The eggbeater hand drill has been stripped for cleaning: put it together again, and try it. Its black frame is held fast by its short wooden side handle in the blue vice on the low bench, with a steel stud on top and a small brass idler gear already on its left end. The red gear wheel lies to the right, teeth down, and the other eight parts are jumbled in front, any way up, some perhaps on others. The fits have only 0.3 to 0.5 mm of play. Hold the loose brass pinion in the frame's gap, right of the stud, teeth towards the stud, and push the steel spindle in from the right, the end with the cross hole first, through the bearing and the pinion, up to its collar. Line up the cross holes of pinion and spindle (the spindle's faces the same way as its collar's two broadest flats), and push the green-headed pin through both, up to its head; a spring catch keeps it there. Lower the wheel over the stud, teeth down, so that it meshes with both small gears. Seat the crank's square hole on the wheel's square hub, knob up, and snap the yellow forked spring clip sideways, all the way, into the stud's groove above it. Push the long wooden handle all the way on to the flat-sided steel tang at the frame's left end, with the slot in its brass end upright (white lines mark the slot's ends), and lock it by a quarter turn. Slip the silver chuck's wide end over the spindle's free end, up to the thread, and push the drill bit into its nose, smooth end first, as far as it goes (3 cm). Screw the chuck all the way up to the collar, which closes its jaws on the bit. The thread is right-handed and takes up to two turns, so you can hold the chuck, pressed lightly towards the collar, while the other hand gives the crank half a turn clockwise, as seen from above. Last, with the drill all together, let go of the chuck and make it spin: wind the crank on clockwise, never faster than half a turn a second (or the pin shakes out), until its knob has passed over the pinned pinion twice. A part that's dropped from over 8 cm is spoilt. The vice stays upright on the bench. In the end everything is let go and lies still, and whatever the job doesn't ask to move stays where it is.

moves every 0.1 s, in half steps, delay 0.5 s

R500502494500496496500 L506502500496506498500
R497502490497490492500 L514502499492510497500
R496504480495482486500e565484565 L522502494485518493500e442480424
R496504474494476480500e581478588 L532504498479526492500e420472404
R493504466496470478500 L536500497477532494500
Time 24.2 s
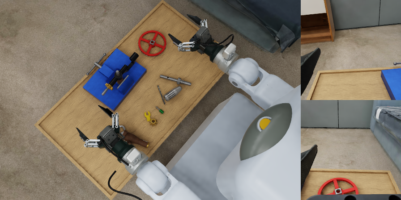C574 R520735396427508568568494573102e650720284 L450738310430506571571502570102e567721193

R491500465496470480500 L540500499479532490500
R498504470496470480500 L534502493479530492500
R496502470496470480500e538476573 L534500497481530493500
R496502472496470480500 L534504495479532492500
R494500470497470482500 L534502495481532491500
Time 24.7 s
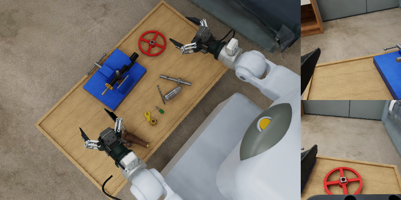C574 R518738390419521554554490584102e659718295 L457740309444520581583506556102e557718181

R494502472497470484500 L530498498483532493500
R494502472497468484500 L534504497481532491500e410460471
R496504474497468484500 L530502494483532493500e404456475
R496506476497470484500 L534506495483534493500
R496508474495468484500 L534512495483534491500
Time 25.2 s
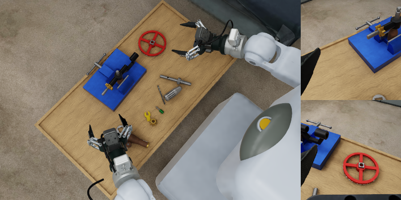C574 R518741380413538530527487595102e667712313 L466742307471540587596506529102e540710170

R496508472495468484500e493460595 L532508496485534491500
R496508476497468484500e489458593 L522508494489524493500
R496508474497470486500 L510506497492514495500e448466498
R497506486497480492500 L510506499496508496500e458468495
R499506488498486494500
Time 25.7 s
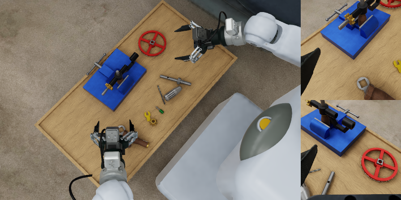C574 R517743369414551502496490599102e668706332 L476743305502554584600500497102e519701165

R499506486496484494500 L502504500
R497504486496484494500e485476543 L500502498
R497504490498486494500e485476543 Le484482495
R499504490500486494500 Le481476493
R499504488498486496500
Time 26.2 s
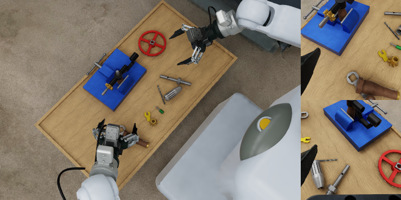C574 R517745363421559482473494596102e665699349 L479744304515559580599496484102e506694165

R500504496498492498500
hold
hold
hold
hold
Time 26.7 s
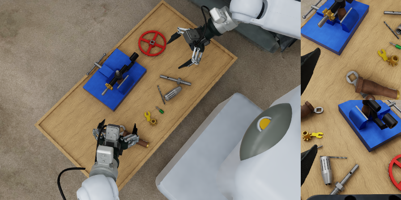C574 R517745358427561469460498592102e661696356 L479744304515559580599496484102e504692164

hold
hold
hold
R497508488502500498460
R496518476502500498460
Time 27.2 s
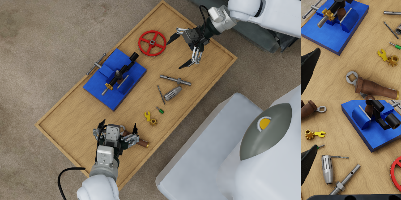C574 R517746358428561468459499591102e660696357 L479744304515559580599496484102e504691164

R493528454500498500460
R491540440500498500462
R492536444498498500474
R492534444498498500485e499510490
R490538445e497512490
R493538440
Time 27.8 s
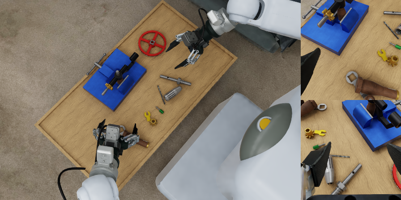C574 R516749355428563469459498591060e660697357 L479744304515559580599496484102e504691164

R491538440500498498500
R491540438
R489536441
R491536440500498500500
R491540440
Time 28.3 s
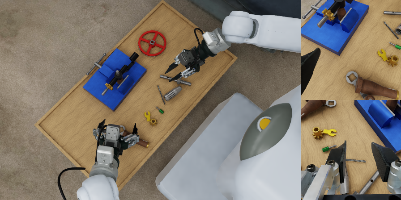C574 R514760340429563468458498591034e659702352 L479744304515559580599496484102e504691164

R492538442
R494534450498498498500
R493528458e489512491
R493524466
R494518472
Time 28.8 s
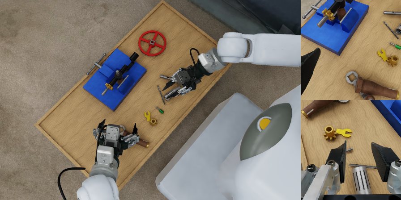C574 R512769327430564468457497590034e657706348 L479744304515559580599496484102e504691164

R494516478
R497512482
R499510486
R497508486
R497510486500500498500
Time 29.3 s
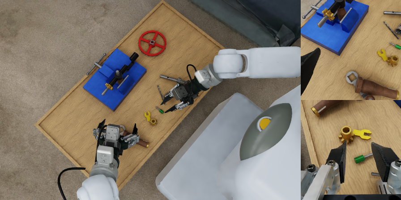C574 R511776318431564467456498590034e656710344 L479744304515559580599496484102e504691164

R497510486
R497508488
R497504492
R498502496
hold
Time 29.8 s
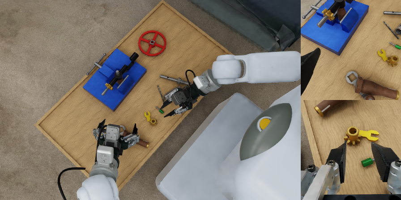C574 R510779314431564467455498589034e655712342 L479744304515559580599496484102e504691164

hold
hold
R492506495
R487514493
R479520490
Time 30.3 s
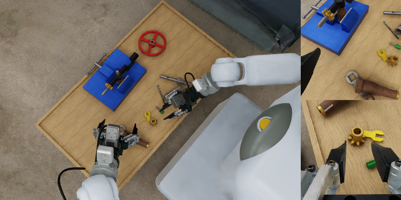C574 R510780313431565467455498589034e653713341 L479744304515559580599496484102e504691164

R473520492
R475518490
R484512495
R488510495
R488508497
R488508495
R488508495
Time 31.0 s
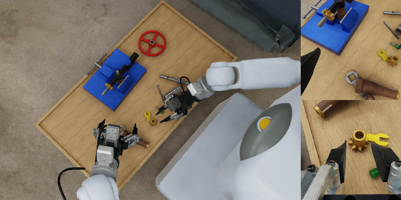C574 R505784310431565467455499590034e650716340 L479744304515559580599496484102e504691164

R488508495
R488506497
R490506499
R494502500
hold
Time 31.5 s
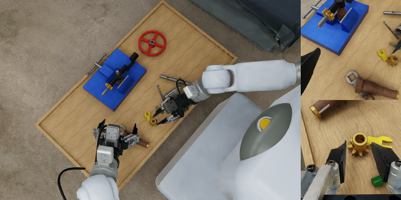C574 R503787308431565467455499590034e647718339 L479744304515559580599496484102e504691164

R496498500
R496498500
hold
hold
hold
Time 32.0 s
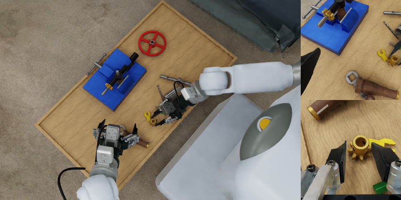C574 R502788308432565467456499590034e645719338 L479744304515559580599496484102e504691164

R500498500500498500466 L507504514502506500460
R500500500500498500466 L516506527506510500460
R500490500500500500478 L524512546512516499460
R502480500500500500481 L532516558516520497474
R502478500500500500480 L524516548514516497486
R503472512498504500480 L522516548514514499494
R504462520494508502490 L529518558518518499500
R504462522492508503490 L530518554516518497500
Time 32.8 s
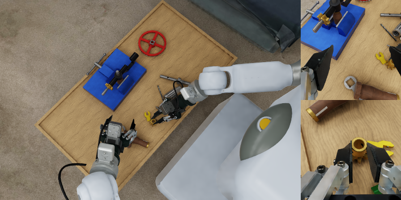C574 R501787308431565467455498589020e645718338 L484745311523553581597496475057e502695169

R505470534488512503490 L524520552514516499500
R508474548484518505490 L527518558518518499500
R509482545486516503490 L526516550516514497500
R510480549482518503490 L515516537510510499500
R509472562476524506490 L513512533510510499500
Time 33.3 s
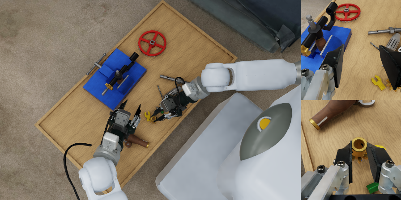C574 R501780311429563468459501591020e648718338 L491749323536542583592498461047e501704179

R509476564476526506490 L508506521506504500500
R504476556474524506490e519494485 L500504506
R498472550473524508490e513498485
R498472552473524508490
R500474550473522508490
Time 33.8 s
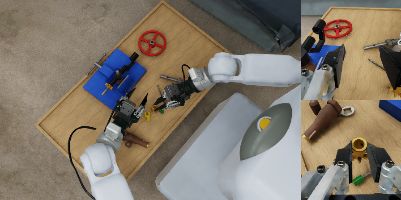C574 R502772324421553471477517596020e653716334 L497753335547531583586504449047e501712190

R498472546471522508490
R495472540471520510490
R492472533471520510490
R488474527471518510490
R488478521475514508490e495506490
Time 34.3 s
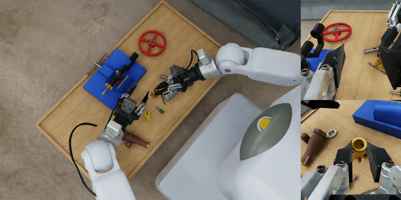C574 R501764337412541477494540591020e656717328 L497753335547530583586504450047e501713192

R493484515482510505490e500500504
R493486509486508505490
R490486503486506505490
R492488503488506505490
R494488504490506503490e500498504
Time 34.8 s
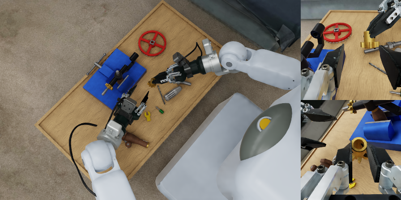C574 R498757343406529482503561579020e655719322 L497753335547531583586504450047e501713192

R494490498492504503490e503496510
R493490490
R493488490
R496490496
R496494496
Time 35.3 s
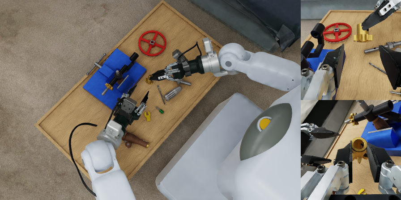C574 R495753345404523485506569572020e654720321 L497753335547531583586504450047e501713192

R498496498
R498496498
R498496500
hold
hold
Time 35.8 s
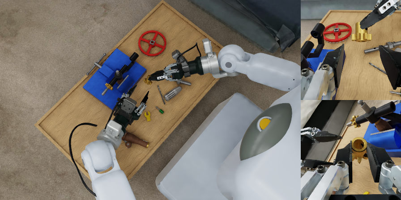C574 R495752344404523485506570572020e654720321 L497753335547531583586504450047e501713192

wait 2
L504504506
L507508512
L514512523
L516516527
L514512521502500498500
L511510517
L509508515
L509504515
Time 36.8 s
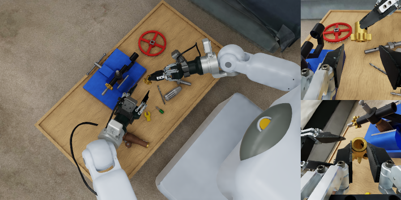C574 R494752344404523485505570571020e654720321 L498754337547531583586504450047e501714194

L507504514
L507504512
L507506512
L507506514
L505504510
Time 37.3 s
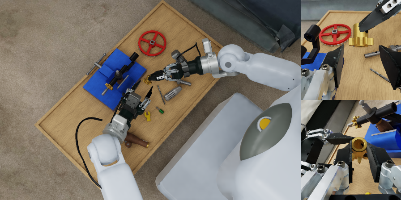C574 R494752344404523485505570571020e654720321 L500756342547530583587504450047e502717197

L502502504
hold
hold
hold
hold
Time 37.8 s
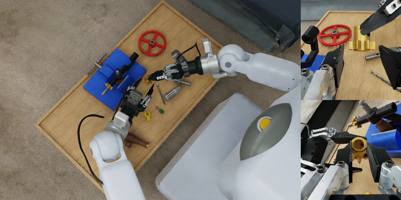C574 R494752344404523485505570571020e654720321 L502757344547530583587504450047e503717199

hold
L502498502500500500460
L502498502500500500460
L502500500500500500464
L500498500500500500469
L500498500500500500469
L500498500500500500469
R500500500500500500514 L500500500
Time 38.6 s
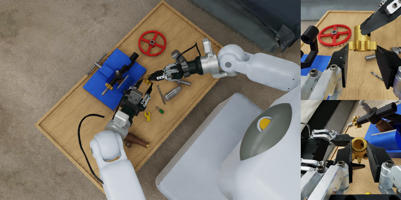C574 R494752344404523485505570571020e654720321 L502758344547530583587504450032e503718200

R500500498500500500513
R500500498500500500511
Re503496508
R514500503e515488511
R527498506
R533496514508498499537 L496498504500498506490
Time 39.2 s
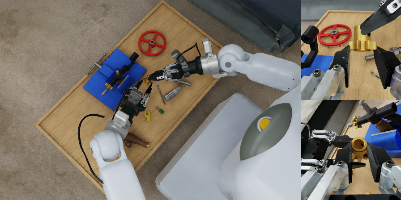C574 R494752344404522485505570571029e655719322 L502758344547530583587503450032e503718200

R534492521514496501537 L491498509501496512490
R513496533524494502527 L483498517500494522490
R493502539532490504508 L478500522498492530490
R483502541536490503500 L476492524499490534490
R483506543538490503500 L474490526497490534490
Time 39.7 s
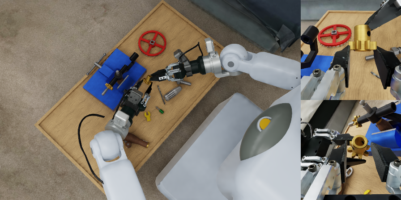C574 R498751344404522484504569572043e657718324 L501758345546531584587505451032e503718200

R483504539537488505500 L476490526497492534490
R483506543537488505500 L474488528497492536490
R483506543536490503500 L476490528495492537490
R483506543536490503500 L478488530493494535490
R483504541535488505500 L476490530490494533490
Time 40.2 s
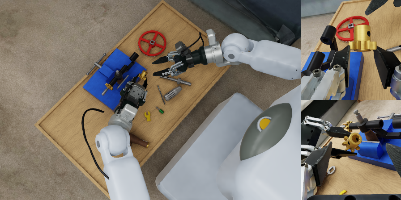C574 R497750353404524483496545589069e656715333 L495758350529543586586527457032e501717201

R483506541535488505500 L474490530492494533490
R490506527520494502500 L487492519496498520490
R495504516512496499500 L487494515493498519490
R497504512510496499500 L479498516492496523490
R497500514510498501500 L487492519493498519490
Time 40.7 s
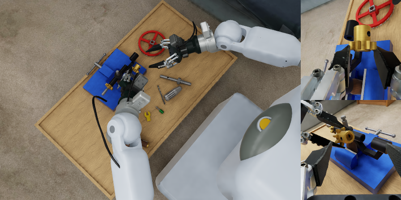C574 R492751364405525481483510598069e650713344 L485756357505555583575553460032e498717206

R501504508 L489500515495498514490e506508526
R502506504 L487502513495498514490e512512521
R502504504 L489508509495496510490
L488510505495496508490
L494510504496498506490
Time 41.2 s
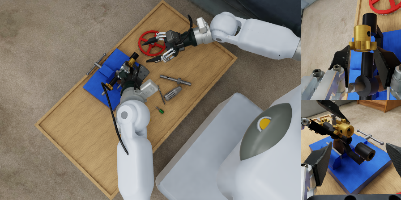C574 R490752368405526480479500598069e647713348 L482755361493560580566563458032e495717212

L496514502e520514504
L496512500e526516502
L498510498
L496504498
L496502498
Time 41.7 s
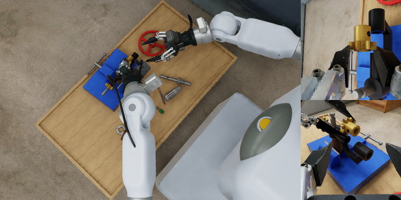C574 R491752368405526480479499598069e647713348 L479756363486562577561567457032e496718217

L496502498
L496502498
hold
hold
hold
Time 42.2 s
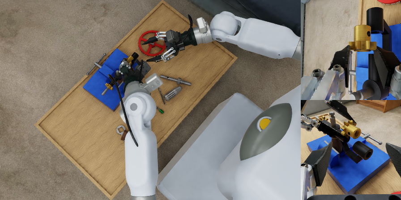C574 R491752368405526480479499598069e647712348 L479757363486562577560567457032e499720217

hold
L508506493
L513510491502502502490
L515510489
L513508489e525512488
L510504493e528514494
L506502500
L498502502
L498502504
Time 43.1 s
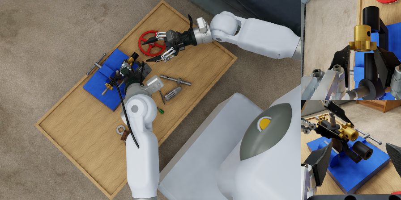C574 R491752368405526480479499598069e647712348 L480759362486561578560568458032e500720216

L498502502
L498500504e520510504
L498500504e525512506
L502504502
L502504500
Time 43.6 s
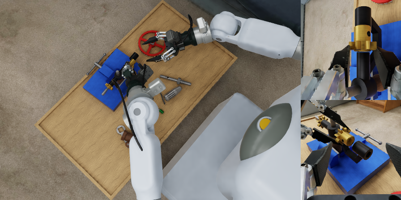C574 R491752368405526480479499598069e647712348 L481760361486561578559568457032e504722215

L498504502
L498504504
L498502502e514506503
Le512506503
hold
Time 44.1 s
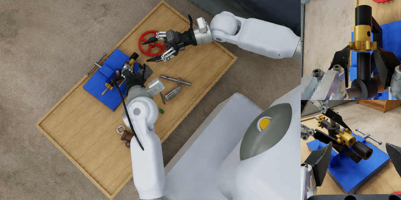C574 R491752368405526480479499598069e647712348 L481761362486561578559568457032e507724216

hold
hold
L498504502
L496508502
L494510504
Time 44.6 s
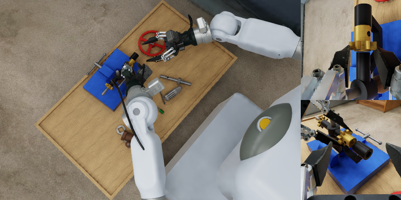C574 R491752368405526480479499598069e647712348 L481761362486561578559568457032e508724217

L494510506
L494508506
L494506504
L496504504e510504505
L496502504e510506505
L498502502
hold
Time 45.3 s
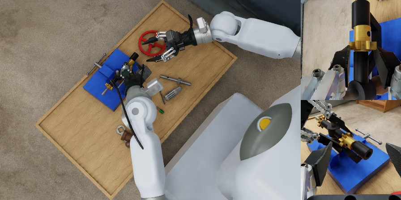C574 R491752368405526480479499598069e647712348 L480764363486561578559568457032e508725217

hold
hold
R514508495500502496460
R527516488499506492460
R544524479499512486469
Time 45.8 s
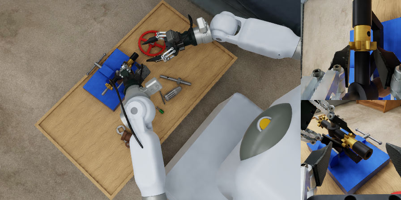C574 R491752368405526480479499598069e648712348 L479764363486561578559568457032e509725218

R556528474499514484488
R554524472499512486500
R554524472499514484500
R556526472499516484500
R556526468499514484500
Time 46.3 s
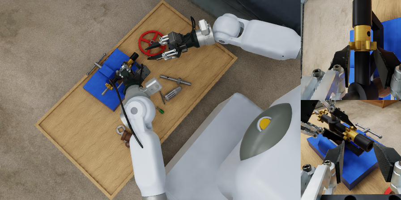C574 R496756367406532486485500599031e653710346 L479764363486561578559568457032e509725218

R556528470499514484500
R558526471499516484500
R558528471499516486500
R558526471499514486500
R560530471499516484500
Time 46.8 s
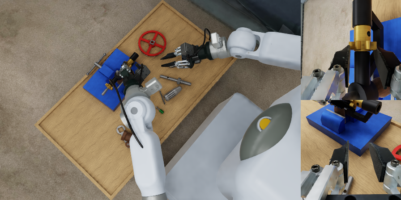C574 R511765362411546498499502600028e666705339 L479764363486561578559568457032e509725218

R554526472499516486500e530490448
R548524472497516488500e524492448
R542520479499514490500
R535516481499510492500
R527512486500508494500
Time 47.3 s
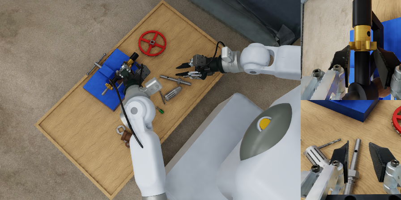C574 R528775357420559512515501599028e676700329 L479764363486561578559568457032e509725218

R521510490500508494500
R515506493500506496500
R511504491498504498500
R512504493500504498500
R512504495500504496500
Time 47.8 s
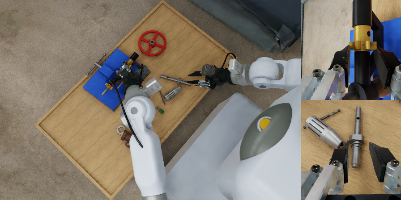C574 R537780353426565519524499597028e681698321 L479764363486561578559568457032e509725218

R512506493500504496500
R512506493500504498500
R509504491e504494502
R504502494e503496508
hold
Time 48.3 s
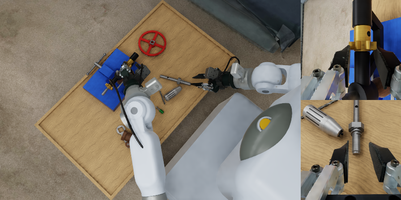C574 R541782352429567522528498596028e682696318 L479764363486561578559568457032e509725218

hold
hold
hold
R492506501498502500500
R486512503
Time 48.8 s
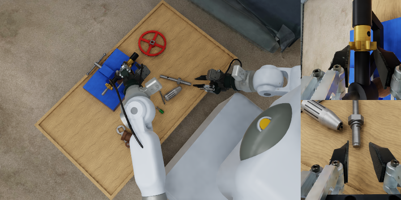C574 R543783351430568523530498595028e682696318 L479764363486561578559568457032e509725218

R479520508
R477524508500500498500
R478522506
R484514503
R488514503
R488512501e489510515
R488512501e489508517
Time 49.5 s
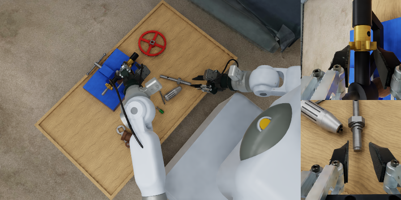C574 R538786352431568524531498595028e679700318 L479764363486561578559568457032e509725218

R488510505
R490510505
R492508503
R492508501
R496504500
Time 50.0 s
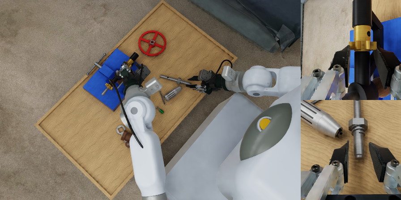C574 R535789353431569523531499595028e676703319 L479764363486561578559568457032e509725218

R498502498
hold
hold
hold
hold
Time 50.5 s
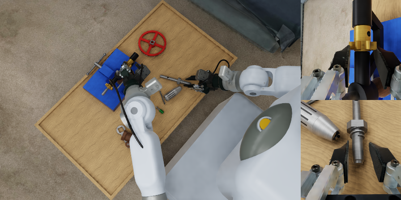C574 R534791354431569524531498595028e674705321 L479764363486561578559568457032e509725218

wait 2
R500500500500500500472
R500500500500500500472
R500500500500500500483
R500500500500500500487
R500500500500500500487
R500500500500500500487
R500486500
R500474500
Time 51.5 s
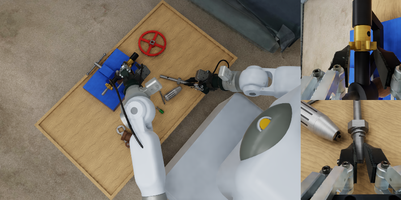C574 R534791354431569523531498595014e674705321 L479764363486561578559568457032e509725218

R497456510504494502490
R494446523510488503490
R491456537517480507490
R485468545521472508490
R490478555525472508490e502462574
R490480557525472508490
R492484549525472508490
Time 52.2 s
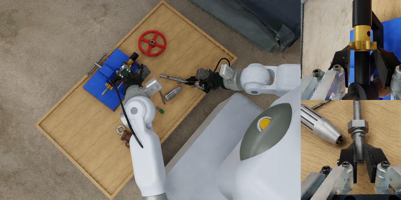C574 R534785355430568522527496596014e676702325 L479764363486561578559568457032e509725218

R490482551525472510490
R490484549525474510490
R490484551527476510490
R485486545527476512490
R481488542527476512490
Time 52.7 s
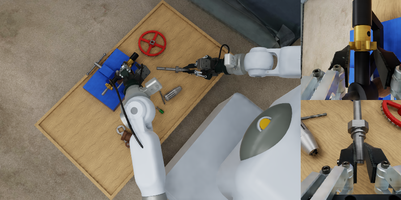C574 R530778366419557514500476597014e676694340 L479764363486561578559568457032e509725218

R481488540527476512490
R481486540527478512490
R481488542527480512490
R479488540527480514490
R479486540527482516490
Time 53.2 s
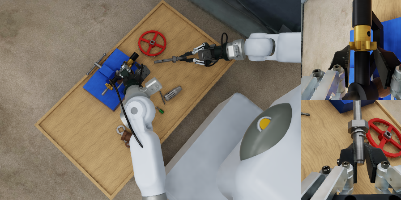C574 R526774375412546507484455588014e673692347 L479764363486561578559568457032e509725218

R479486542529482516490
R479486542529482516490
R477484542527484518490
R475486538527486518490
R475488536527486518490
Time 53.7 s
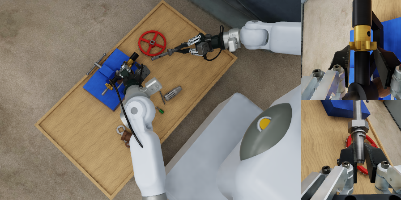C574 R520770384406534498473430566014e666696351 L479764363486561578559568457032e509725218

R472486530528488520490
R470488530530488520490e448510530
R468490527528488520490e446492550
R468490531530488520490
R472492528528490520490
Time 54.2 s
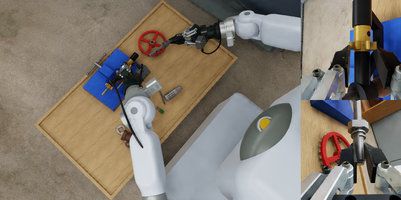C574 R514767390403522490476413543014e657702354 L479764363486561578559568457032e509725218

R474492524523494518490
R481494519517496513490
R485494515513498511490e466488527
R483492511511498509490e468484529
R486496505511496507490
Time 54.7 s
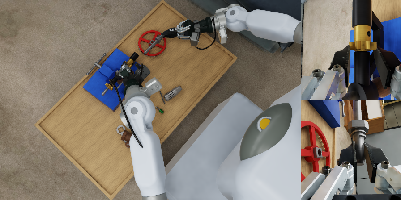C574 R506764396402508482489402516014e643704361 L479764363486561578559568457032e509725218

R487494509511498507490
R486494499506500506490
R488492497e491490513
R492492495e493486517
R496492496
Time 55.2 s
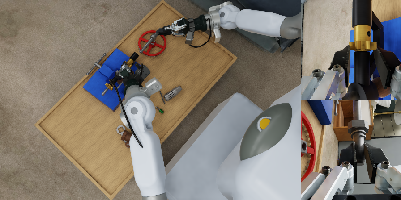C574 R502763398402501479498400503014e634704366 L479764363486561578559568457032e509725218

R500490504
R500490504
R500490504
R500490504
R500494504
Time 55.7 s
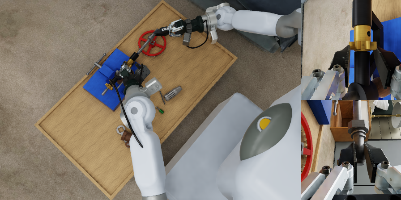C574 R499763396402500479500400500014e631703368 L479764363486561578559568457032e509725218

R500496502
hold
hold
hold
hold
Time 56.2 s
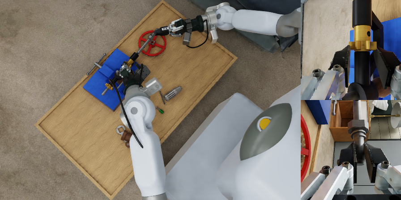C574 R499762397402500479500400500014e631702368 L479764363486561578559568457032e509725218

R496500496
R493498490500498502490
R493500490
R493502490
R495502490e495490510
R493502490e495488512
R495502488
R495500492
R498500494
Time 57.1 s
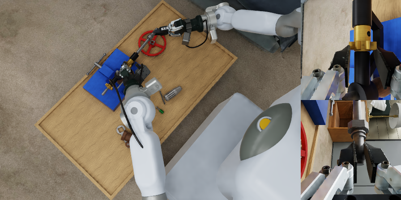C574 R499762396402499478502400500014e631702368 L479764363486561578559568457032e509725218

R498502494
R498502494
R498502494
R498502494
R498502494
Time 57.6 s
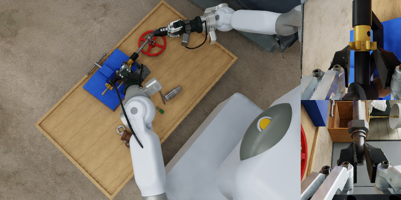C574 R498762395402499478501400500014e630701369 L479764363486561578559568457032e509725218

R498502496
R500500498
R502500500
R500500498
R498500496
hold
R500500498e497488512
Re497488512
R504500504
R506500506
R506500506
R504500506
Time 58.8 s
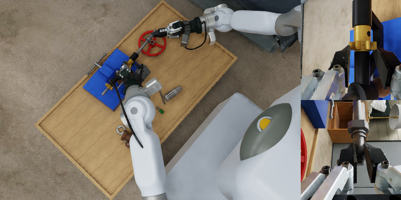C574 R497762394402498478502400501014e630701370 L479764363486561578559568457032e509725218

hold
hold
hold
R500500500
R498500498
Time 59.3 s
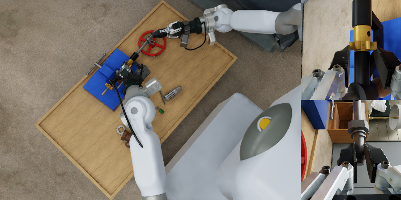C574 R497762394402499478501400500014e630700371 L479764363486561578559568457032e509725218

R493500492
R489500487
R487500483
R487500483e494494506
R487500483e495492508
R489500483
R491500489
R491500489
R489500487
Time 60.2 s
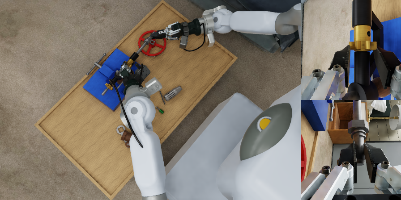C574 R495762392402498479502400500014e630700371 L479764363486561578559568457032e509725218

R489500487
R493500490
R495500492
R496500494
R498500496
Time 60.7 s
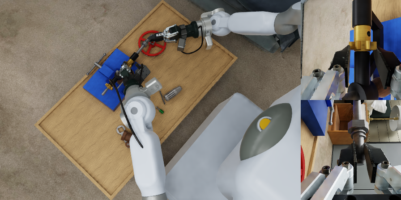C574 R493762389402499478501400500014e629699371 L479764363486561578559568457032e509725218

R498500496
R498500496
R498500496
R498500496
hold
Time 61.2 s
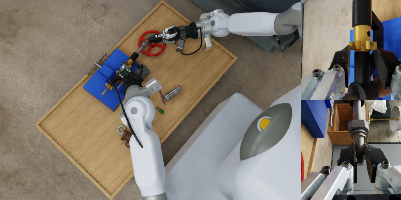C574 R493762388402499478501400500014e629699371 L479764363486561578559568457032e509725218

R498500498
R500500500
R496500496
R493500492
R491500487
R489500487
R489500487
R489500487
R491500489
R491500489e494494506
R493500492e492494507
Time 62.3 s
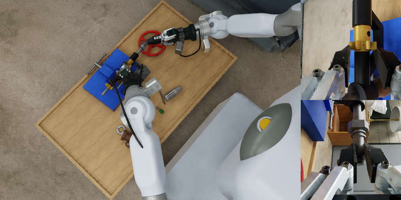C574 R491762385402499478501400500014e629700371 L479764363486561578559568457032e509725218

R496500496
hold
R498500500
R496500494
R491500491
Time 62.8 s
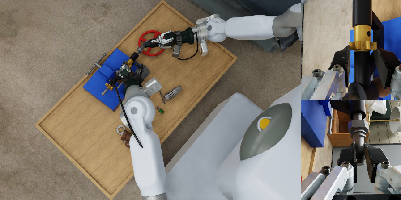C574 R489762382402498478502400500014e628700371 L479764363486561578559568457032e509725218

R491500489
R491500489
R491500491
R496500496
hold
hold
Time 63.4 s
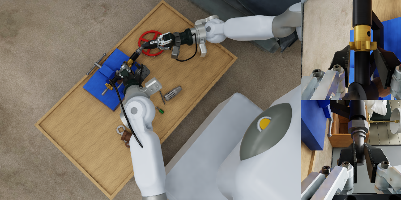C574 R487762381402499478501400500014e628700371 L479764363486561578559568457032e509725218

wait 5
R498500500500500500514 L500500500500500500514
R500500500500500500513 L500500500500500500513
R500500500500500500511 L500500500500500500511
R502500504
R513502507 L501494490
R525502508 L504486480
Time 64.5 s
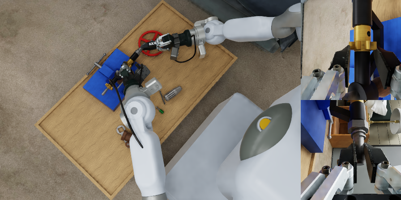C574 R487762380402499478501400500014e628700371 L479764363486561578559568457032e509725218

R543504511500498498500 L509478461496502502500
R555506510502496496500 L512470451496502504500
R542510501503490488540 L519480456491508515477
R525512490505482482540 L527500462484514521477
R507510485506478477533 L534510467480518524483e485492491
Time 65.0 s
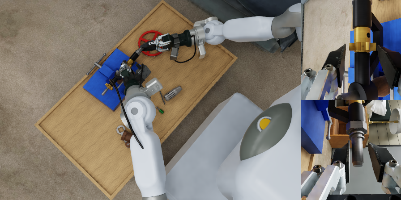C574 R489761381402498478502400500025e629698372 L480763361486562578559568457043e509724215

R503510488506478475514 L530512470478520526495e488494497
R501510484506476475505 L532514471478522524500
R501512484506476475500e468462531 L530514470480522524500
R499512486506476475500e462458533 L526512470480522524500
R501514488508476473500 L532516469478522522500
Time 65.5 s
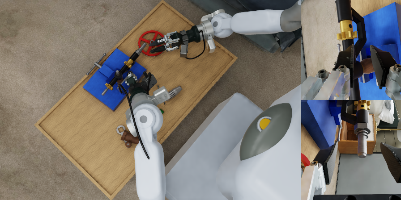C574 R496765379406511467490401497065e632693375 L485761351484568572546569444021e505722210

R499510492507482481500 L530514472478522522500
R498504494503488488500 L530514470478524522500
R504508498501494492500 L528514470477524520500
R504504502 L526514470477524520500e485492515
R504504502 L526514470477526520500
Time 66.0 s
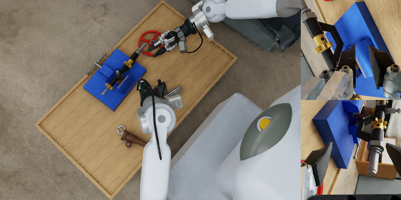C574 R497770373420534449468406487070e626685381 L492764343482578560519563424020e500719210

Re485478511 L532514471477526516500
Re483474513 L530512474479526516500
L530512474479526516500
L530516472477526514500
L530514474477528514500e477486534
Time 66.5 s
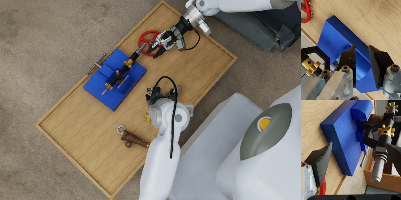C574 R497771372425539446464408484070e621680384 L499768335479586546490545411020e494717214

Re483476511 L528514474477528514500e475484536
Re479472512 L526514474479526512500
L519510483486516507500
L513510485488512505500
L511510487488512505500
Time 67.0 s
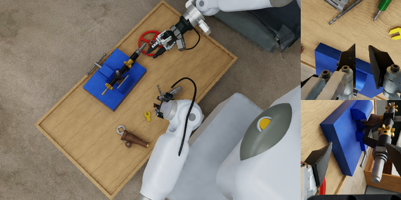C574 R498771372426539446464408484070e619678386 L508772328477592533464523410020e491715220

Re483480507 L501506490490512507500
Re481476510 L503506488490510505500
L505506490492508503500e471464536
L504504494494510504500
L505506492492510505500
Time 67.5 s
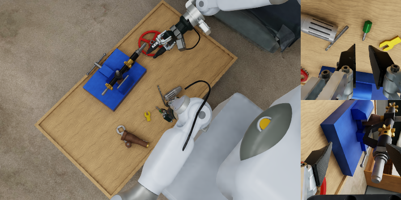C574 R497771372425538446464408484070e616675387 L514774323476594524447508416020e483708229

L507506491492508503500e481470536
Re482482505
Re484484505 L494500500
hold
hold
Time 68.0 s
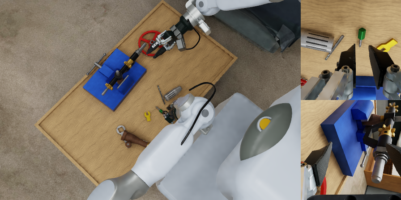C574 R498771372425539446464408484070e615673388 L516776321476595519440501420020e476701236

hold
hold
hold
hold
hold
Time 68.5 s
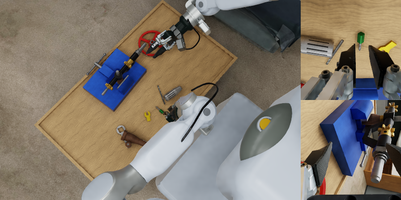C574 R497771372425538446464408484070e613671388 L516776321475595518439499421020e474698240

hold
hold
L496508502
L492516505500502500500
L488528505500504500500e487480513
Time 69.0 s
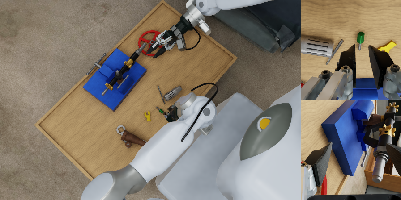C574 R498771372425539446464408484070e613671388 L516776321475595518439499421020e474698240

L486532505e485476517
L482526505500502502500
L492516505
L496514502
L496514504e492482521
L498516502e490478527
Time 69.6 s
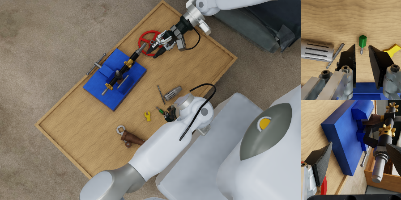C574 R497771372425538446464408484070e613671388 L514780322476595519438500422020e473696241

L492512507
L496512504
L498510502
L502508504e496486520
L502506500e495486518
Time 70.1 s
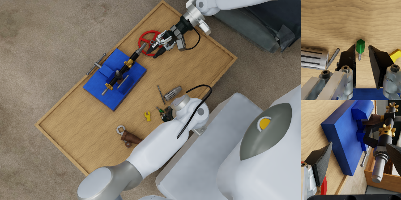C574 R497771372425538446464408484070e613671388 L513784323476595519437500422020e472693243

hold
hold
hold
hold
L500500502500502502480
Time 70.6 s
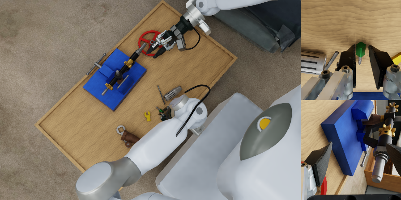C574 R497771372425538446464408484070e613671388 L512787324476595519437500422020e471691246

L500500502500502502480
L502500502500500500489
L500500500500500500490
L500500500500500500490
L500500500500500500490
L500488500
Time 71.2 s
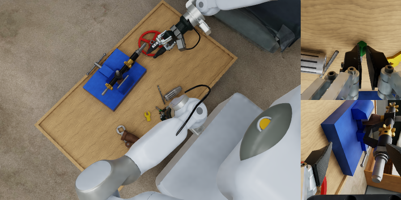C574 R497771372425538446464408484070e613671388 L512787324475595519437499423011e470690247

L500476500
L493456517
L486444529502498498490e479454520
L474446548506496498490e480448524
L470458558508498497490
L470470552506496496490
L466468555506496496490
L464468557504496498490e492462523
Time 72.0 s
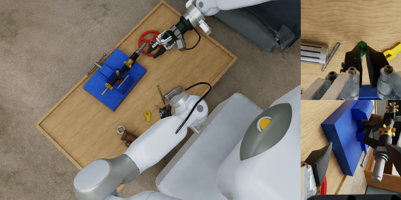C574 R497771372425538446464408484070e613671388 L511780326476595519438499422011e469687248

L464470557504494498490e492460527
L464468559506496498490
L466472555506496498490
L468472555506496498490
L481482536
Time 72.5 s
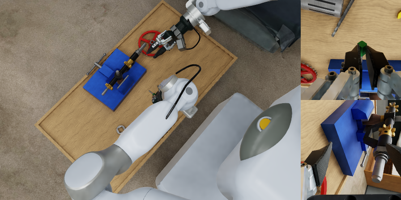C574 R497771372425538446464408484070e613671388 L503771339479595522440505420011e466679252

L482486527502498498490
L486488525e497478512
L482486527502498498490e497476514
L484490521
L487494515502498500490
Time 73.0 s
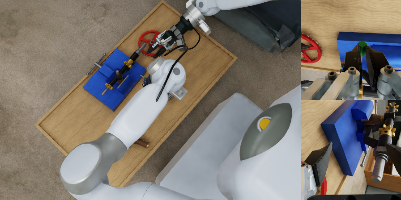C574 R497771372425538446464408484070e613671388 L496765351480595526442510419011e465673257

L491494515
L493492513
L493494513
L491496513
L491496511
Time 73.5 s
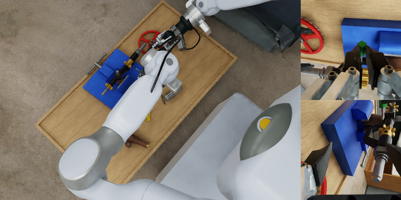C574 R497771372425538446464408484070e613671388 L492762357481595526443512418011e465670259

L494496506
L500498504
hold
hold
hold
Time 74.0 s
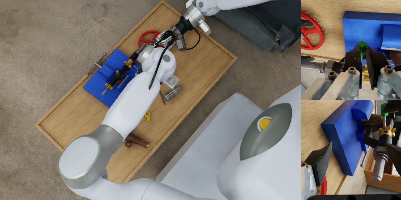C574 R497771372425538446464408484070e613671388 L490761359481594527444512418011e465669259

hold
L500498502510500493490
L500498502521502486490
L495504492514502493490
L503506490
L508500499
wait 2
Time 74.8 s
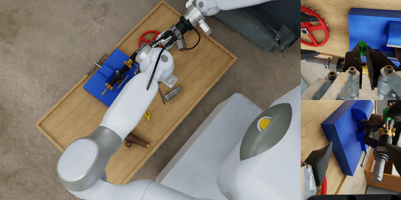C574 R497771372425538446464408484070e613671388 L490760361486593534444521420011e464669257

L500504498
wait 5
L498500500500500498490
L494498502500500496490
L492498503
L488496505
L490498507
L489496509
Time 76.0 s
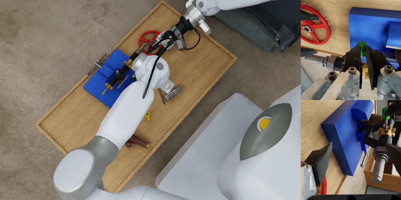C574 R497771372425538446464408484070e613671388 L490761360487592536443522421011e463670253

L490496507
L494494506
L494494504
L494494504
L494494504
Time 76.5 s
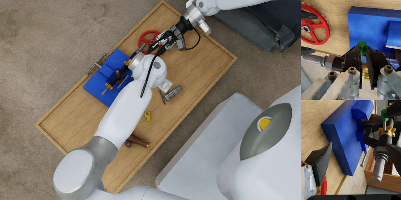C574 R497771372425538446464408484070e613671388 L489762360488593535443523421011e463670252

L494494504
L494494504
L496496502
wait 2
L500500500
L498500502
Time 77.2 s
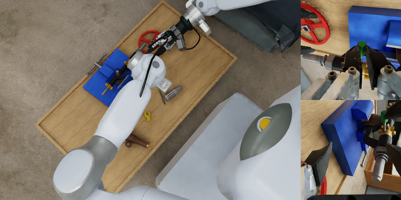C574 R497771372425538446464408484070e613671388 L489761361488593535444523421011e463670253

L494500504
L490500507
L489500509
L489500509
L492500507
L490502507
L489502509
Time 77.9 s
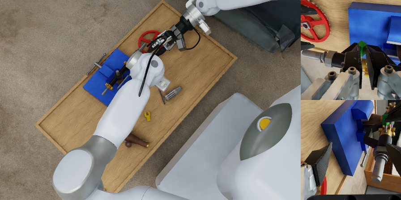C574 R497771372425538446464408484070e613671388 L487761362488593536444523421011e463670253

L492500507
hold
hold
hold
hold
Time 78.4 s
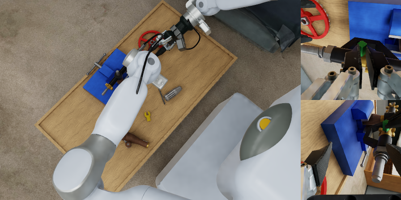C574 R497771372425538446464408484070e613671388 L485761364488593536444523421011e463669253

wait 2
R500502502506500500460 L498502500500500500514
R502502506512500499460 L500502498500500500513
R507502514522500494470 L500502498500500500510
R510504521531498492489
R505498518534496493500e515452511 L504492494
R505500516533496491500e511454509 L505482490
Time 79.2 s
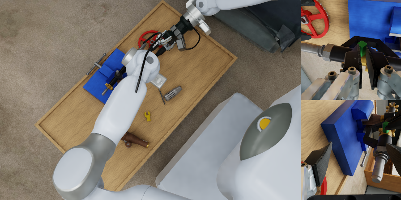C574 R497771372425539446464408483059e614669389 L485761364488593535444523421012e463669253

R509504517533494489500 L508462479
R509500517533494489500 L510450471
R507500517531494490500 L502454454500500500540
R507500514527494492500 L497466440500500498540
R505500510520496494500 L498480450500502498536
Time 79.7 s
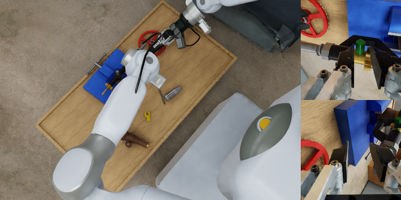C574 R499773378429557458459419459029e617662391 L484760363488593535444523420022e462668251

R507502510517496493500 L496484450500502500517
R507502515521494490500 L493484438500502500507
R505500516521494490500 L487486435e492498426
R503500512521494490500 L491486434e496500428
R505502510523492488500 L495486432
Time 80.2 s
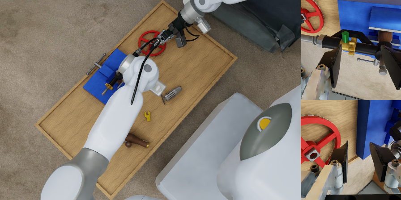C574 R500774384436571472455436438029e618655392 L482751352488593535445523420062e459664241

R503502510521492490500 L493486436
R503502510519492490500 L495486440
R505502512517494489500 L492486444
R503500508515494491500e492498501 L494490450
R503500508514494493500e496502500 L499492462
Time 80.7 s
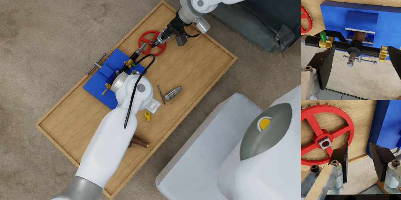C574 R503776389445582485454455423029e616651392 L478747334487593535445523420069e457661224

R505504508513494491500 L500494468
R505504510515492489500 L498494474
R503500508515492491500 L500496478
R503500508514496493500 L503498484
R505504510513494489500 L503500490
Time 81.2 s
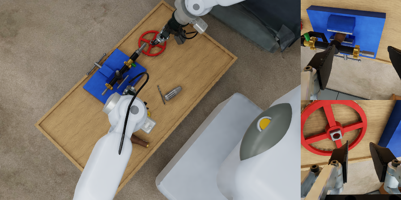C574 R504776393452587494455470416029e613649392 L475744323488593535445523420069e458658211

R505502512517492487500 L504502496
R503500516519492487500 L506500498
R505502512513492489500 L506500498
R503502508511494491500 L506502498
R505502510508498495500 L504502498
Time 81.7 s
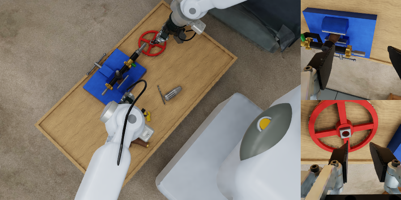C574 R505777395460592503457484411029e609648392 L474743319488593535445523420069e459657205

hold
hold
hold
hold
hold
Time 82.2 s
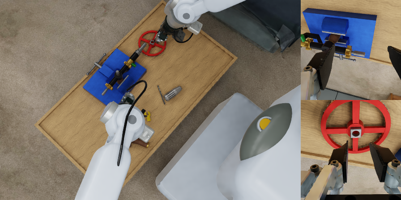C574 R506777399467594512461498408029e604646392 L474743319488593535444523420069e459657205

R498508502
R496518504
R492530505
R490536505
R490532505
R494522504
R496518504
R494516502
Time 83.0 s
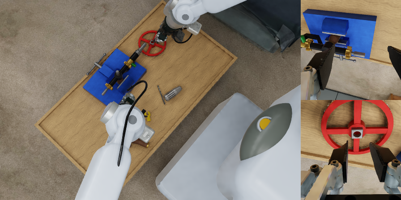C574 R505780399467594512462498408029e602647392 L474743319488593535444523420069e459657205

R494518502
R494516502
R496516502
R496514502
R496512500
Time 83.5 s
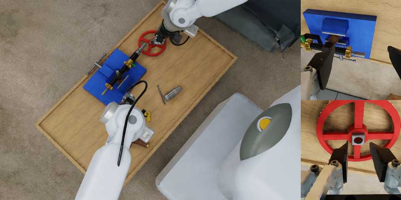C574 R504786400467594512462499408029e599651391 L474743319488593535444523420069e459657205

R498508500
R500504500
hold
hold
R500502500500500500471
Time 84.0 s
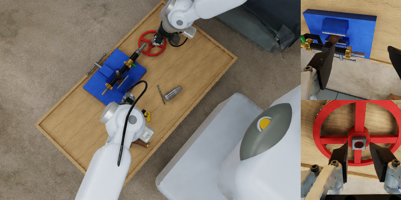C574 R503789401467594512462499408029e597653391 L474743319488593535444523420069e459657205

R500502500500500500471
R500500500500500500482
R500500500500500500482
R500500500500500500482
R500488500
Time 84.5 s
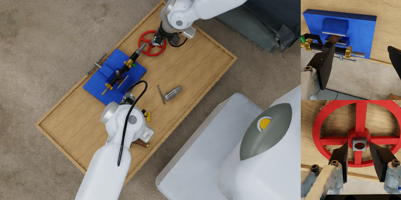C574 R503789401467594512462499408018e597653391 L474743319488593535444523420069e459657205

R500474500
R504440506
R509414511500498500490
R513394517
R519386517500496502490
R517390509500494502490
R510398497500494502490
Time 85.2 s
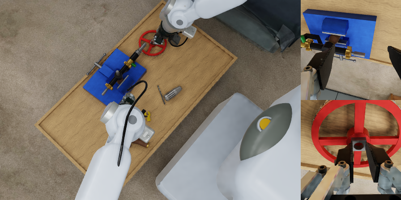C574 R504785400468594512462499408019e600649391 L474743319488593535444523420069e459657205

R490426469
R476450448500496502490e484458495
R473468438500492502490e469458494
R472470444502494500490
R473474442500496500490
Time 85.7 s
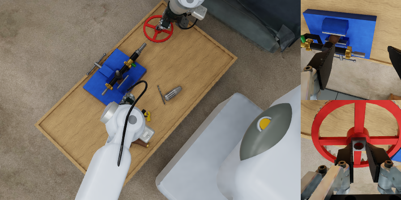C574 R509758403468594511465499406019e609636392 L474743319488593535444523420069e459657205

R467472432
R477480458
R471484460500496502490e463476491
R462484455502496500490e451472488
R453480441502494500490
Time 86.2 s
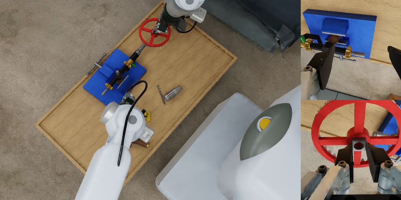C574 R503751389468594509469499405019e606629391 L474743319488593535444523420069e459657205

R452486446
R446490448500496502490
R442494450
R462496471
R460494471
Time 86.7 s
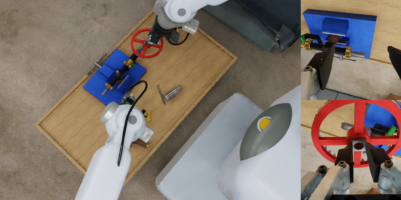C574 R494748375467594508471499404019e595625388 L474743319488593535444523420069e459657205

R453496465500498500490e448492478
R446494454e444492474
R462492473
R469496482
R470500480
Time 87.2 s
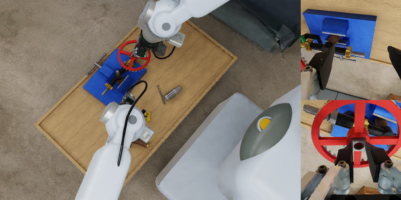C574 R484747367467594508473499404019e583625385 L474743319488593535444523420069e459657205

R474502478
R479500484500498502490
R483498487
R483498489
R485498489
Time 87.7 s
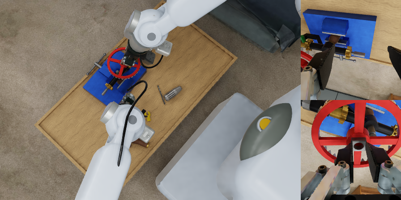C574 R475747358467594507475498403019e574625381 L474743319488593535444523420069e459657205

R489504493
R492508495
R494508496
R494502498
R496498500
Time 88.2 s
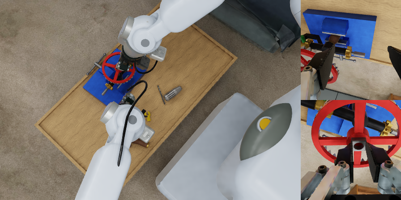C574 R471748354466594507476498403019e570626379 L474743319488593535444523420069e459657205

R498496500
hold
hold
hold
hold
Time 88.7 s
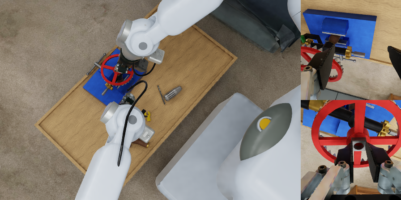C574 R470749354466594507475498403019e568627378 L474743319488593535444523420069e459657205

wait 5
R498504500
R498508500
R498510500
R500510498
R500510500
R500510500
R502512500
R502514498e500520504
R502510498e502518504
R502506500
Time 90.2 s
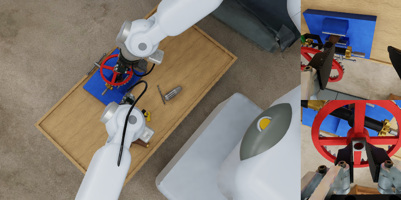C574 R469750354466594507475498403019e568628378 L474743319488593535444523420069e459657205

hold
hold
hold
R500502500
R500506500
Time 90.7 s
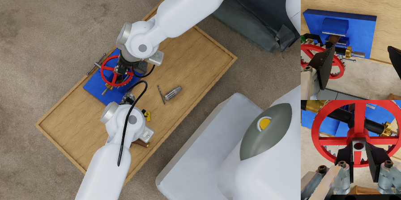C574 R470752354466594507475499403019e568630379 L474743319488593535444523420069e459657205

R500512500
R500512500
R500512500
R500514500
R500516500
R500516500e500520502
R500516500e500522504
R500514500
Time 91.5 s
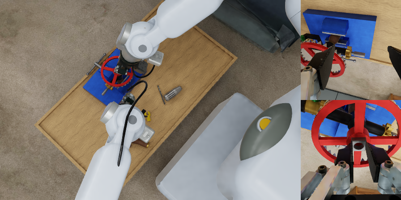C574 R470754354466594507475498403019e568632379 L474743319488593535444523420069e459657205

R500512500
R500514500
R500514500
R500508500
R500504500
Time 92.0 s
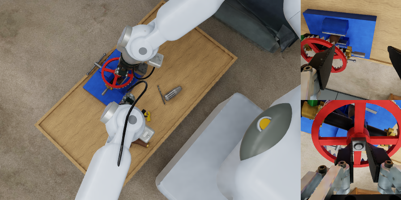C574 R470757354466594507476498403019e568635379 L474743319488593535444523420069e459657205

hold
hold
R500500500500500500514 L507506487498500494469
R500498500500500500513 L512510475495498490469
R500500500500500500511 L519520458493496485477
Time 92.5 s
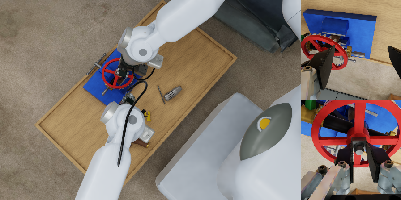C574 R470759354466594507475498403019e567637379 L474743319488593535444523420069e459657204

L530530446490496479494
L523526454491498483500
R504492500 L521530458491498483500
R506484498 L522540452490496481500
R508482497 L518544450489494481500
R512472499 L521548454489496481500
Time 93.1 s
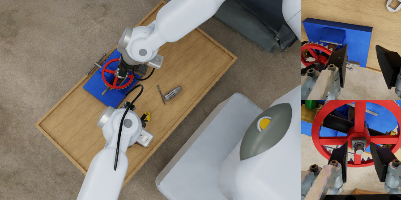C574 R469759354466594507475498403030e567636379 L478747311498595531448525418038e460657200

R514462497498504500500 L519552458489496481500
R512462497e525488512 L515554457487494483500
R506476496492508503539e523500514 L510552469489496485500
R504488496488512505539 L510548477491496487500e502524504
R504496498490512505528 L509544481493496488500e502524506
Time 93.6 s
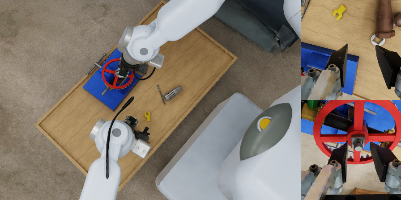C574 R471755353466594507475498403030e569634380 L485758299514597522455526415038e463658195

R504498496492508503509 L505534488495498490500
R504498496494504500500 L502522494496498494500
R502498498492510503500 L504520494496498496500
R500500496488514503500 L506520494496500494500
R502502498488512503500 L505520492496500494500
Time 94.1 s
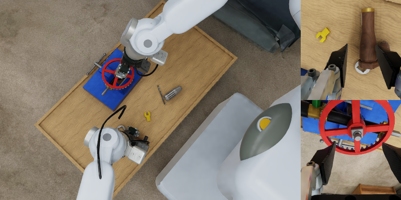C574 R472750353464593504468492406068e573633382 L488769292525596515460524412038e463661195

R500500500490512503500 L504516494
R500500500492510503500 L504512496
R500500498486516505500 L502508498
R500502496478524506500 L500504500
R500502496474526506500
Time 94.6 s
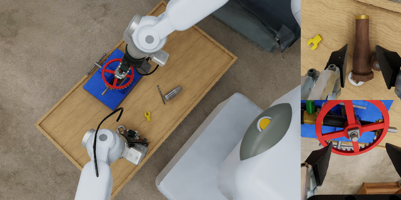C574 R472750352462592500461484409069e576635384 L488774290529595512462523411038e463663196

R498502496474526506500
R498502500476528504500
R496502498474528504500
R496500498474526504500
R498500500474526502500
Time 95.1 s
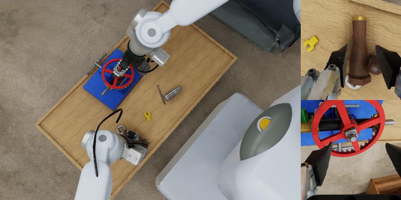C574 R471750351457590494448470420069e581639386 L488775290529595512462523410038e463663197

R498500500480518502500e523530506
R498500502486512501500e518526505
R502502502494508500500
R502500502
hold
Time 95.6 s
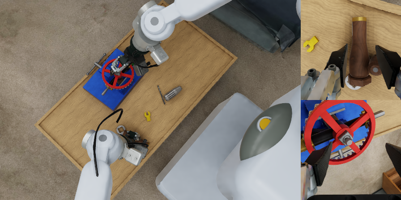C574 R470750350452586485432452444069e587645388 L489776290530595512462523410038e463664197

hold
hold
hold
hold
hold
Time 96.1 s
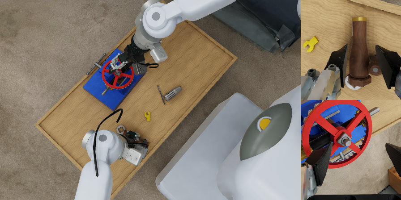C574 R470750350450585483430449451069e589648389 L489776290530595512462523410038e463664197

hold
L504510502
L506518504500498502500
L510530503
L510532505498498502500
L510530503
L504520504
L502516502
L502514502
L502516502
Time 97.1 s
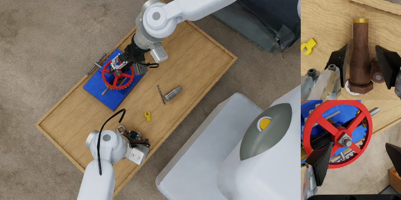C574 R470750350450585483429449451069e589648389 L491781291528595512463522410038e463666199

L502516502
L502514502
L502510502
L500510502
L500506502
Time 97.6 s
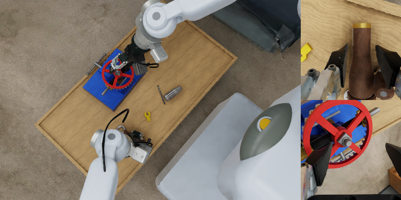C574 R470750350450585483429449451069e589648389 L492785291528595511463522410038e463669201

hold
hold
hold
R498500498488510501500 L500498498
R498502496476520502500 L500494498
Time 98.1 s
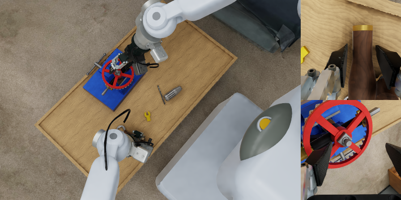C574 R470750350450585483429449451069e590649389 L492788292528595511463522410038e463670203

R496504502474524500500 L500496500
R496502502474524500500
R492500503472524500500 L498498500500498502461
R496502502472524498500 L498498500500498502461
R494502502472524498500 L498482500500500500473
R494502502472524498500 L496470498500500500477
R496504504474524496500 L491456511506494504477
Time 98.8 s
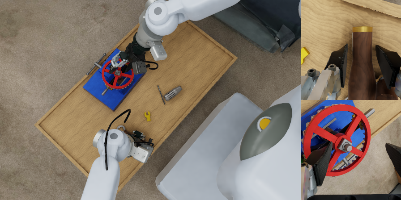C574 R470750348447581475424442472069e593652390 L493788292528595511462522410038e463670202

R494502504472522496500 L487446519511488507477
R494500502472522496500e518534497 L482452527517480511490
R494502504472522496500e518536495 L479462534521474512490
R496504500469520494500 L476470532523472510490
R496504504469520494500 L476470532525472510490
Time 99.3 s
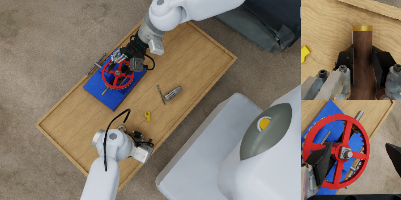C574 R469751346443574466419442508069e598660390 L491782292526596514465522409024e463667199

R496504504471520492500 L472472530525472510490
R498504504471520492500 L474474530525474510490
R496502502469518492500 L466480529525474510490
R498506504469518490500 L462486525525474508490
R496506504471518490500 L456492523527474506490
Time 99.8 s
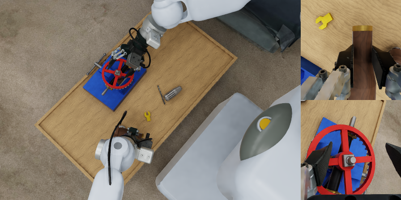C574 R468750345439567458421450535069e601666389 L485774299511593534483536408024e466665191

R496504500471516490500 L452496522529474506490e517518481
R496504498469516490500 L447498520527472506490e517524485
R494504500469516488500 L447498518527474506490
R496506500469514488500 L450496522530476504490
R494502500469514488500 L450498522530476504490
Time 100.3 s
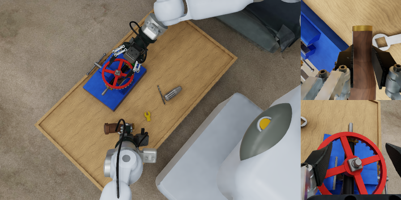C574 R468750344437559450426472561069e603672387 L475769306493581558502558419024e469666185

R496504502483508491500 L452498524528476504490
R496504502e500514494 L454494526530478504490
Re502512496 L456490527532478504490
L458490527530478504490
L464488529530482502490e525558510
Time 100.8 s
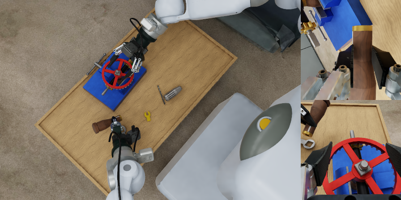C574 R467750343435550443433498574069e603676386 L463768312475562574515578439024e472673184

L466490525526486502490e527554506
L471496514520488500490
L479496514516490501490
L483494515514492501490
L487494515512494501490
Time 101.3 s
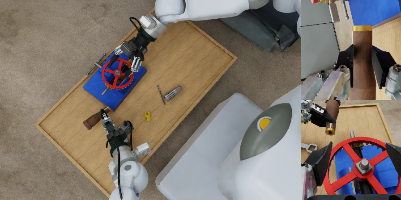C574 R467750343435550443433499574069e603678385 L455765319461541583521591465024e475682186

L487494511510494501490
L489496509508494501490
L497498510506496500490
L501498512
L501496512
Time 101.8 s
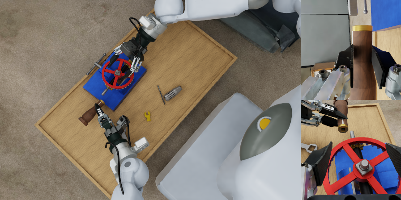C574 R467750343435550443433499574069e603679385 L450764323455528585523595481024e479691189

L499496508e512514499
L494494504e512512497
L496498500
hold
hold
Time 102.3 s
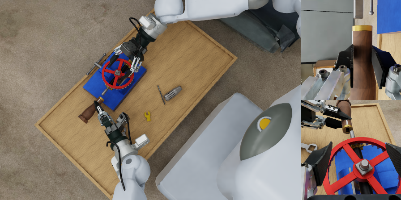C574 R467750343435550443433499574069e603679385 L450764326453525585524596485024e481694191

L498496502
hold
hold
hold
hold
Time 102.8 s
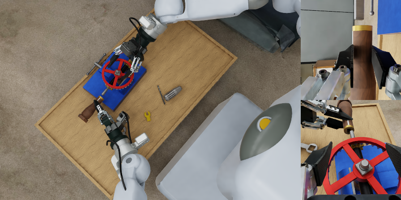C574 R467750343435550443433499574069e603679385 L450764326453524585524596486024e482696190

L502498504500496502490
L507496510498494502490
L509496511
L507496508
L502498504
L505498508e512514499
L507498510e514516499
L504500504
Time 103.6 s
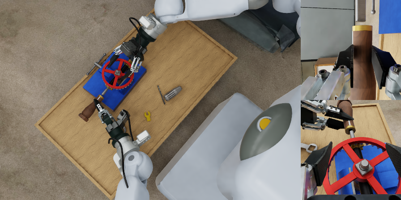C574 R467750343435550443433499574069e603679385 L451763327450525583523596486024e483697191

hold
hold
hold
hold
hold
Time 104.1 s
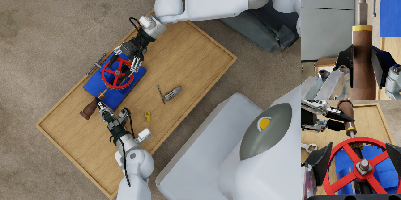C574 R467750343435550443433499574069e603679385 L451763329450524583523596486024e484699192

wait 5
L502500502
L504500506
L509500509
L511500513e514520505
L511500515e518522505
L511500513
L509500513
L509500513
L511500513
L509500509e516518503
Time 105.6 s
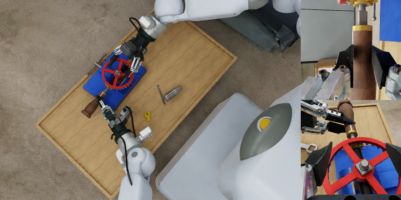C574 R467750343435550443433499574069e603679385 L453763331450524583523596485024e486701192

L509500511e520520502
L509500511
L507500510
L502500504
Le508508501
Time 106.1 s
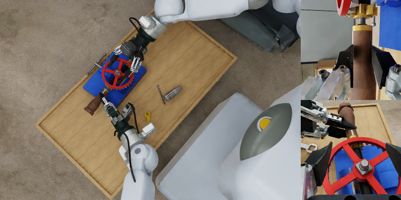C574 R467750343435550443433499574069e603679385 L455763334450524583523596485024e488704194

Le508508501
hold
hold
hold
hold
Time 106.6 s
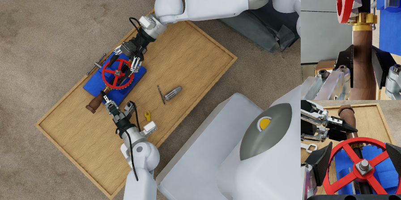C574 R467750343435550443433499574069e603679385 L456763335450524583523596485024e490706194

hold
L502500502498500494490
L502500502495502490490
L502502502487504481490
L502502502480502471490
L502502502475500468490e488484495
L502500502476500470490e490490501
L502500500478500470490
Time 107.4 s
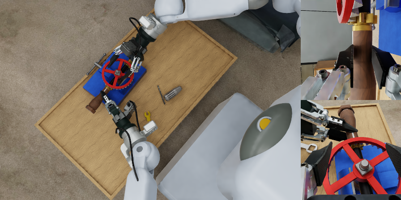C574 R467750343435550443433499574069e603679385 L456763335451527583526595484024e489705193

L502500500477500468490
L502500500478500470490
L502500500478500470490e482494525
L502500500478500470490e484498531
L500500500478500470490
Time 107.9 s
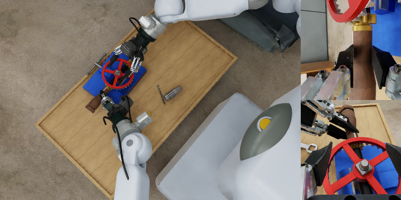C574 R467750343435550443433499574069e603679385 L456764334462555575549580466024e485701194

L500500500477500468490
L500500500477500468490
L500500500478500470490
L500500500478500470490e482496558
L500500500478498470490e485496561
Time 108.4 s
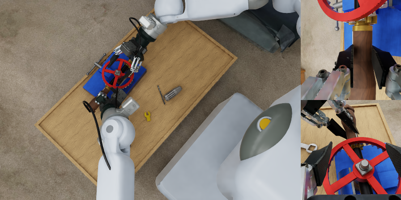C574 R467750343435550443433499574069e603679385 L457764334481577560568555451024e478697201

L500500500475498468490
L500500500475498468490
L500500500477498468490
L500500500477498468490
L500500500477498468490
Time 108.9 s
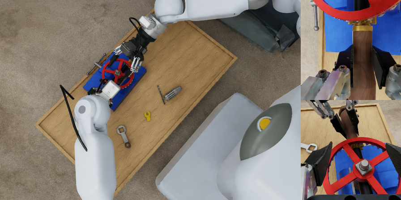C574 R467750343435550443433499574069e603679385 L458764333504590543578524443024e472694215

L500500500475498468490
L500500500475498468490e486452585
L500500500487496481490e490462551
L498500500496496494490
hold
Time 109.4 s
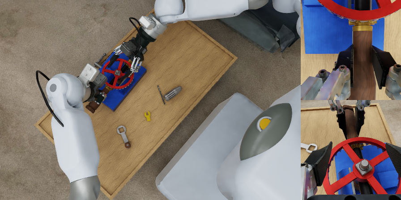C574 R467750343435550443433499574069e603679385 L459764332530593523580489441024e467689232

hold
R512498499500504500500 L500500500500500500514
R522494498500508500500 L500500500500500500513
R546490498500516500500 L500500500500500500511
R562484493500524500500 Le488474495
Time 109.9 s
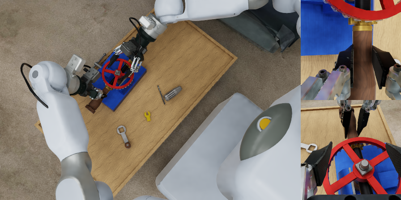C574 R467750343435550443433498575069e606678385 L459764332542590514578472443024e465682243

R573482486498524500500 L494488496e481462493
R573478480498522502500 L481478489
R555482486498518502500 L485458485
R539488485498510500500e553498490 L490448479502500502500
R517492491 L505456462504498504500e475452434
R508496497 L528468448506500506500e477454413
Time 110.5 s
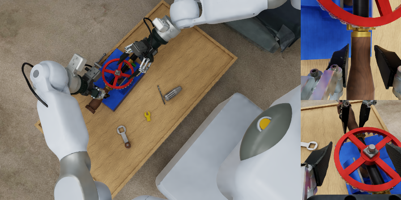C574 R477748344427551455447498584069e619677386 L460763332542590513577472443035e464680242

L534482445502502506500
L542490447504502504500
R500500504 L544500440506500506500
R500500504 L537504435506500506500e501474414
L538514441506502506500e506472421
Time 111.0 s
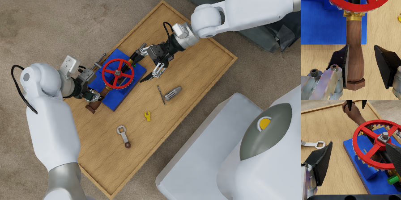C574 R485745342423550461454499589069e632676385 L458753325539591517580476444035e460672232

L527526436507502508500
L529534434506500506500
L537536437504500504500
L542534441504500502500
L544538440504500502500
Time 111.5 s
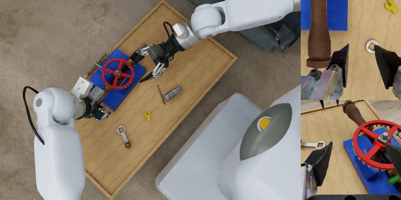C574 R485745343423550461454499589069e632675385 L464753311532592522581485443035e461668211

L531524462
L534522467502500498500
L531524465
L533528455500498498500
L532522467
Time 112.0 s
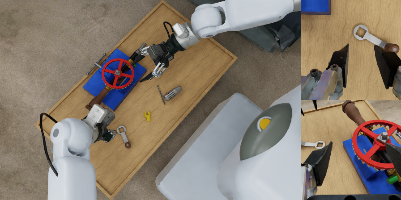C574 R485745343423550461454499589069e632675385 L470762295525593526582494443035e465667193

L528520472502498498500
L522514478
L520512478
L519512485e500486494
L519514483e500484494
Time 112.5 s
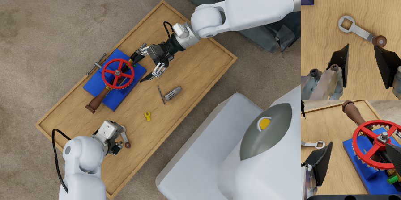C574 R485745343423550461454499589069e632675385 L474767288524593528582496443035e468665186

L513510483500498498500
L513508485
L517510483
L517508487
L511506491
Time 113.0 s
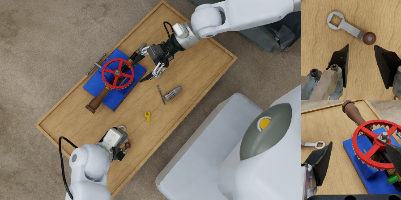C574 R485745343423550461454499589069e632675385 L477770285524593529582497443035e470664183

L510504493
L510504493
L510504493
L510504493
L506502496
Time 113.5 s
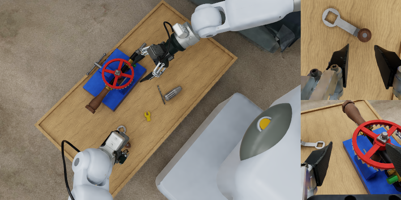C574 R485745343423550461454499589069e632675385 L477770283523593530582498443035e470663182

hold
hold
hold
hold
L502508504500500502500
L502518506
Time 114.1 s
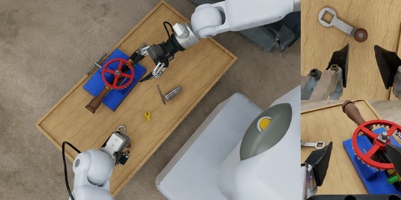C574 R485745343423550461454499589069e632675385 L479771282524593529583496444035e470663182

L509530507
L509536507
L506534506
L504524504
L502518502
L504518504
L504518504
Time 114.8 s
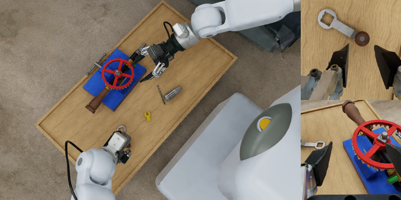C574 R485745343423550461454499589069e632675385 L480776284523593530583497444035e470665183

L504518504
L502516504
L504514502
L502512502
L502510500
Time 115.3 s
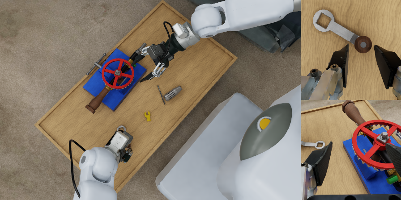C574 R485745343423550461454499589069e632675385 L481780285523593530583497444035e469667186

L502506500
L502504498
hold
hold
hold
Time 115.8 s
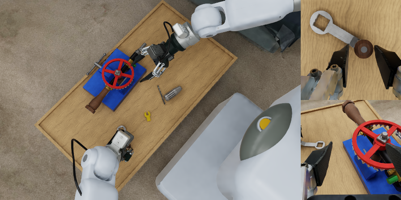C574 R485745343423550461454499589069e632675385 L481782286523593530583497444035e469669187

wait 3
L500500500500502500464
L500500500500502500464
L500500500500500500476
L500500500500500500479
L500500502500500500479
L500500502500500500479
L500488500
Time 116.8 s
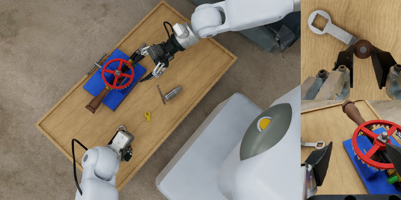C574 R485745343423550461454499589069e632675385 L481782286523593529582497443022e469669187

L500474500
L497446512500506500490
L494424527502512502490
L484408551502522504490
L482408558500530502490
L475408572502532504490
L469410569502530504490
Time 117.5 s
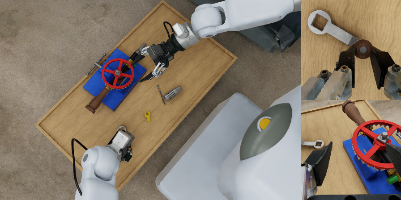C574 R485745343423550461454499589069e632675385 L482778285525593527581495442022e468667188

L471410568502528502490
L467412571502526502490
L465424573500526502490
L464432577502526502490
L468460577502522502490
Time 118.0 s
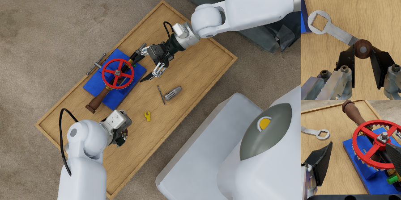C574 R485745343423550461454499589069e632675385 L478756299530593520564496423022e463663199

L471484568502516502490
L478496558500514500490e493474571
L481498536500508500490e494466549
L480500530500506500490
L486504525500506500490
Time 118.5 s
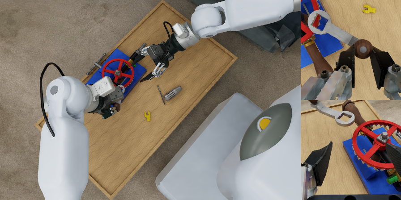C574 R485745343423550461454499589069e632675385 L472739318534593513543497410022e457659218

L492506527500506500490
L492504521500506500490e500476530
L491504517e500468526
L489500515500504500490
L493500513
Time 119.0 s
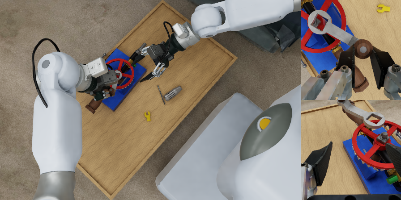C574 R485745343423550461454499589069e632675385 L468739329535593510534497406021e456655232

L495504508
L496510504e501482512
L498510502500502500490e501476510
L496502500
L498496504
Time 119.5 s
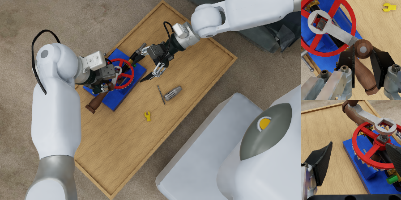C574 R485745343423550461454499589069e632675385 L467740333536593509530497405021e456652239

hold
hold
L502506502
L502514502
L502514498
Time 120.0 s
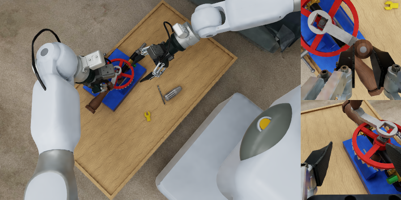C574 R485745343423550461454499589069e632675385 L466742333536593508529497404021e457649241

L500516496
L500516498e501486510
L500516498e501484510
L498508498
L498504502
L500508500
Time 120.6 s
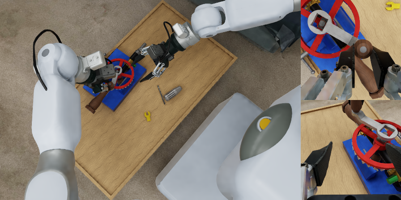C574 R485745343423550461454499589069e632675385 L467744334536593509529498404021e457650241

L500510500
L500510498e500492506
L500506498e500490506
L500504496
L500504496
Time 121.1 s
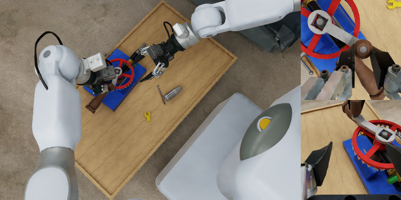C574 R485745343423550461454499589069e632675385 L467746334536593509529498404022e457648242

L500506496
L500504496
L502504496
L500504496
L500500496
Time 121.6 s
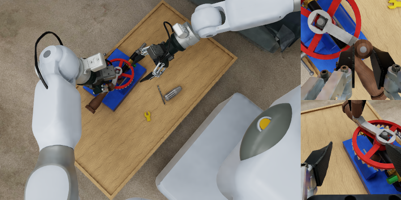C574 R485745343423550461454499589069e632675385 L467747334536593509529498404022e457647243

L500498496
L500502496
L500506496
L500506496
L500506496e500488506
L500506496e500488506
L500504496
L502504496
L502504496
L502504496
L502504496
L502504496
L502504496
L502500496
L502496496
L500500496
L500504496
L500504496
L500504496
L500504496e500490506
L500504496e500490506
L500504496
L500504496
L500504496
L500504496
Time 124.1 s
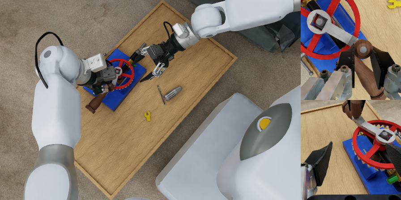C574 R485745343423550461454499589069e632675385 L467747334537593509530498404022e457645244

L500504496
L500504496
L500498496496502500490
L500490496
L500494500
L500498504
L500502504
L498502502
Le502486506
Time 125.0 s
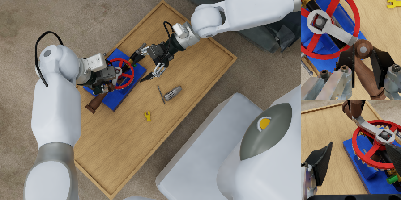C574 R485745343423550461454499589069e632675385 L467747333536593507528496404022e457644244

L498500500e502484506
hold
L498494500
L498496498
L498496498
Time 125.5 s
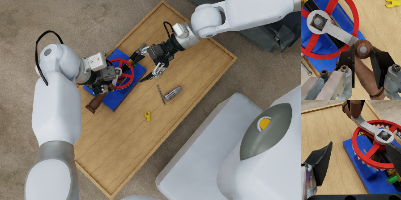C574 R485745343423550461454499589069e632675385 L467747333536593507529496404022e457643245

L500496498
L502496498
hold
L502500498
L502500500
Le502488506
L502500502e503486508
L500498502
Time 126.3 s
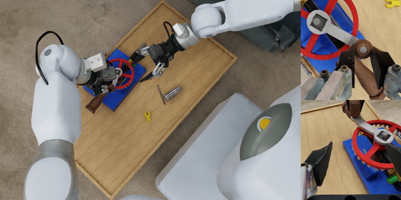C574 R485745343423550461454499589069e632675385 L467747333536593507528496404022e457641246

hold
L498498504
L498502502
L498504500
L500504500
hold
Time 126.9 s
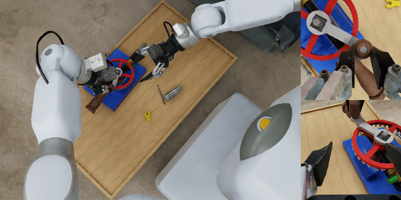C574 R485745343423550461454499589069e632675385 L467747333536593507529496404022e458640246

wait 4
L500504500
L500508500
L500506500
hold
hold
hold
R511500513 L500500500500500502514
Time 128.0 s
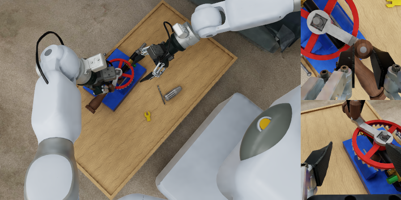C574 R485745343423550461454499589069e632675385 L467748333536593507529496404022e458640247

R520500525 L500498500500500500513
R533502544 L500498500500500500511
R540502555
R534502554
R525502540 L496486500
R523500532 L492476501
R514500523 L488458497502502500500
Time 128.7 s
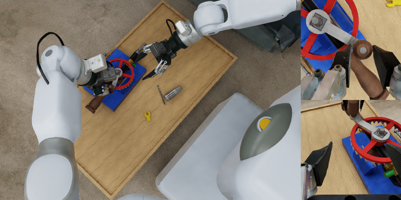C574 R489745346423550461454499589069e635673384 L466749333536593507529496404033e458641247

R505500510 L486444497504504502500
L500452496508514505492
L519468492511524507492
L533482487511530509494
L535486487513534511500
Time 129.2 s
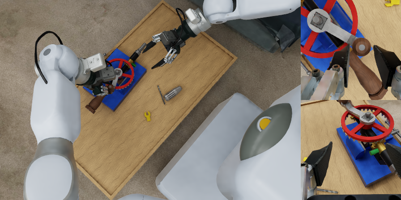C574 R496746357423551462455498589069e640670384 L465745332536593506528496404033e457639245

L539488485511534511500
L539488483511534511500
L537492483511534511500
L535498481509534511500
L533510479509534511500
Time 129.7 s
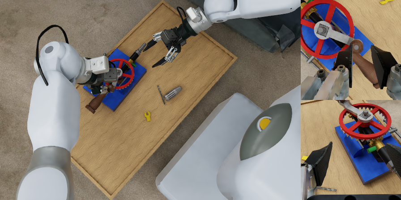C574 R496746357423550461455498589069e641670384 L469737331530595508505507400026e457633240

L531516480509534511500
L528522476507532512500
L530522478507534512500
L530524478507534512500
L530524478507534512500
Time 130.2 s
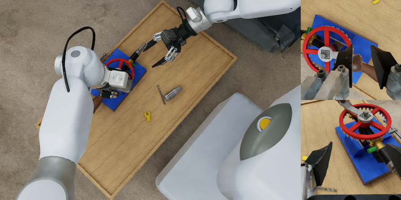C574 R496746357423550461454498589069e641670384 L476737329523597509476515404026e457631236

L530526476505534512500e497518488
L530526476505534512500e497520490
L533532479505534512500
L533538479505534512500
L534556477503532512500
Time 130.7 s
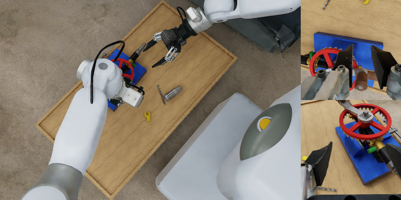C574 R496746357423550461454498589069e641670384 L483742325514598510447516417026e457631233

L535564479501532512500
L527546484500522506500
L523544486500520506500e499532510
L521552488501524510500
L527548484500522506500
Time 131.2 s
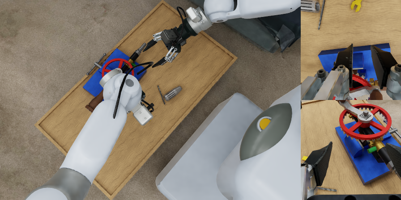C574 R496746357423550461454498589069e641670384 L489751321505599512423512437026e456636233

L521538488500518506500
L513536491500516506500
L517534491500514506500
L511526491500510504500
L512520493498510504500
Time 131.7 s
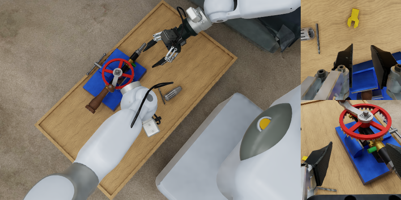C574 R496746357423550461454498589069e641670384 L495764318500599513411506455026e456643238

L506514496500508502500
L504512498500506502500e500514502
L502514496500504502500
L504514498500504502500
L504512500500506504500
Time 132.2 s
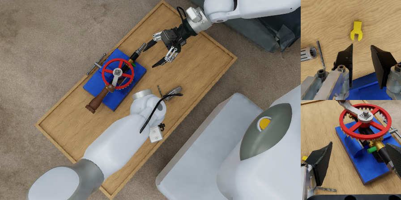C574 R496746357423550461454498589069e641670384 L499771317497599513406501466026e456647241

L504512498500506504500
L502506498
hold
hold
hold
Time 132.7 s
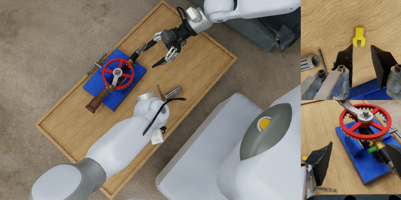C574 R496746357423550461454498589069e641670384 L500774316495599514405499470026e457649242

L500510502
L500518502
L498532502
L496534504
L496532504
L496522504
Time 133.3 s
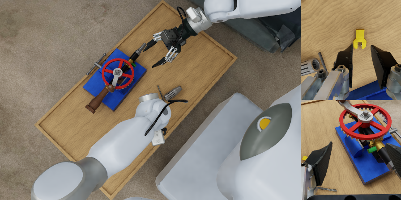C574 R496746357423550461454498589069e641670384 L500776316495599514404499472026e457651244

L498518502
L498516502
L498516502
L496516502
L498514502
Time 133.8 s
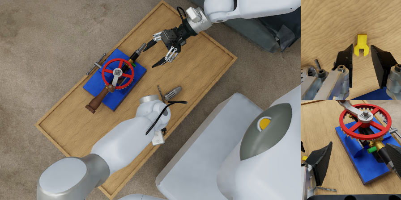C574 R496746357423550461454498589069e641670384 L500783317495599514404499472026e458655246

L498512500
L498510502
L498506500
hold
hold
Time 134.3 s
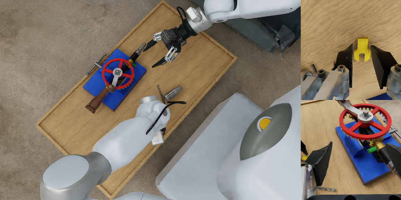C574 R496746357423550461454498589069e641670384 L500786318495599514404499471026e458657247

hold
L498502500
L500504500
hold
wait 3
L500500500500500500474
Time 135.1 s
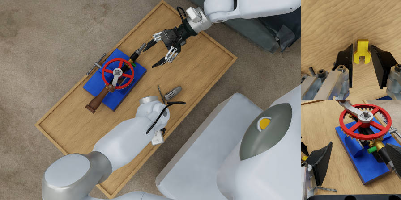C574 R496746357423550461454498589069e641670384 L500788318495599514404499471026e459658248

L500500500500500500474
L500500500500500500484
L500500500500500500487
L500500500500500500487
L500500500500500500487
L500486500
L500472500
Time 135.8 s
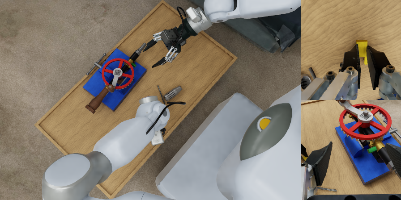C574 R496746357423550461454498589069e641670384 L500788318495599514404499471013e459657248

L497440508500492500490
L493416519500486500490
L489396535502480500490
L485392539502474498490
L478400552502468498490e498470496
L472412556502466500490e500480506
L465424563502464500490
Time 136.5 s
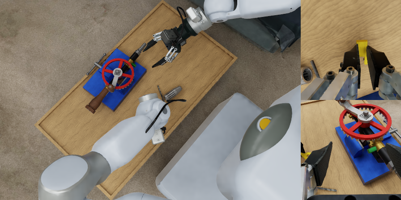C574 R496746357423550461454498589069e641670384 L499778319494599512406498466013e458653247

L459430567502464502490
L453450568502466502490
L458470559502472500490
L462482549502476500490
L476488530502486502490
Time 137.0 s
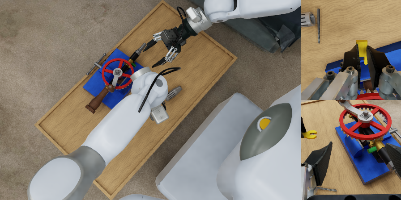C574 R496746357423550461454498589069e641670384 L493756329492599509419499441013e458645247

L482496523502490502490
L484500523500490500490
L484502523500490500490
L486500521502492500490
L489500515502494498490
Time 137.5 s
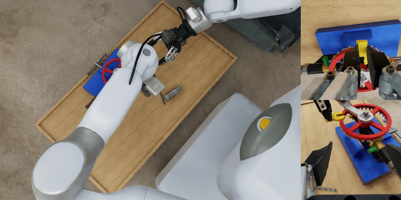C574 R496746357423550461454498589069e641670384 L483748341488599508435499424013e460643254

L491500515502494498490
L497500510
L499502508
L497506508
L497508508
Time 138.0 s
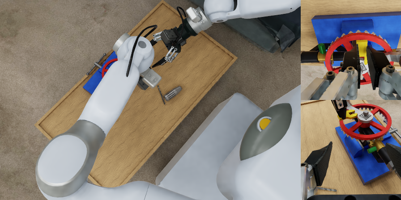C574 R496746357423550461454498589069e641670384 L480749345488599508440499420013e461644257

L498504506
hold
hold
hold
L500506502
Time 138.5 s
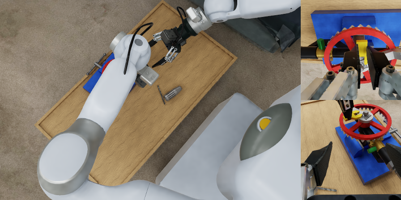C574 R496746357423550461454498589069e641670384 L478751347488599508442500419013e461644258

L498512502498504502490
L498510500
L496502502
L494502500
L492502503
L492502503
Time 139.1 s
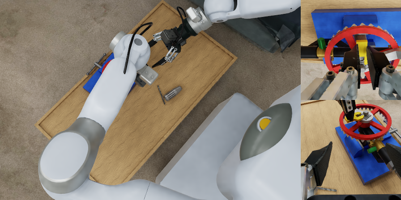C574 R496746357423550461454498589069e641670384 L478752347488599508441499419013e461645258

L492502505
L488500507
L488500507
L492500503
L492500503
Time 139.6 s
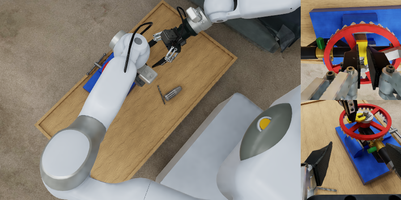C574 R496746357423550461454498589069e641670384 L477752348488599507440498420013e461645260

L492500503
L492500503
L492500503
L492500503
L492500503
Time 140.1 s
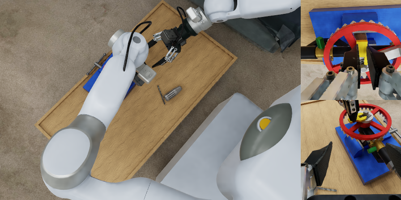C574 R496746357423550461454498589069e641670384 L477752349488599507440498420013e462645260

L498500500
L502498496
L504498494
L502498496
L496498500
L490498505
L488498507
L492498505
L496498502
hold
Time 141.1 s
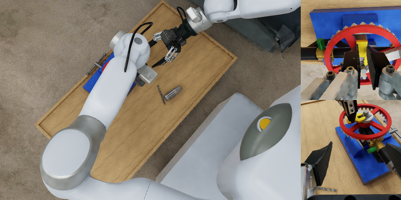C574 R496746357423550461454498589069e641670384 L478752348488599507440499420013e462645260

hold
L496498504
L492498507
L490500507
L487500511
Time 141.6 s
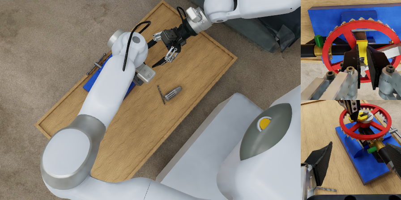C574 R496746357423550461454498589069e641670384 L476752349488599507440498420013e462645260

L485498513
L489500511
L492500507
L496500504
L496500504
L496500504
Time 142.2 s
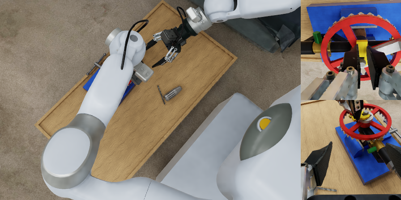C574 R496746357423550461454498589069e641670384 L474752350488599507440498420013e462645260

L496500504
L496500504
L496500504
L496500504
R510512495502500498475 L498500502500500500514
R519522490504498496475 L500500502500500500513
R537542483505496490482 L500500502500500500510
R547552480507494487495
R543548481507496489500
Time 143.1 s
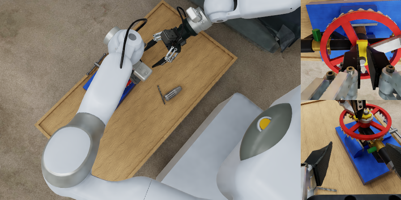C574 R496746357423550461454498589069e641670384 L474752350488599507440498420013e462645261

R543548481507496487500 L502492498
R546552478507494487500 L504486498
R544550479507494487500 L504484498
R547550480507496487500 L504472498
R548552478507494487500 L504464496
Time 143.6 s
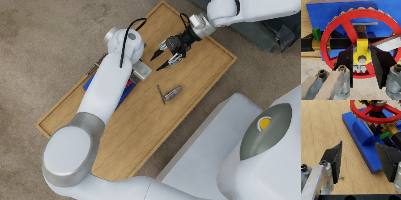C574 R505756352429558461451497587044e643669383 L473752351488599507440498420024e462645261

R546552478507494487500 L506460500
R541544481505496490500 L504472498
R535536483505496492500e510510493 L502482498
R531534488503496492500e508510493 L502488498
R521524490502498494500 L502490498
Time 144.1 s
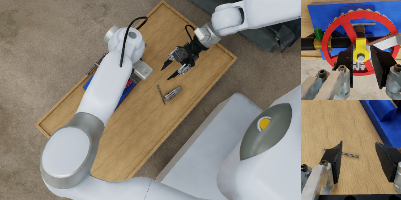C574 R516768348436567462446497584044e645669383 L474747350488599507440498420024e462643260

R518520495504498496500 L502490498
R514516495 L500492498
R512514493502498496500 L500494500502498500540
R512512495 L500496500500498500540e502484502
R512512493502498496500 L500496500500500500534e502484502
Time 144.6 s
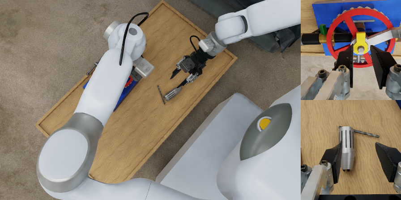C574 R524777344443573462443498582044e646670382 L475743350488599507439498420024e461641259

R512512493 L498498500500500500516
R510512495 L498500498500500500506
R508510495502498498500
R504506498
hold
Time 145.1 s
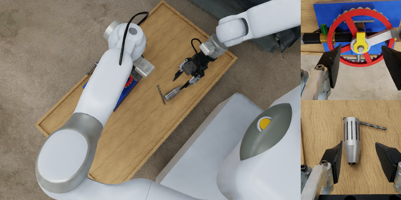C574 R527780343445575463442498581044e646671382 L475742350488599507440498420064e461639259

hold
hold
hold
R496508496
R489516493
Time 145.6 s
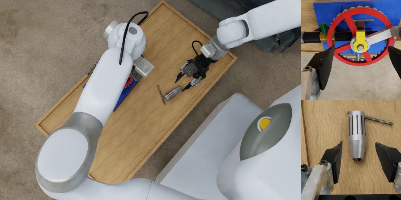C574 R529782342447576463441498581044e646671381 L475742350488599507440498420069e462639259

R485526491
R485530489
R487528489
R492520495
R494516496
R494516498
R496516494
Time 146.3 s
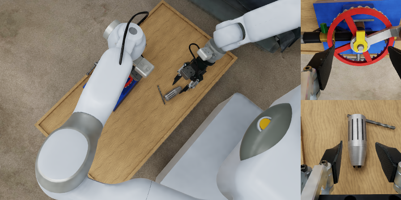C574 R525785340447576463441498581044e643674382 L475742350488599507440498420069e462638259

R496516496
R496512496
R496512498
R496512498
R500508498
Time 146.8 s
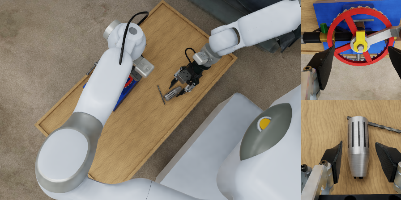C574 R523789338447576463441498581044e640677382 L475742350488599507440498420069e462638259

R502504500
hold
hold
hold
hold
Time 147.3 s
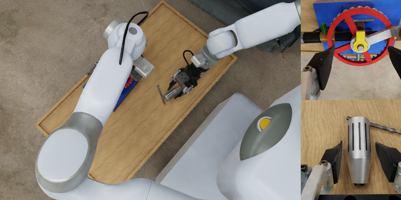C574 R522791337447576463441498581044e638679381 L475742350488599507440498420069e462638259

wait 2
R500500502500500500460
R500500502500500500460
R500500500500500500468
R500500500500500500471
R500500500500500500471
R500500500500500500471
R500488500
R500476500
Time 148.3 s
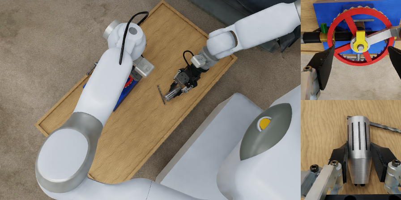C574 R522791337447576463441498581030e638679381 L475742350488599507440498420069e462638259

R497458516500498502490
R492442531502496506490
R488448555505494508490
R489460563505492508490
R489472567507496508490
R489476571509496507490
R489474569507492508490
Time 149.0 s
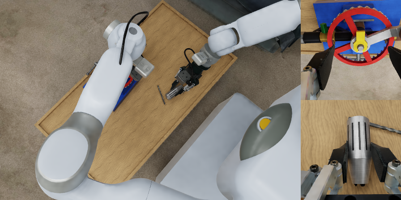C574 R523785340447577463440497580030e640676382 L475742350488599507440498420069e462638259

R486474573507494508490
R482476574509496507490e498500500
R477476572509492509490e492504501
R475476566507492510490
R473478564509494507490
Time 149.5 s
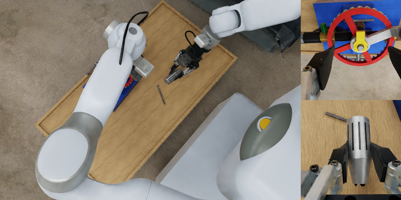C574 R521778355445575462435490575030e642671383 L475742350488599507440498420069e462638259

R469476569511492509490
R469476563509492509490
R463478561509492509490
R460480553509492509490
R459482547509494507490
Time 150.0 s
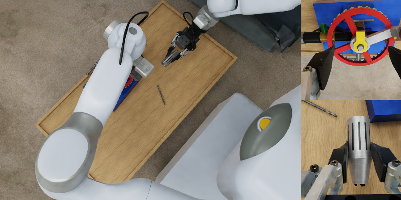C574 R517773374443574464430479569030e639671384 L475742350488599507440498420069e462638259

R471488536506496506490
R472488524504496506490
R473490518504496506490
R473488514502496506490
R477488512
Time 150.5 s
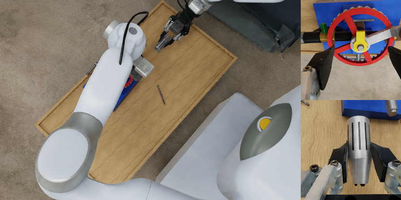C574 R510770386441573465427471562030e633671386 L475742350488599507440498420069e462638259

R479490510502498504490
R479490508e490512497
R484492505e492512497
R486494497502500502490
R485496493
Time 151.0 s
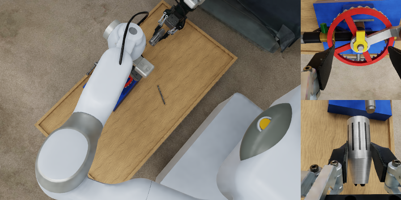C574 R504769391440572466427466559030e628673386 L475742350488599507440498420069e462638259

R485492491
R490494495
R492494499
R492494499
R492494499
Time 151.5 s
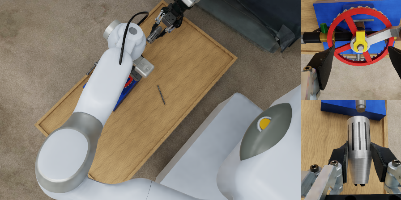C574 R502768392439572467427465558030e626674386 L475742350488599507440498420069e462638259

R492494499
R494494498
R496496500
hold
hold
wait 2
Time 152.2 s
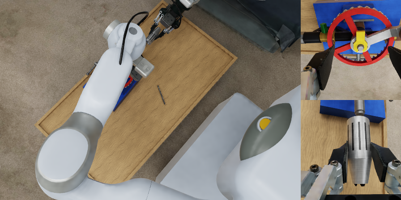C574 R501768391439572467427464558030e626674386 L475742350488599507440498420069e462638259

R498498500
R498498498
R496500494
R493500488
R491500485
R491502485
R493502488
R495502488
R493502486
R493502486
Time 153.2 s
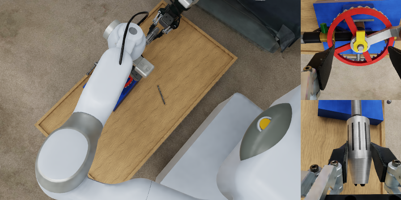C574 R499767390438571467427464558030e625674386 L475742350488599507440498420069e462638259

R489500483
R491500485
R493502488
R493502488
R491502487
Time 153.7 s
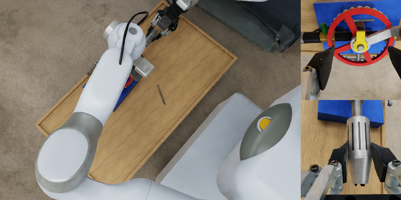C574 R497767388439572467427464558030e625675386 L475742350488599507440498420069e462638259

R491500487
R491500485
R491500487
R491500487
R491500487
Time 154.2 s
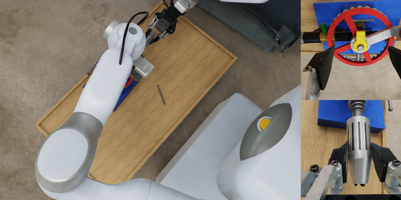C574 R496767385439572467427464558030e624675386 L475742350488599507440498420069e462638259

R491500487
R493500486
R495500492
R498500496
R498500496
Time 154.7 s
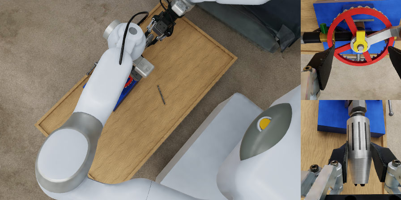C574 R494767383439572467427464558030e623676386 L475742350488599507440498420069e462638259

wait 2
R498502494
R495502492
R495500492
R496500494
R496500494
R496500494
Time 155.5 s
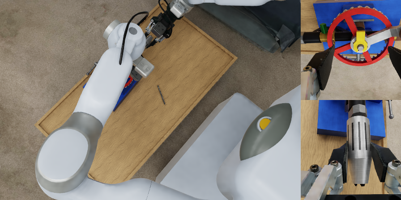C574 R493767382439572467427464558030e622676386 L475742350488599507440498420069e462638259

R496500494
R496500494
R496500494
R496500494
R498500496498500500514 L500498502504496498500
R500500500500500500513 L498498506506490496500
R500500500500500500511 L497496510511482491500
R504502502 L497494514515476487500
R513494507 L493494513517472485500
R521484510 L495492514517472485500
R533470514502498498500 L497494512515474483500
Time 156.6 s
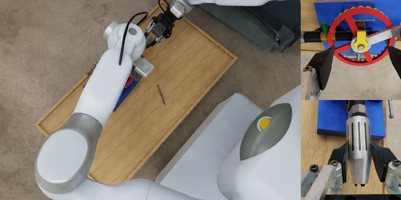C574 R492767381438571467427464558038e622676386 L475742350489599509442500418069e461639257

R541462511502494496500 L497494514515474483500
R539468485505484492475 L495494514515472481500
R533478461509476487475 L495492514515472481500
R530488442511468483482 L493492515515472481500
R529494440511466481495 L495494514512474479500
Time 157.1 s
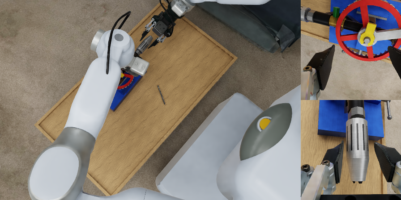C574 R495764382439572467426464557041e624674387 L473740353498598521464519409069e458642250

R519512438509466483500 L495494514512474477500
R516528443507466483500 L491494517512472477500e498536470
R516546445505466482500 L489494515510472477500e500538472
R512550451505466484500e435524493 L491494515510474477500
R512554451505466484500e431526489 L489492515510474477500
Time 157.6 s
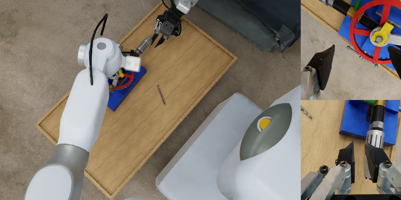C574 R504758373455580461412470537016e623670388 L473739356508594534492535407069e457648242

R512554449503466484500 L489494513510474475500
R514552453501466482500 L489494513510474473500
R515546463501470484500 L489496511508478477500
R511532481501482490500 L491498509505486486500
R513528487501484490500e458490495 L492498507503488488500
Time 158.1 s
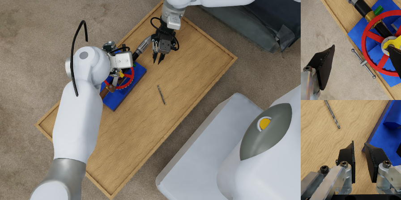C574 R508768358480587454402481506016e609672388 L472737360518587547522543412069e456655236

R515528485499482490500e453484494 L493496509503488486500
R511524485499484492500 L490498507503488486500
R510520493501488492500 L490498505503490490500
R510516495502492494500 L492500503502492494500
R507514491500492494500e474486496 L494498504501492490500
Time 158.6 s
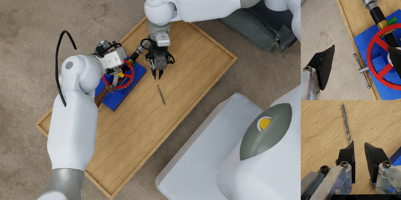C574 R511777348500588452402491483016e594676384 L471736362525580555543542420069e457660232

R512514495500492494500e472480498 L494498506503490486500
R508514497502492496500 L490498507503488486500
R508512499502494496500 L492498505503488488500
R508508499 L492498507503490488500
R508506501e488484501 L494500504501492488500
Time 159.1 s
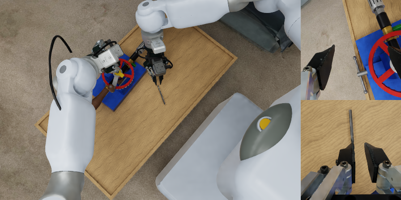C574 R513781344510587451404495472016e585674382 L471736364528576559553539425069e457663231

R508506503e490484503 L492500503502494494500
R505502508 L496500500
R504502506
R504502504
R504502504
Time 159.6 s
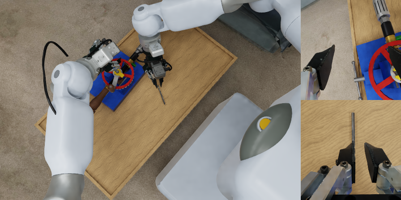C574 R513782342514586451405497468016e581672382 L470735365531571563564534431069e458665229

R504502504
R504502502
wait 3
R502508496
R503516492
R505528486
R505532484
R505528484e487504493
R503518488e488498495
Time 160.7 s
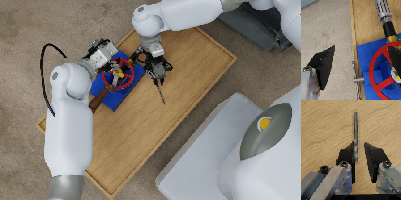C574 R514783343514587452405498468016e580671382 L470735365531570564565534432069e458666229

R501512492
R497512492
R499514490
R501514490
R501512492
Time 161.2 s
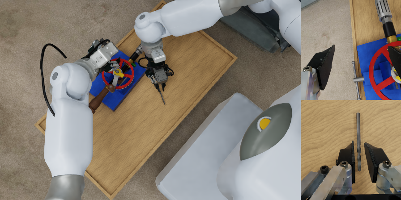C574 R516790340515587452405498468016e579673381 L470735365531570564565534432069e458666229

R499510492
R499510492
R498506494
R498504498
hold
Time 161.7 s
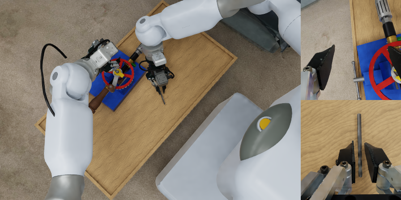C574 R516792338514587452405498468016e579674380 L470735365531570564565534432069e458666229

hold
R500502496
R500500496
hold
hold
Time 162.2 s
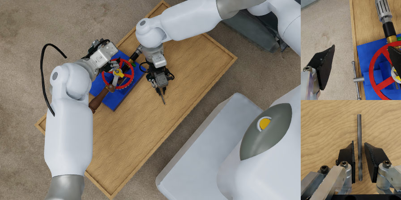C574 R516793338514587452405498468016e578674380 L470735365531570564565534432069e458666229

hold
R498502498
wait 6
R500502502
hold
hold
hold
hold
hold
R502502500500500500484 L498498504500498494500
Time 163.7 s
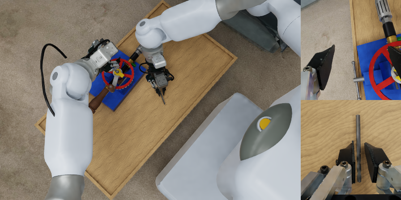C574 R516794338514587452405498468016e578674379 L470735365531570564565534432069e458666229

R502502500500500500484 L498496506501494490500
R500488500500500500492 L495496510503488482500
R500474502 L497496512504486476500
R503454518500504504500 L489496513504482472500
R507440536503510508500 L491494515504482470500
R510446553505514512496 L493496515502486474500
R510456555505516514496 L495496512502488478500
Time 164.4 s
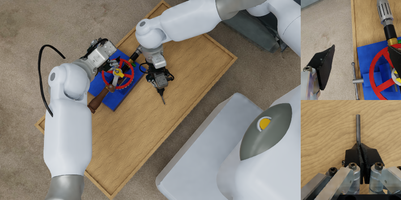C574 R516794337514587452405498468004e580673381 L470734366534567566570529435069e458667229

R512464557505516514496 L497496512502490480500
R512464557505518514496 L495498510500490480500
R511464559505518514496 L495496510500492480500
R513466561505518514496 L497496510502492480500
R507468564505520516496 L497498508501494484500
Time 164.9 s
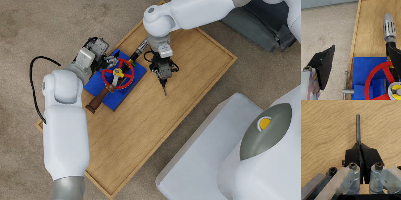C574 R518783347504589454403493477004e591666386 L469733369539556573583513446069e460672228

R503472566505522518496 L498500506499496488500
R502478554505518514496 L499496508501496492500
R498482556503518516496e556502498 L500500504e504512502
R489482563504522520496e558506496
R496488552503518514496
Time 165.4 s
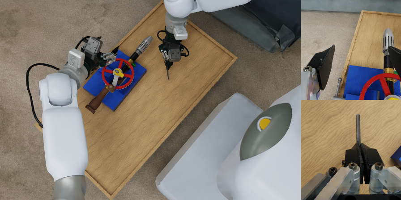C574 R520776363486590459402482493004e609661391 L469732371542549577588498453069e461676229

R496488550501518514496 L504500504
R491486561502522520496 L504500502
R500492554501518514496
R498492552501518514496
R488486555502520520496
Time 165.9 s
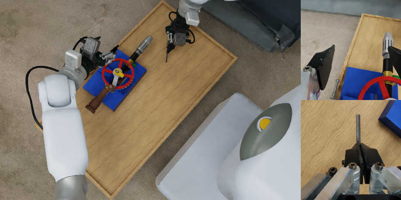C574 R519773379467589467406468509005e623660391 L468732372542547578589496454069e462678229

R500492550501518514496
R495494537499520516496
R484490533500522520496
R496496522499516512496
R491496515497516514496e523514490
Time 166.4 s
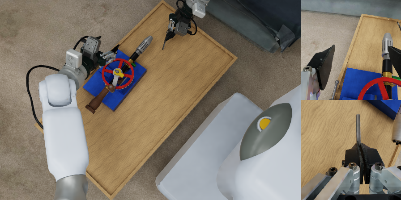C574 R515770393448582476415454524005e631660389 L469732372543547578589495454069e462678229

R485492515498518520496e525518488
R495498512499516514496
R490498507499512512496
R484492503497512514496
R488496505497512512496
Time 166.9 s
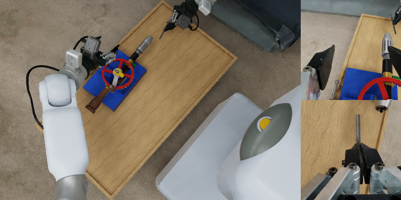C574 R511768401434574485427443537005e637661387 L469732372543547578589495454069e462678229

R490496499499508508496
R489496493
R491494493
R494494496
R494494496
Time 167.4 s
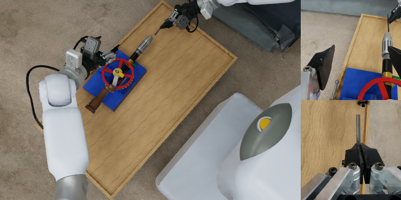C574 R508768404424565493440435547005e640664386 L469732372543547578589495454069e462678229

R494496498
R496496498
R498496498
hold
hold
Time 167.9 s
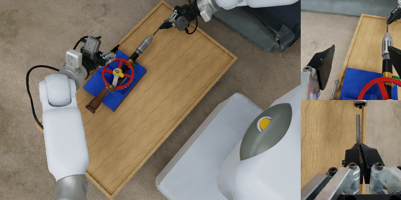C574 R508768403424564494441434547005e641664386 L469732372543547578589495454069e462678229

hold
hold
R500498500
R498498498
R496498496
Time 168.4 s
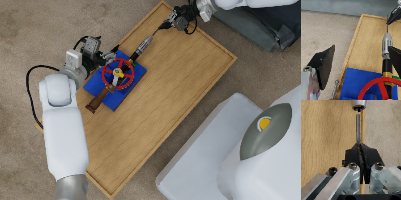C574 R507767402423564493442434548005e641665386 L469732372543547578589495454069e462678229

R496498494
R496498494
R494498494
R494498494
R493498492
R491498493
R491498491
R493498492
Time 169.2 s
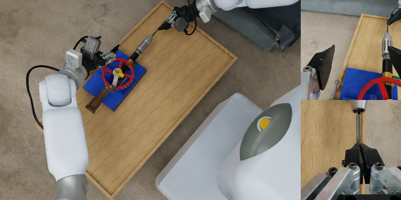C574 R506767402423564494442434548005e641665386 L469732372543547578589495454069e462678229

R496498494
R496500496
R496500496
R496500496
hold
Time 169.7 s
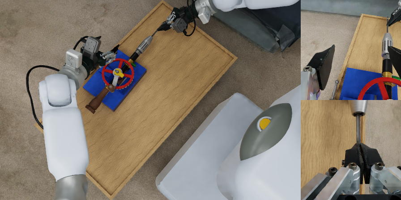C574 R506767401423564494442434548005e640665386 L469732372543547578589495454069e462678229

hold
hold
hold
R496500496
R493500492
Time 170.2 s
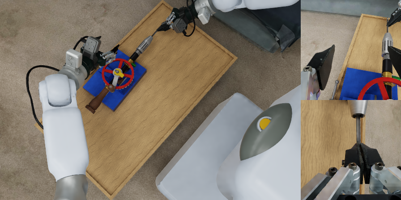C574 R505767400423564494442434548005e640665386 L469732372543547578589495454069e462678229

R491498489
R491498487
R493498490
R493498488
R491500487
R491500489
R493500488
R493500488
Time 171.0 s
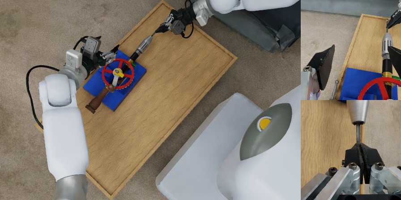C574 R503767398423564494442434548005e639665386 L469732372543547578589495454069e462678229

R493500488
R497500492
R500500496
R500500496
R500500496
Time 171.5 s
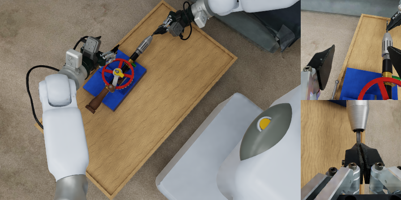C574 R502766396423564494442434548005e639666386 L469732372543547578589495454069e462678229

R500500496
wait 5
R500500498500500500540 L499502486500500500476
R500498500500500500540 L500504470500500500476
R500500504500500500533 L500508448502500500483
R503502508500502500514 L503508436
R503502508 L504508442502502498500
R502502506 L504504444504502498500
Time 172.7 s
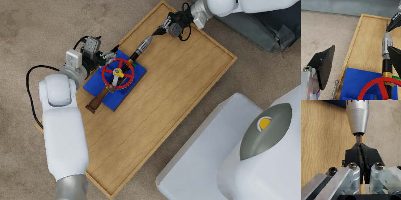C574 R501766395423563494442434548012e638666386 L469732371543547578589495454063e462678227

R500500504 L503504438
L499508436502500498500
R498500498 L501504438e516502443
R494500494 L499502434504500498500e518500440
R493500490 L497504436
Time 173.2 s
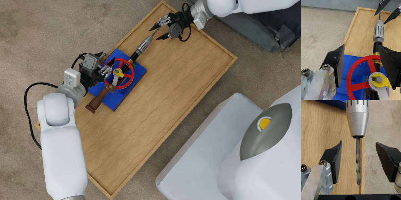C574 R501766395423563494442434548045e638666386 L468734357543545578588496453046e463677214

R485500481500498500500 L497516440504500498500
R480500475 L502522444506502496500
R480498473 L498526452
R480498473 L498534474502500498500
R478500476502498500500 L505538490
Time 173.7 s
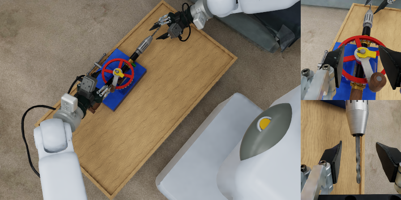C574 R501766395423563494442434548045e638666386 L466736340543544579589496454046e466676201

R480500475 L507542491502500498500
R484498479 L508526505
R485498481 L507518514
R487498481 L511510517
R489498485 L509512513
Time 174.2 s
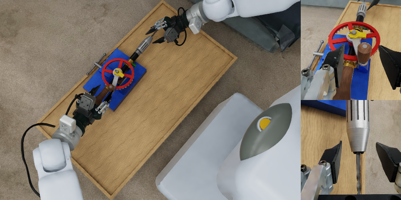C574 R496767390423564494441434547045e635667386 L466743331545540580588496453046e468676194

R489500487500498500500 L507512512
R489500487 L507512512
R491500489 L507510512
R493500490 L509508509
R495498492 L506506506e504512502
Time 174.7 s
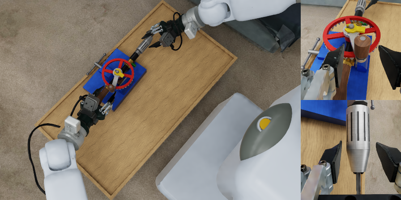C574 R493767386423564494441434547045e633669387 L468746333545539581588496453046e468678196

R498498494 L504504502e504510500
hold
hold
hold
hold
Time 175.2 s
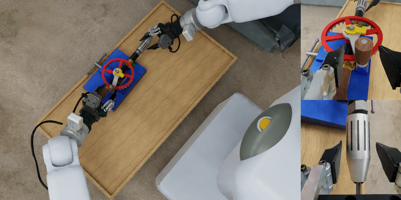C574 R491767384423564494441434547045e632669387 L469749335545539581588496453046e468680198

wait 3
L502502504
R500502500502498500500 L503504508
R500502500502498500479 L502504506500498500460
R500500500500500500479 L498504500500498500460
R500500502500500500486 L502502496498500500465
R500500502500500500495 L500502496498500500479
R500500502500500500495 L500502498500500500479
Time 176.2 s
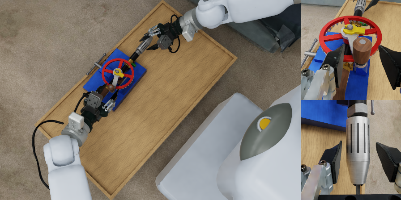C574 R491767384423564493441434546042e631669387 L470749336545539581588496453041e469681198

R500500502500500500495 L498502498500500500479
R500500502500500500505
hold
R500500500 L492502501
R498500498 L486502501
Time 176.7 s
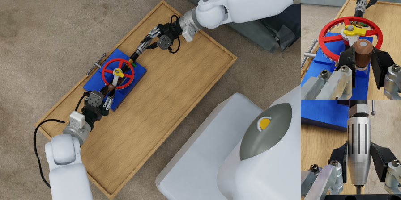C574 R491767384423564493441434546030e631669387 L471749337544539581588496454021e469681199

L476502506
R498500496 L469502510
R498500496 L463502515
R498500496 L456502521
R498500496 L462502525
R498500496 L466502527
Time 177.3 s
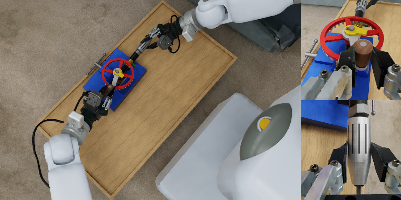C574 R491767384423564493441434546030e631669387 L469749337545538581588495453021e468682200

R498500496 L470502530
R498500496 L473502534
R498500496 L479502534
R498500496 L483502535
R498500496 L487502537
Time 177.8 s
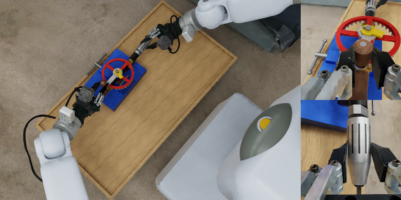C574 R491767383424564493441434546030e631669387 L462749341545538580588495453021e467683207

R498500496 L490502533
L494502525
L498502520
L499502518
L499502518
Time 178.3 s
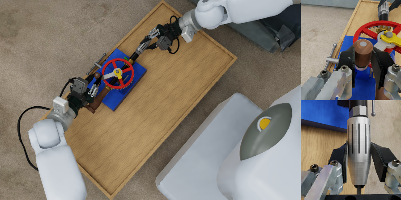C574 R491767383424564493441434546030e631669387 L457749350545538581588495453021e466685214

R498500498 L500502520
L502502520
R498500496 L504502520
L503502516
L503500512
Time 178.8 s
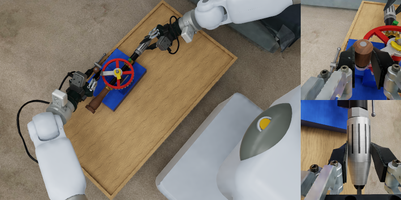C574 R491767383424564493441434546030e631669387 L457749354545539581588495453021e466686219

L503500508e504510506
L503502508e504510506
L503502508
L503502508
L503500508
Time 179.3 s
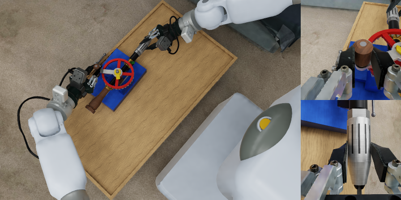C574 R491767383424564493441434546030e631670387 L457749356545539581588495453021e466686222

L503500508
L503502508
R500500498491500489500 L503502514
R500500496482500477500 L504500520
R498500498489498485500 L503500516
R500500500489498485500 L505500518
R502500498482500477500 L506500522
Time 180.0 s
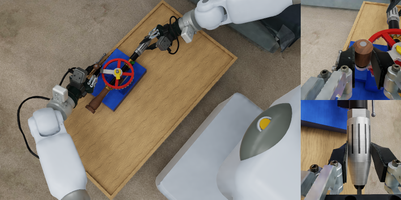C574 R491767383424565493440435547030e629669387 L457749356545539581588495453021e466687222

R500500498480500473500 L508500523
R500500500482500473500 L508500521
R500500502489500485500 L507500517
L505500514
L505500512
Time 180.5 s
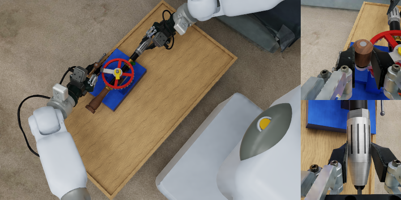C574 R492768381438576482429455555030e624668389 L457749358545539580588495453021e466687223

L505500512
L505500512
L505500512
L505500512
L505500512
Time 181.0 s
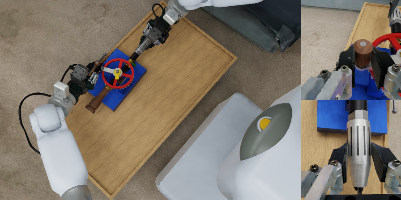C574 R492768381445580477426465557030e618667389 L457749359545539581588495453021e466687224

R500500500500500500525 L505500512
R500500500500500500525 L505500512
R500498498500500500519 L502500506
R500498498500500500505 L502502500
hold
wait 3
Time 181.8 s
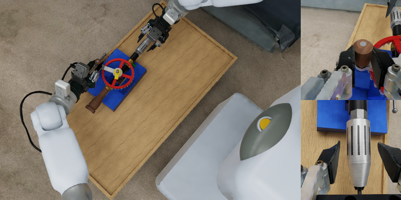C574 R492768381445580477426465557053e618667389 L458749361544539581588495454021e467688225

R504490504 L505500510
R510482505 L509500517
R528466520 L518500529
R540454527 L525500532
R528468522 L520500523
R526472522 L521500514
R538470529 L527500518
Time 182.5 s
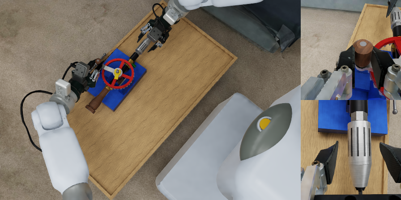C574 R494765381445580477426466557054e621666390 L459749363544539581589496454021e467688227

R543468543 L532500520
R533474534 L544500519
R526480524 L551500514
R515488515 L563500507
R507496508 L566500501
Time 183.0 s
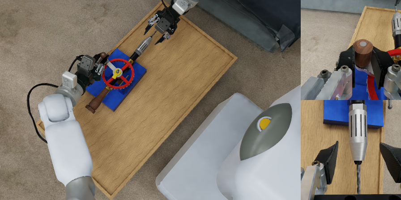C574 R502758387445580477426466557054e627662390 L464749369544539581589496454021e467689229

L561500489
L559500479
L556500470e511516461
L551502464e513516457
L541502457
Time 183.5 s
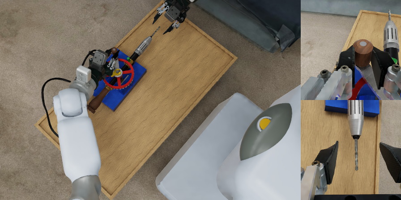C574 R507754393445580477426465557054e633659389 L476749372544539581589496454021e469691228

L535502453
L526502448
L520502444
L510502441
L504502442
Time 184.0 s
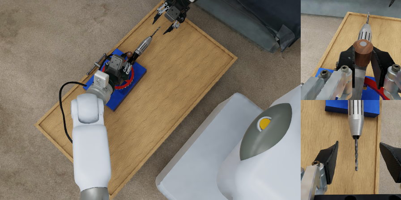C574 R507754392445580477426465557054e633659389 L489749366544538581588496453021e471693219

L492502442
L486502443
L476502448
L470502450
L463502457e508492469
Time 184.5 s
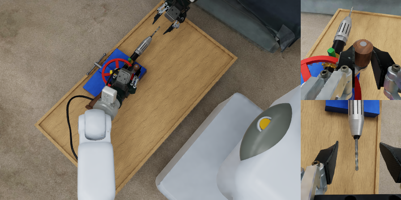C574 R508754393445580477426465557054e633659389 L493749351545538581588496453021e471690206

L457502459e508494473
L451502468
L448502472
L444502482
L441502488
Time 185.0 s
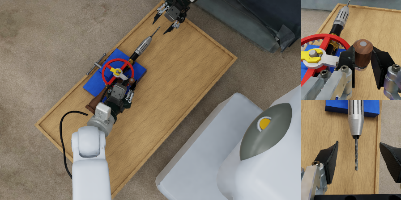C574 R508754393445580477426465557054e633659389 L487749341544539581588496453021e472687198

L440502499
L438502507
L435502517
L438502525
L446502532
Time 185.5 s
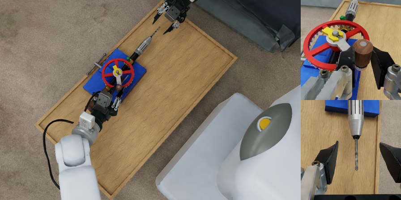C574 R508754393445580477426465557054e633659389 L475749336545538581588496453021e472686197

L455502538
L463500545
L470500548
L480502552e500518556
L488502553e502518556
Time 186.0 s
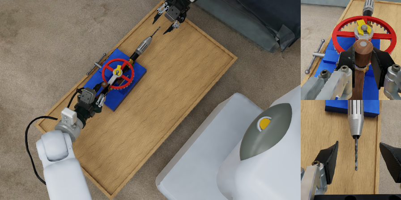C574 R508754393445580477426465557054e633659389 L462749341545538581588495453021e470687206

L498500552
L504502550
L514502549
L522502546
L531502540
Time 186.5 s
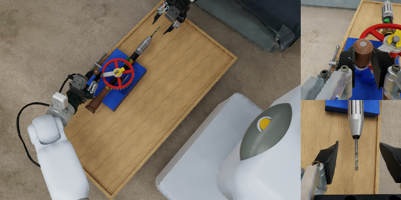C574 R508754393445580477426465557054e633659389 L457749354545538581588496453021e469690219

L537502535
L544500529
L550500524
L557500516
L563500509
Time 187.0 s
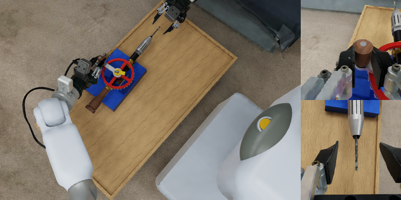C574 R508754393445580477426465557054e633659389 L461749366544539581588495454021e469693228

L566500499
L561500489e516522475
L556500478e516520467
L554500472
L545500464
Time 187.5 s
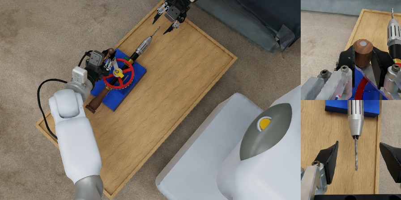C574 R508754393445580477426465557054e633659389 L473749372543539581589496454021e471695228

L535500463
L524500470
L514502475
L510502475
L508500475
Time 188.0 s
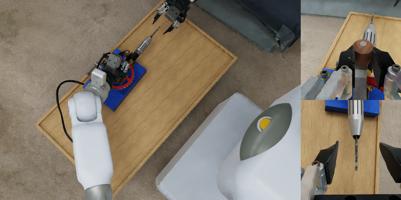C574 R508754393445580477426465557054e633659389 L488749367544539581588496453021e474698221

L506500479
L503502484
L501502484
L501500482
L501500482
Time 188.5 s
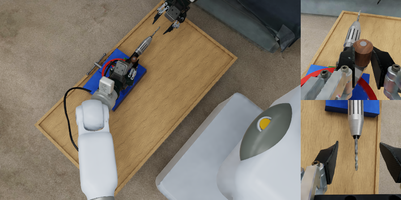C574 R508754393445580477426465557054e633659389 L491749362545539581588496453021e475698215

L499502486
L497502492
L498502496
L498502496
L498502496
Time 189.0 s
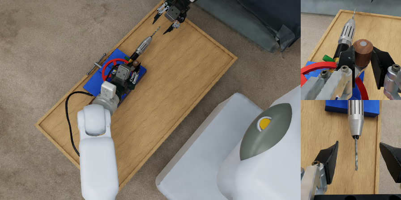C574 R508754393445580477426465557054e633659389 L492749358545539581588496453021e475698212

L498502496
L498502496
L498502498
hold
hold
hold
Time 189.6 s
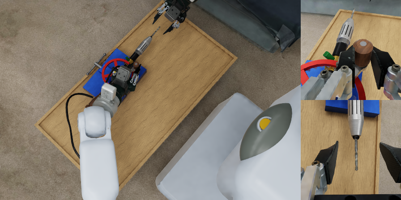C574 R508754393445580477426465557054e633659389 L493749358545538581588496453021e475698211

hold
L500500500500500500539
L500500500500500500539
L502498502502500500533
L506492504502500500514
L502490496
L497486486
L483474467
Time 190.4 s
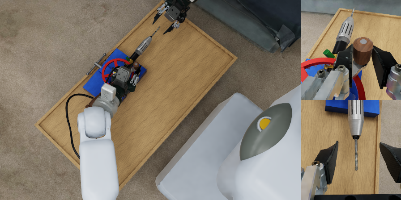C574 R508754393445580477426465557054e633659389 L492750357544539581589495454045e475697210

L477462456
L472448446
L474440444
L481450457
L488462473
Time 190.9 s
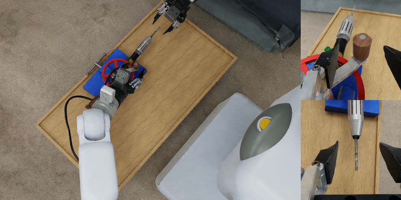C574 R508754393445580477426465557054e633659389 L490747352544539581589495454059e474694205

L499480488
L500490496
L504496502
L504496502
L502496502
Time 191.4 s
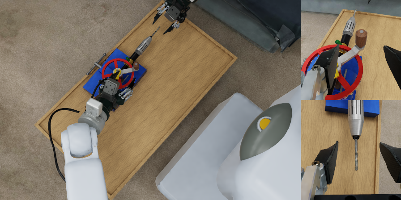C574 R508754393445580477426465557054e633659389 L484737342544539581589495454059e473688196

L502496502
hold
hold
hold
hold
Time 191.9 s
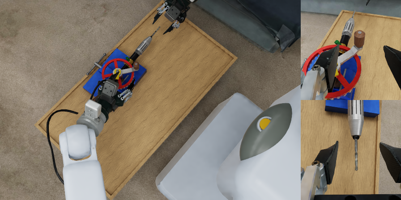C574 R508754393445580477426465557054e633659389 L484736341544539581589495454059e473687195

hold
hold
hold
hold
hold
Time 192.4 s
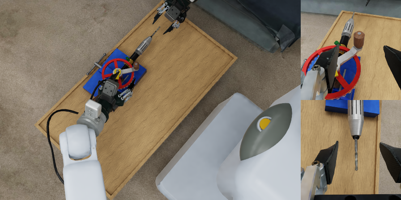C574 R508754393445580477426465557054e633659389 L484736341544539581589495454059e473687195

hold
hold
hold
hold
hold
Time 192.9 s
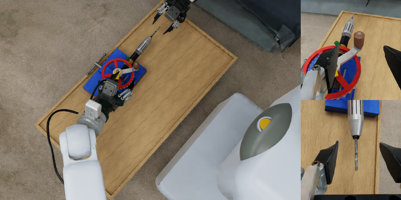C574 R508754393445580477426465557054e633659389 L484736341544539581589495454059e473687195

done
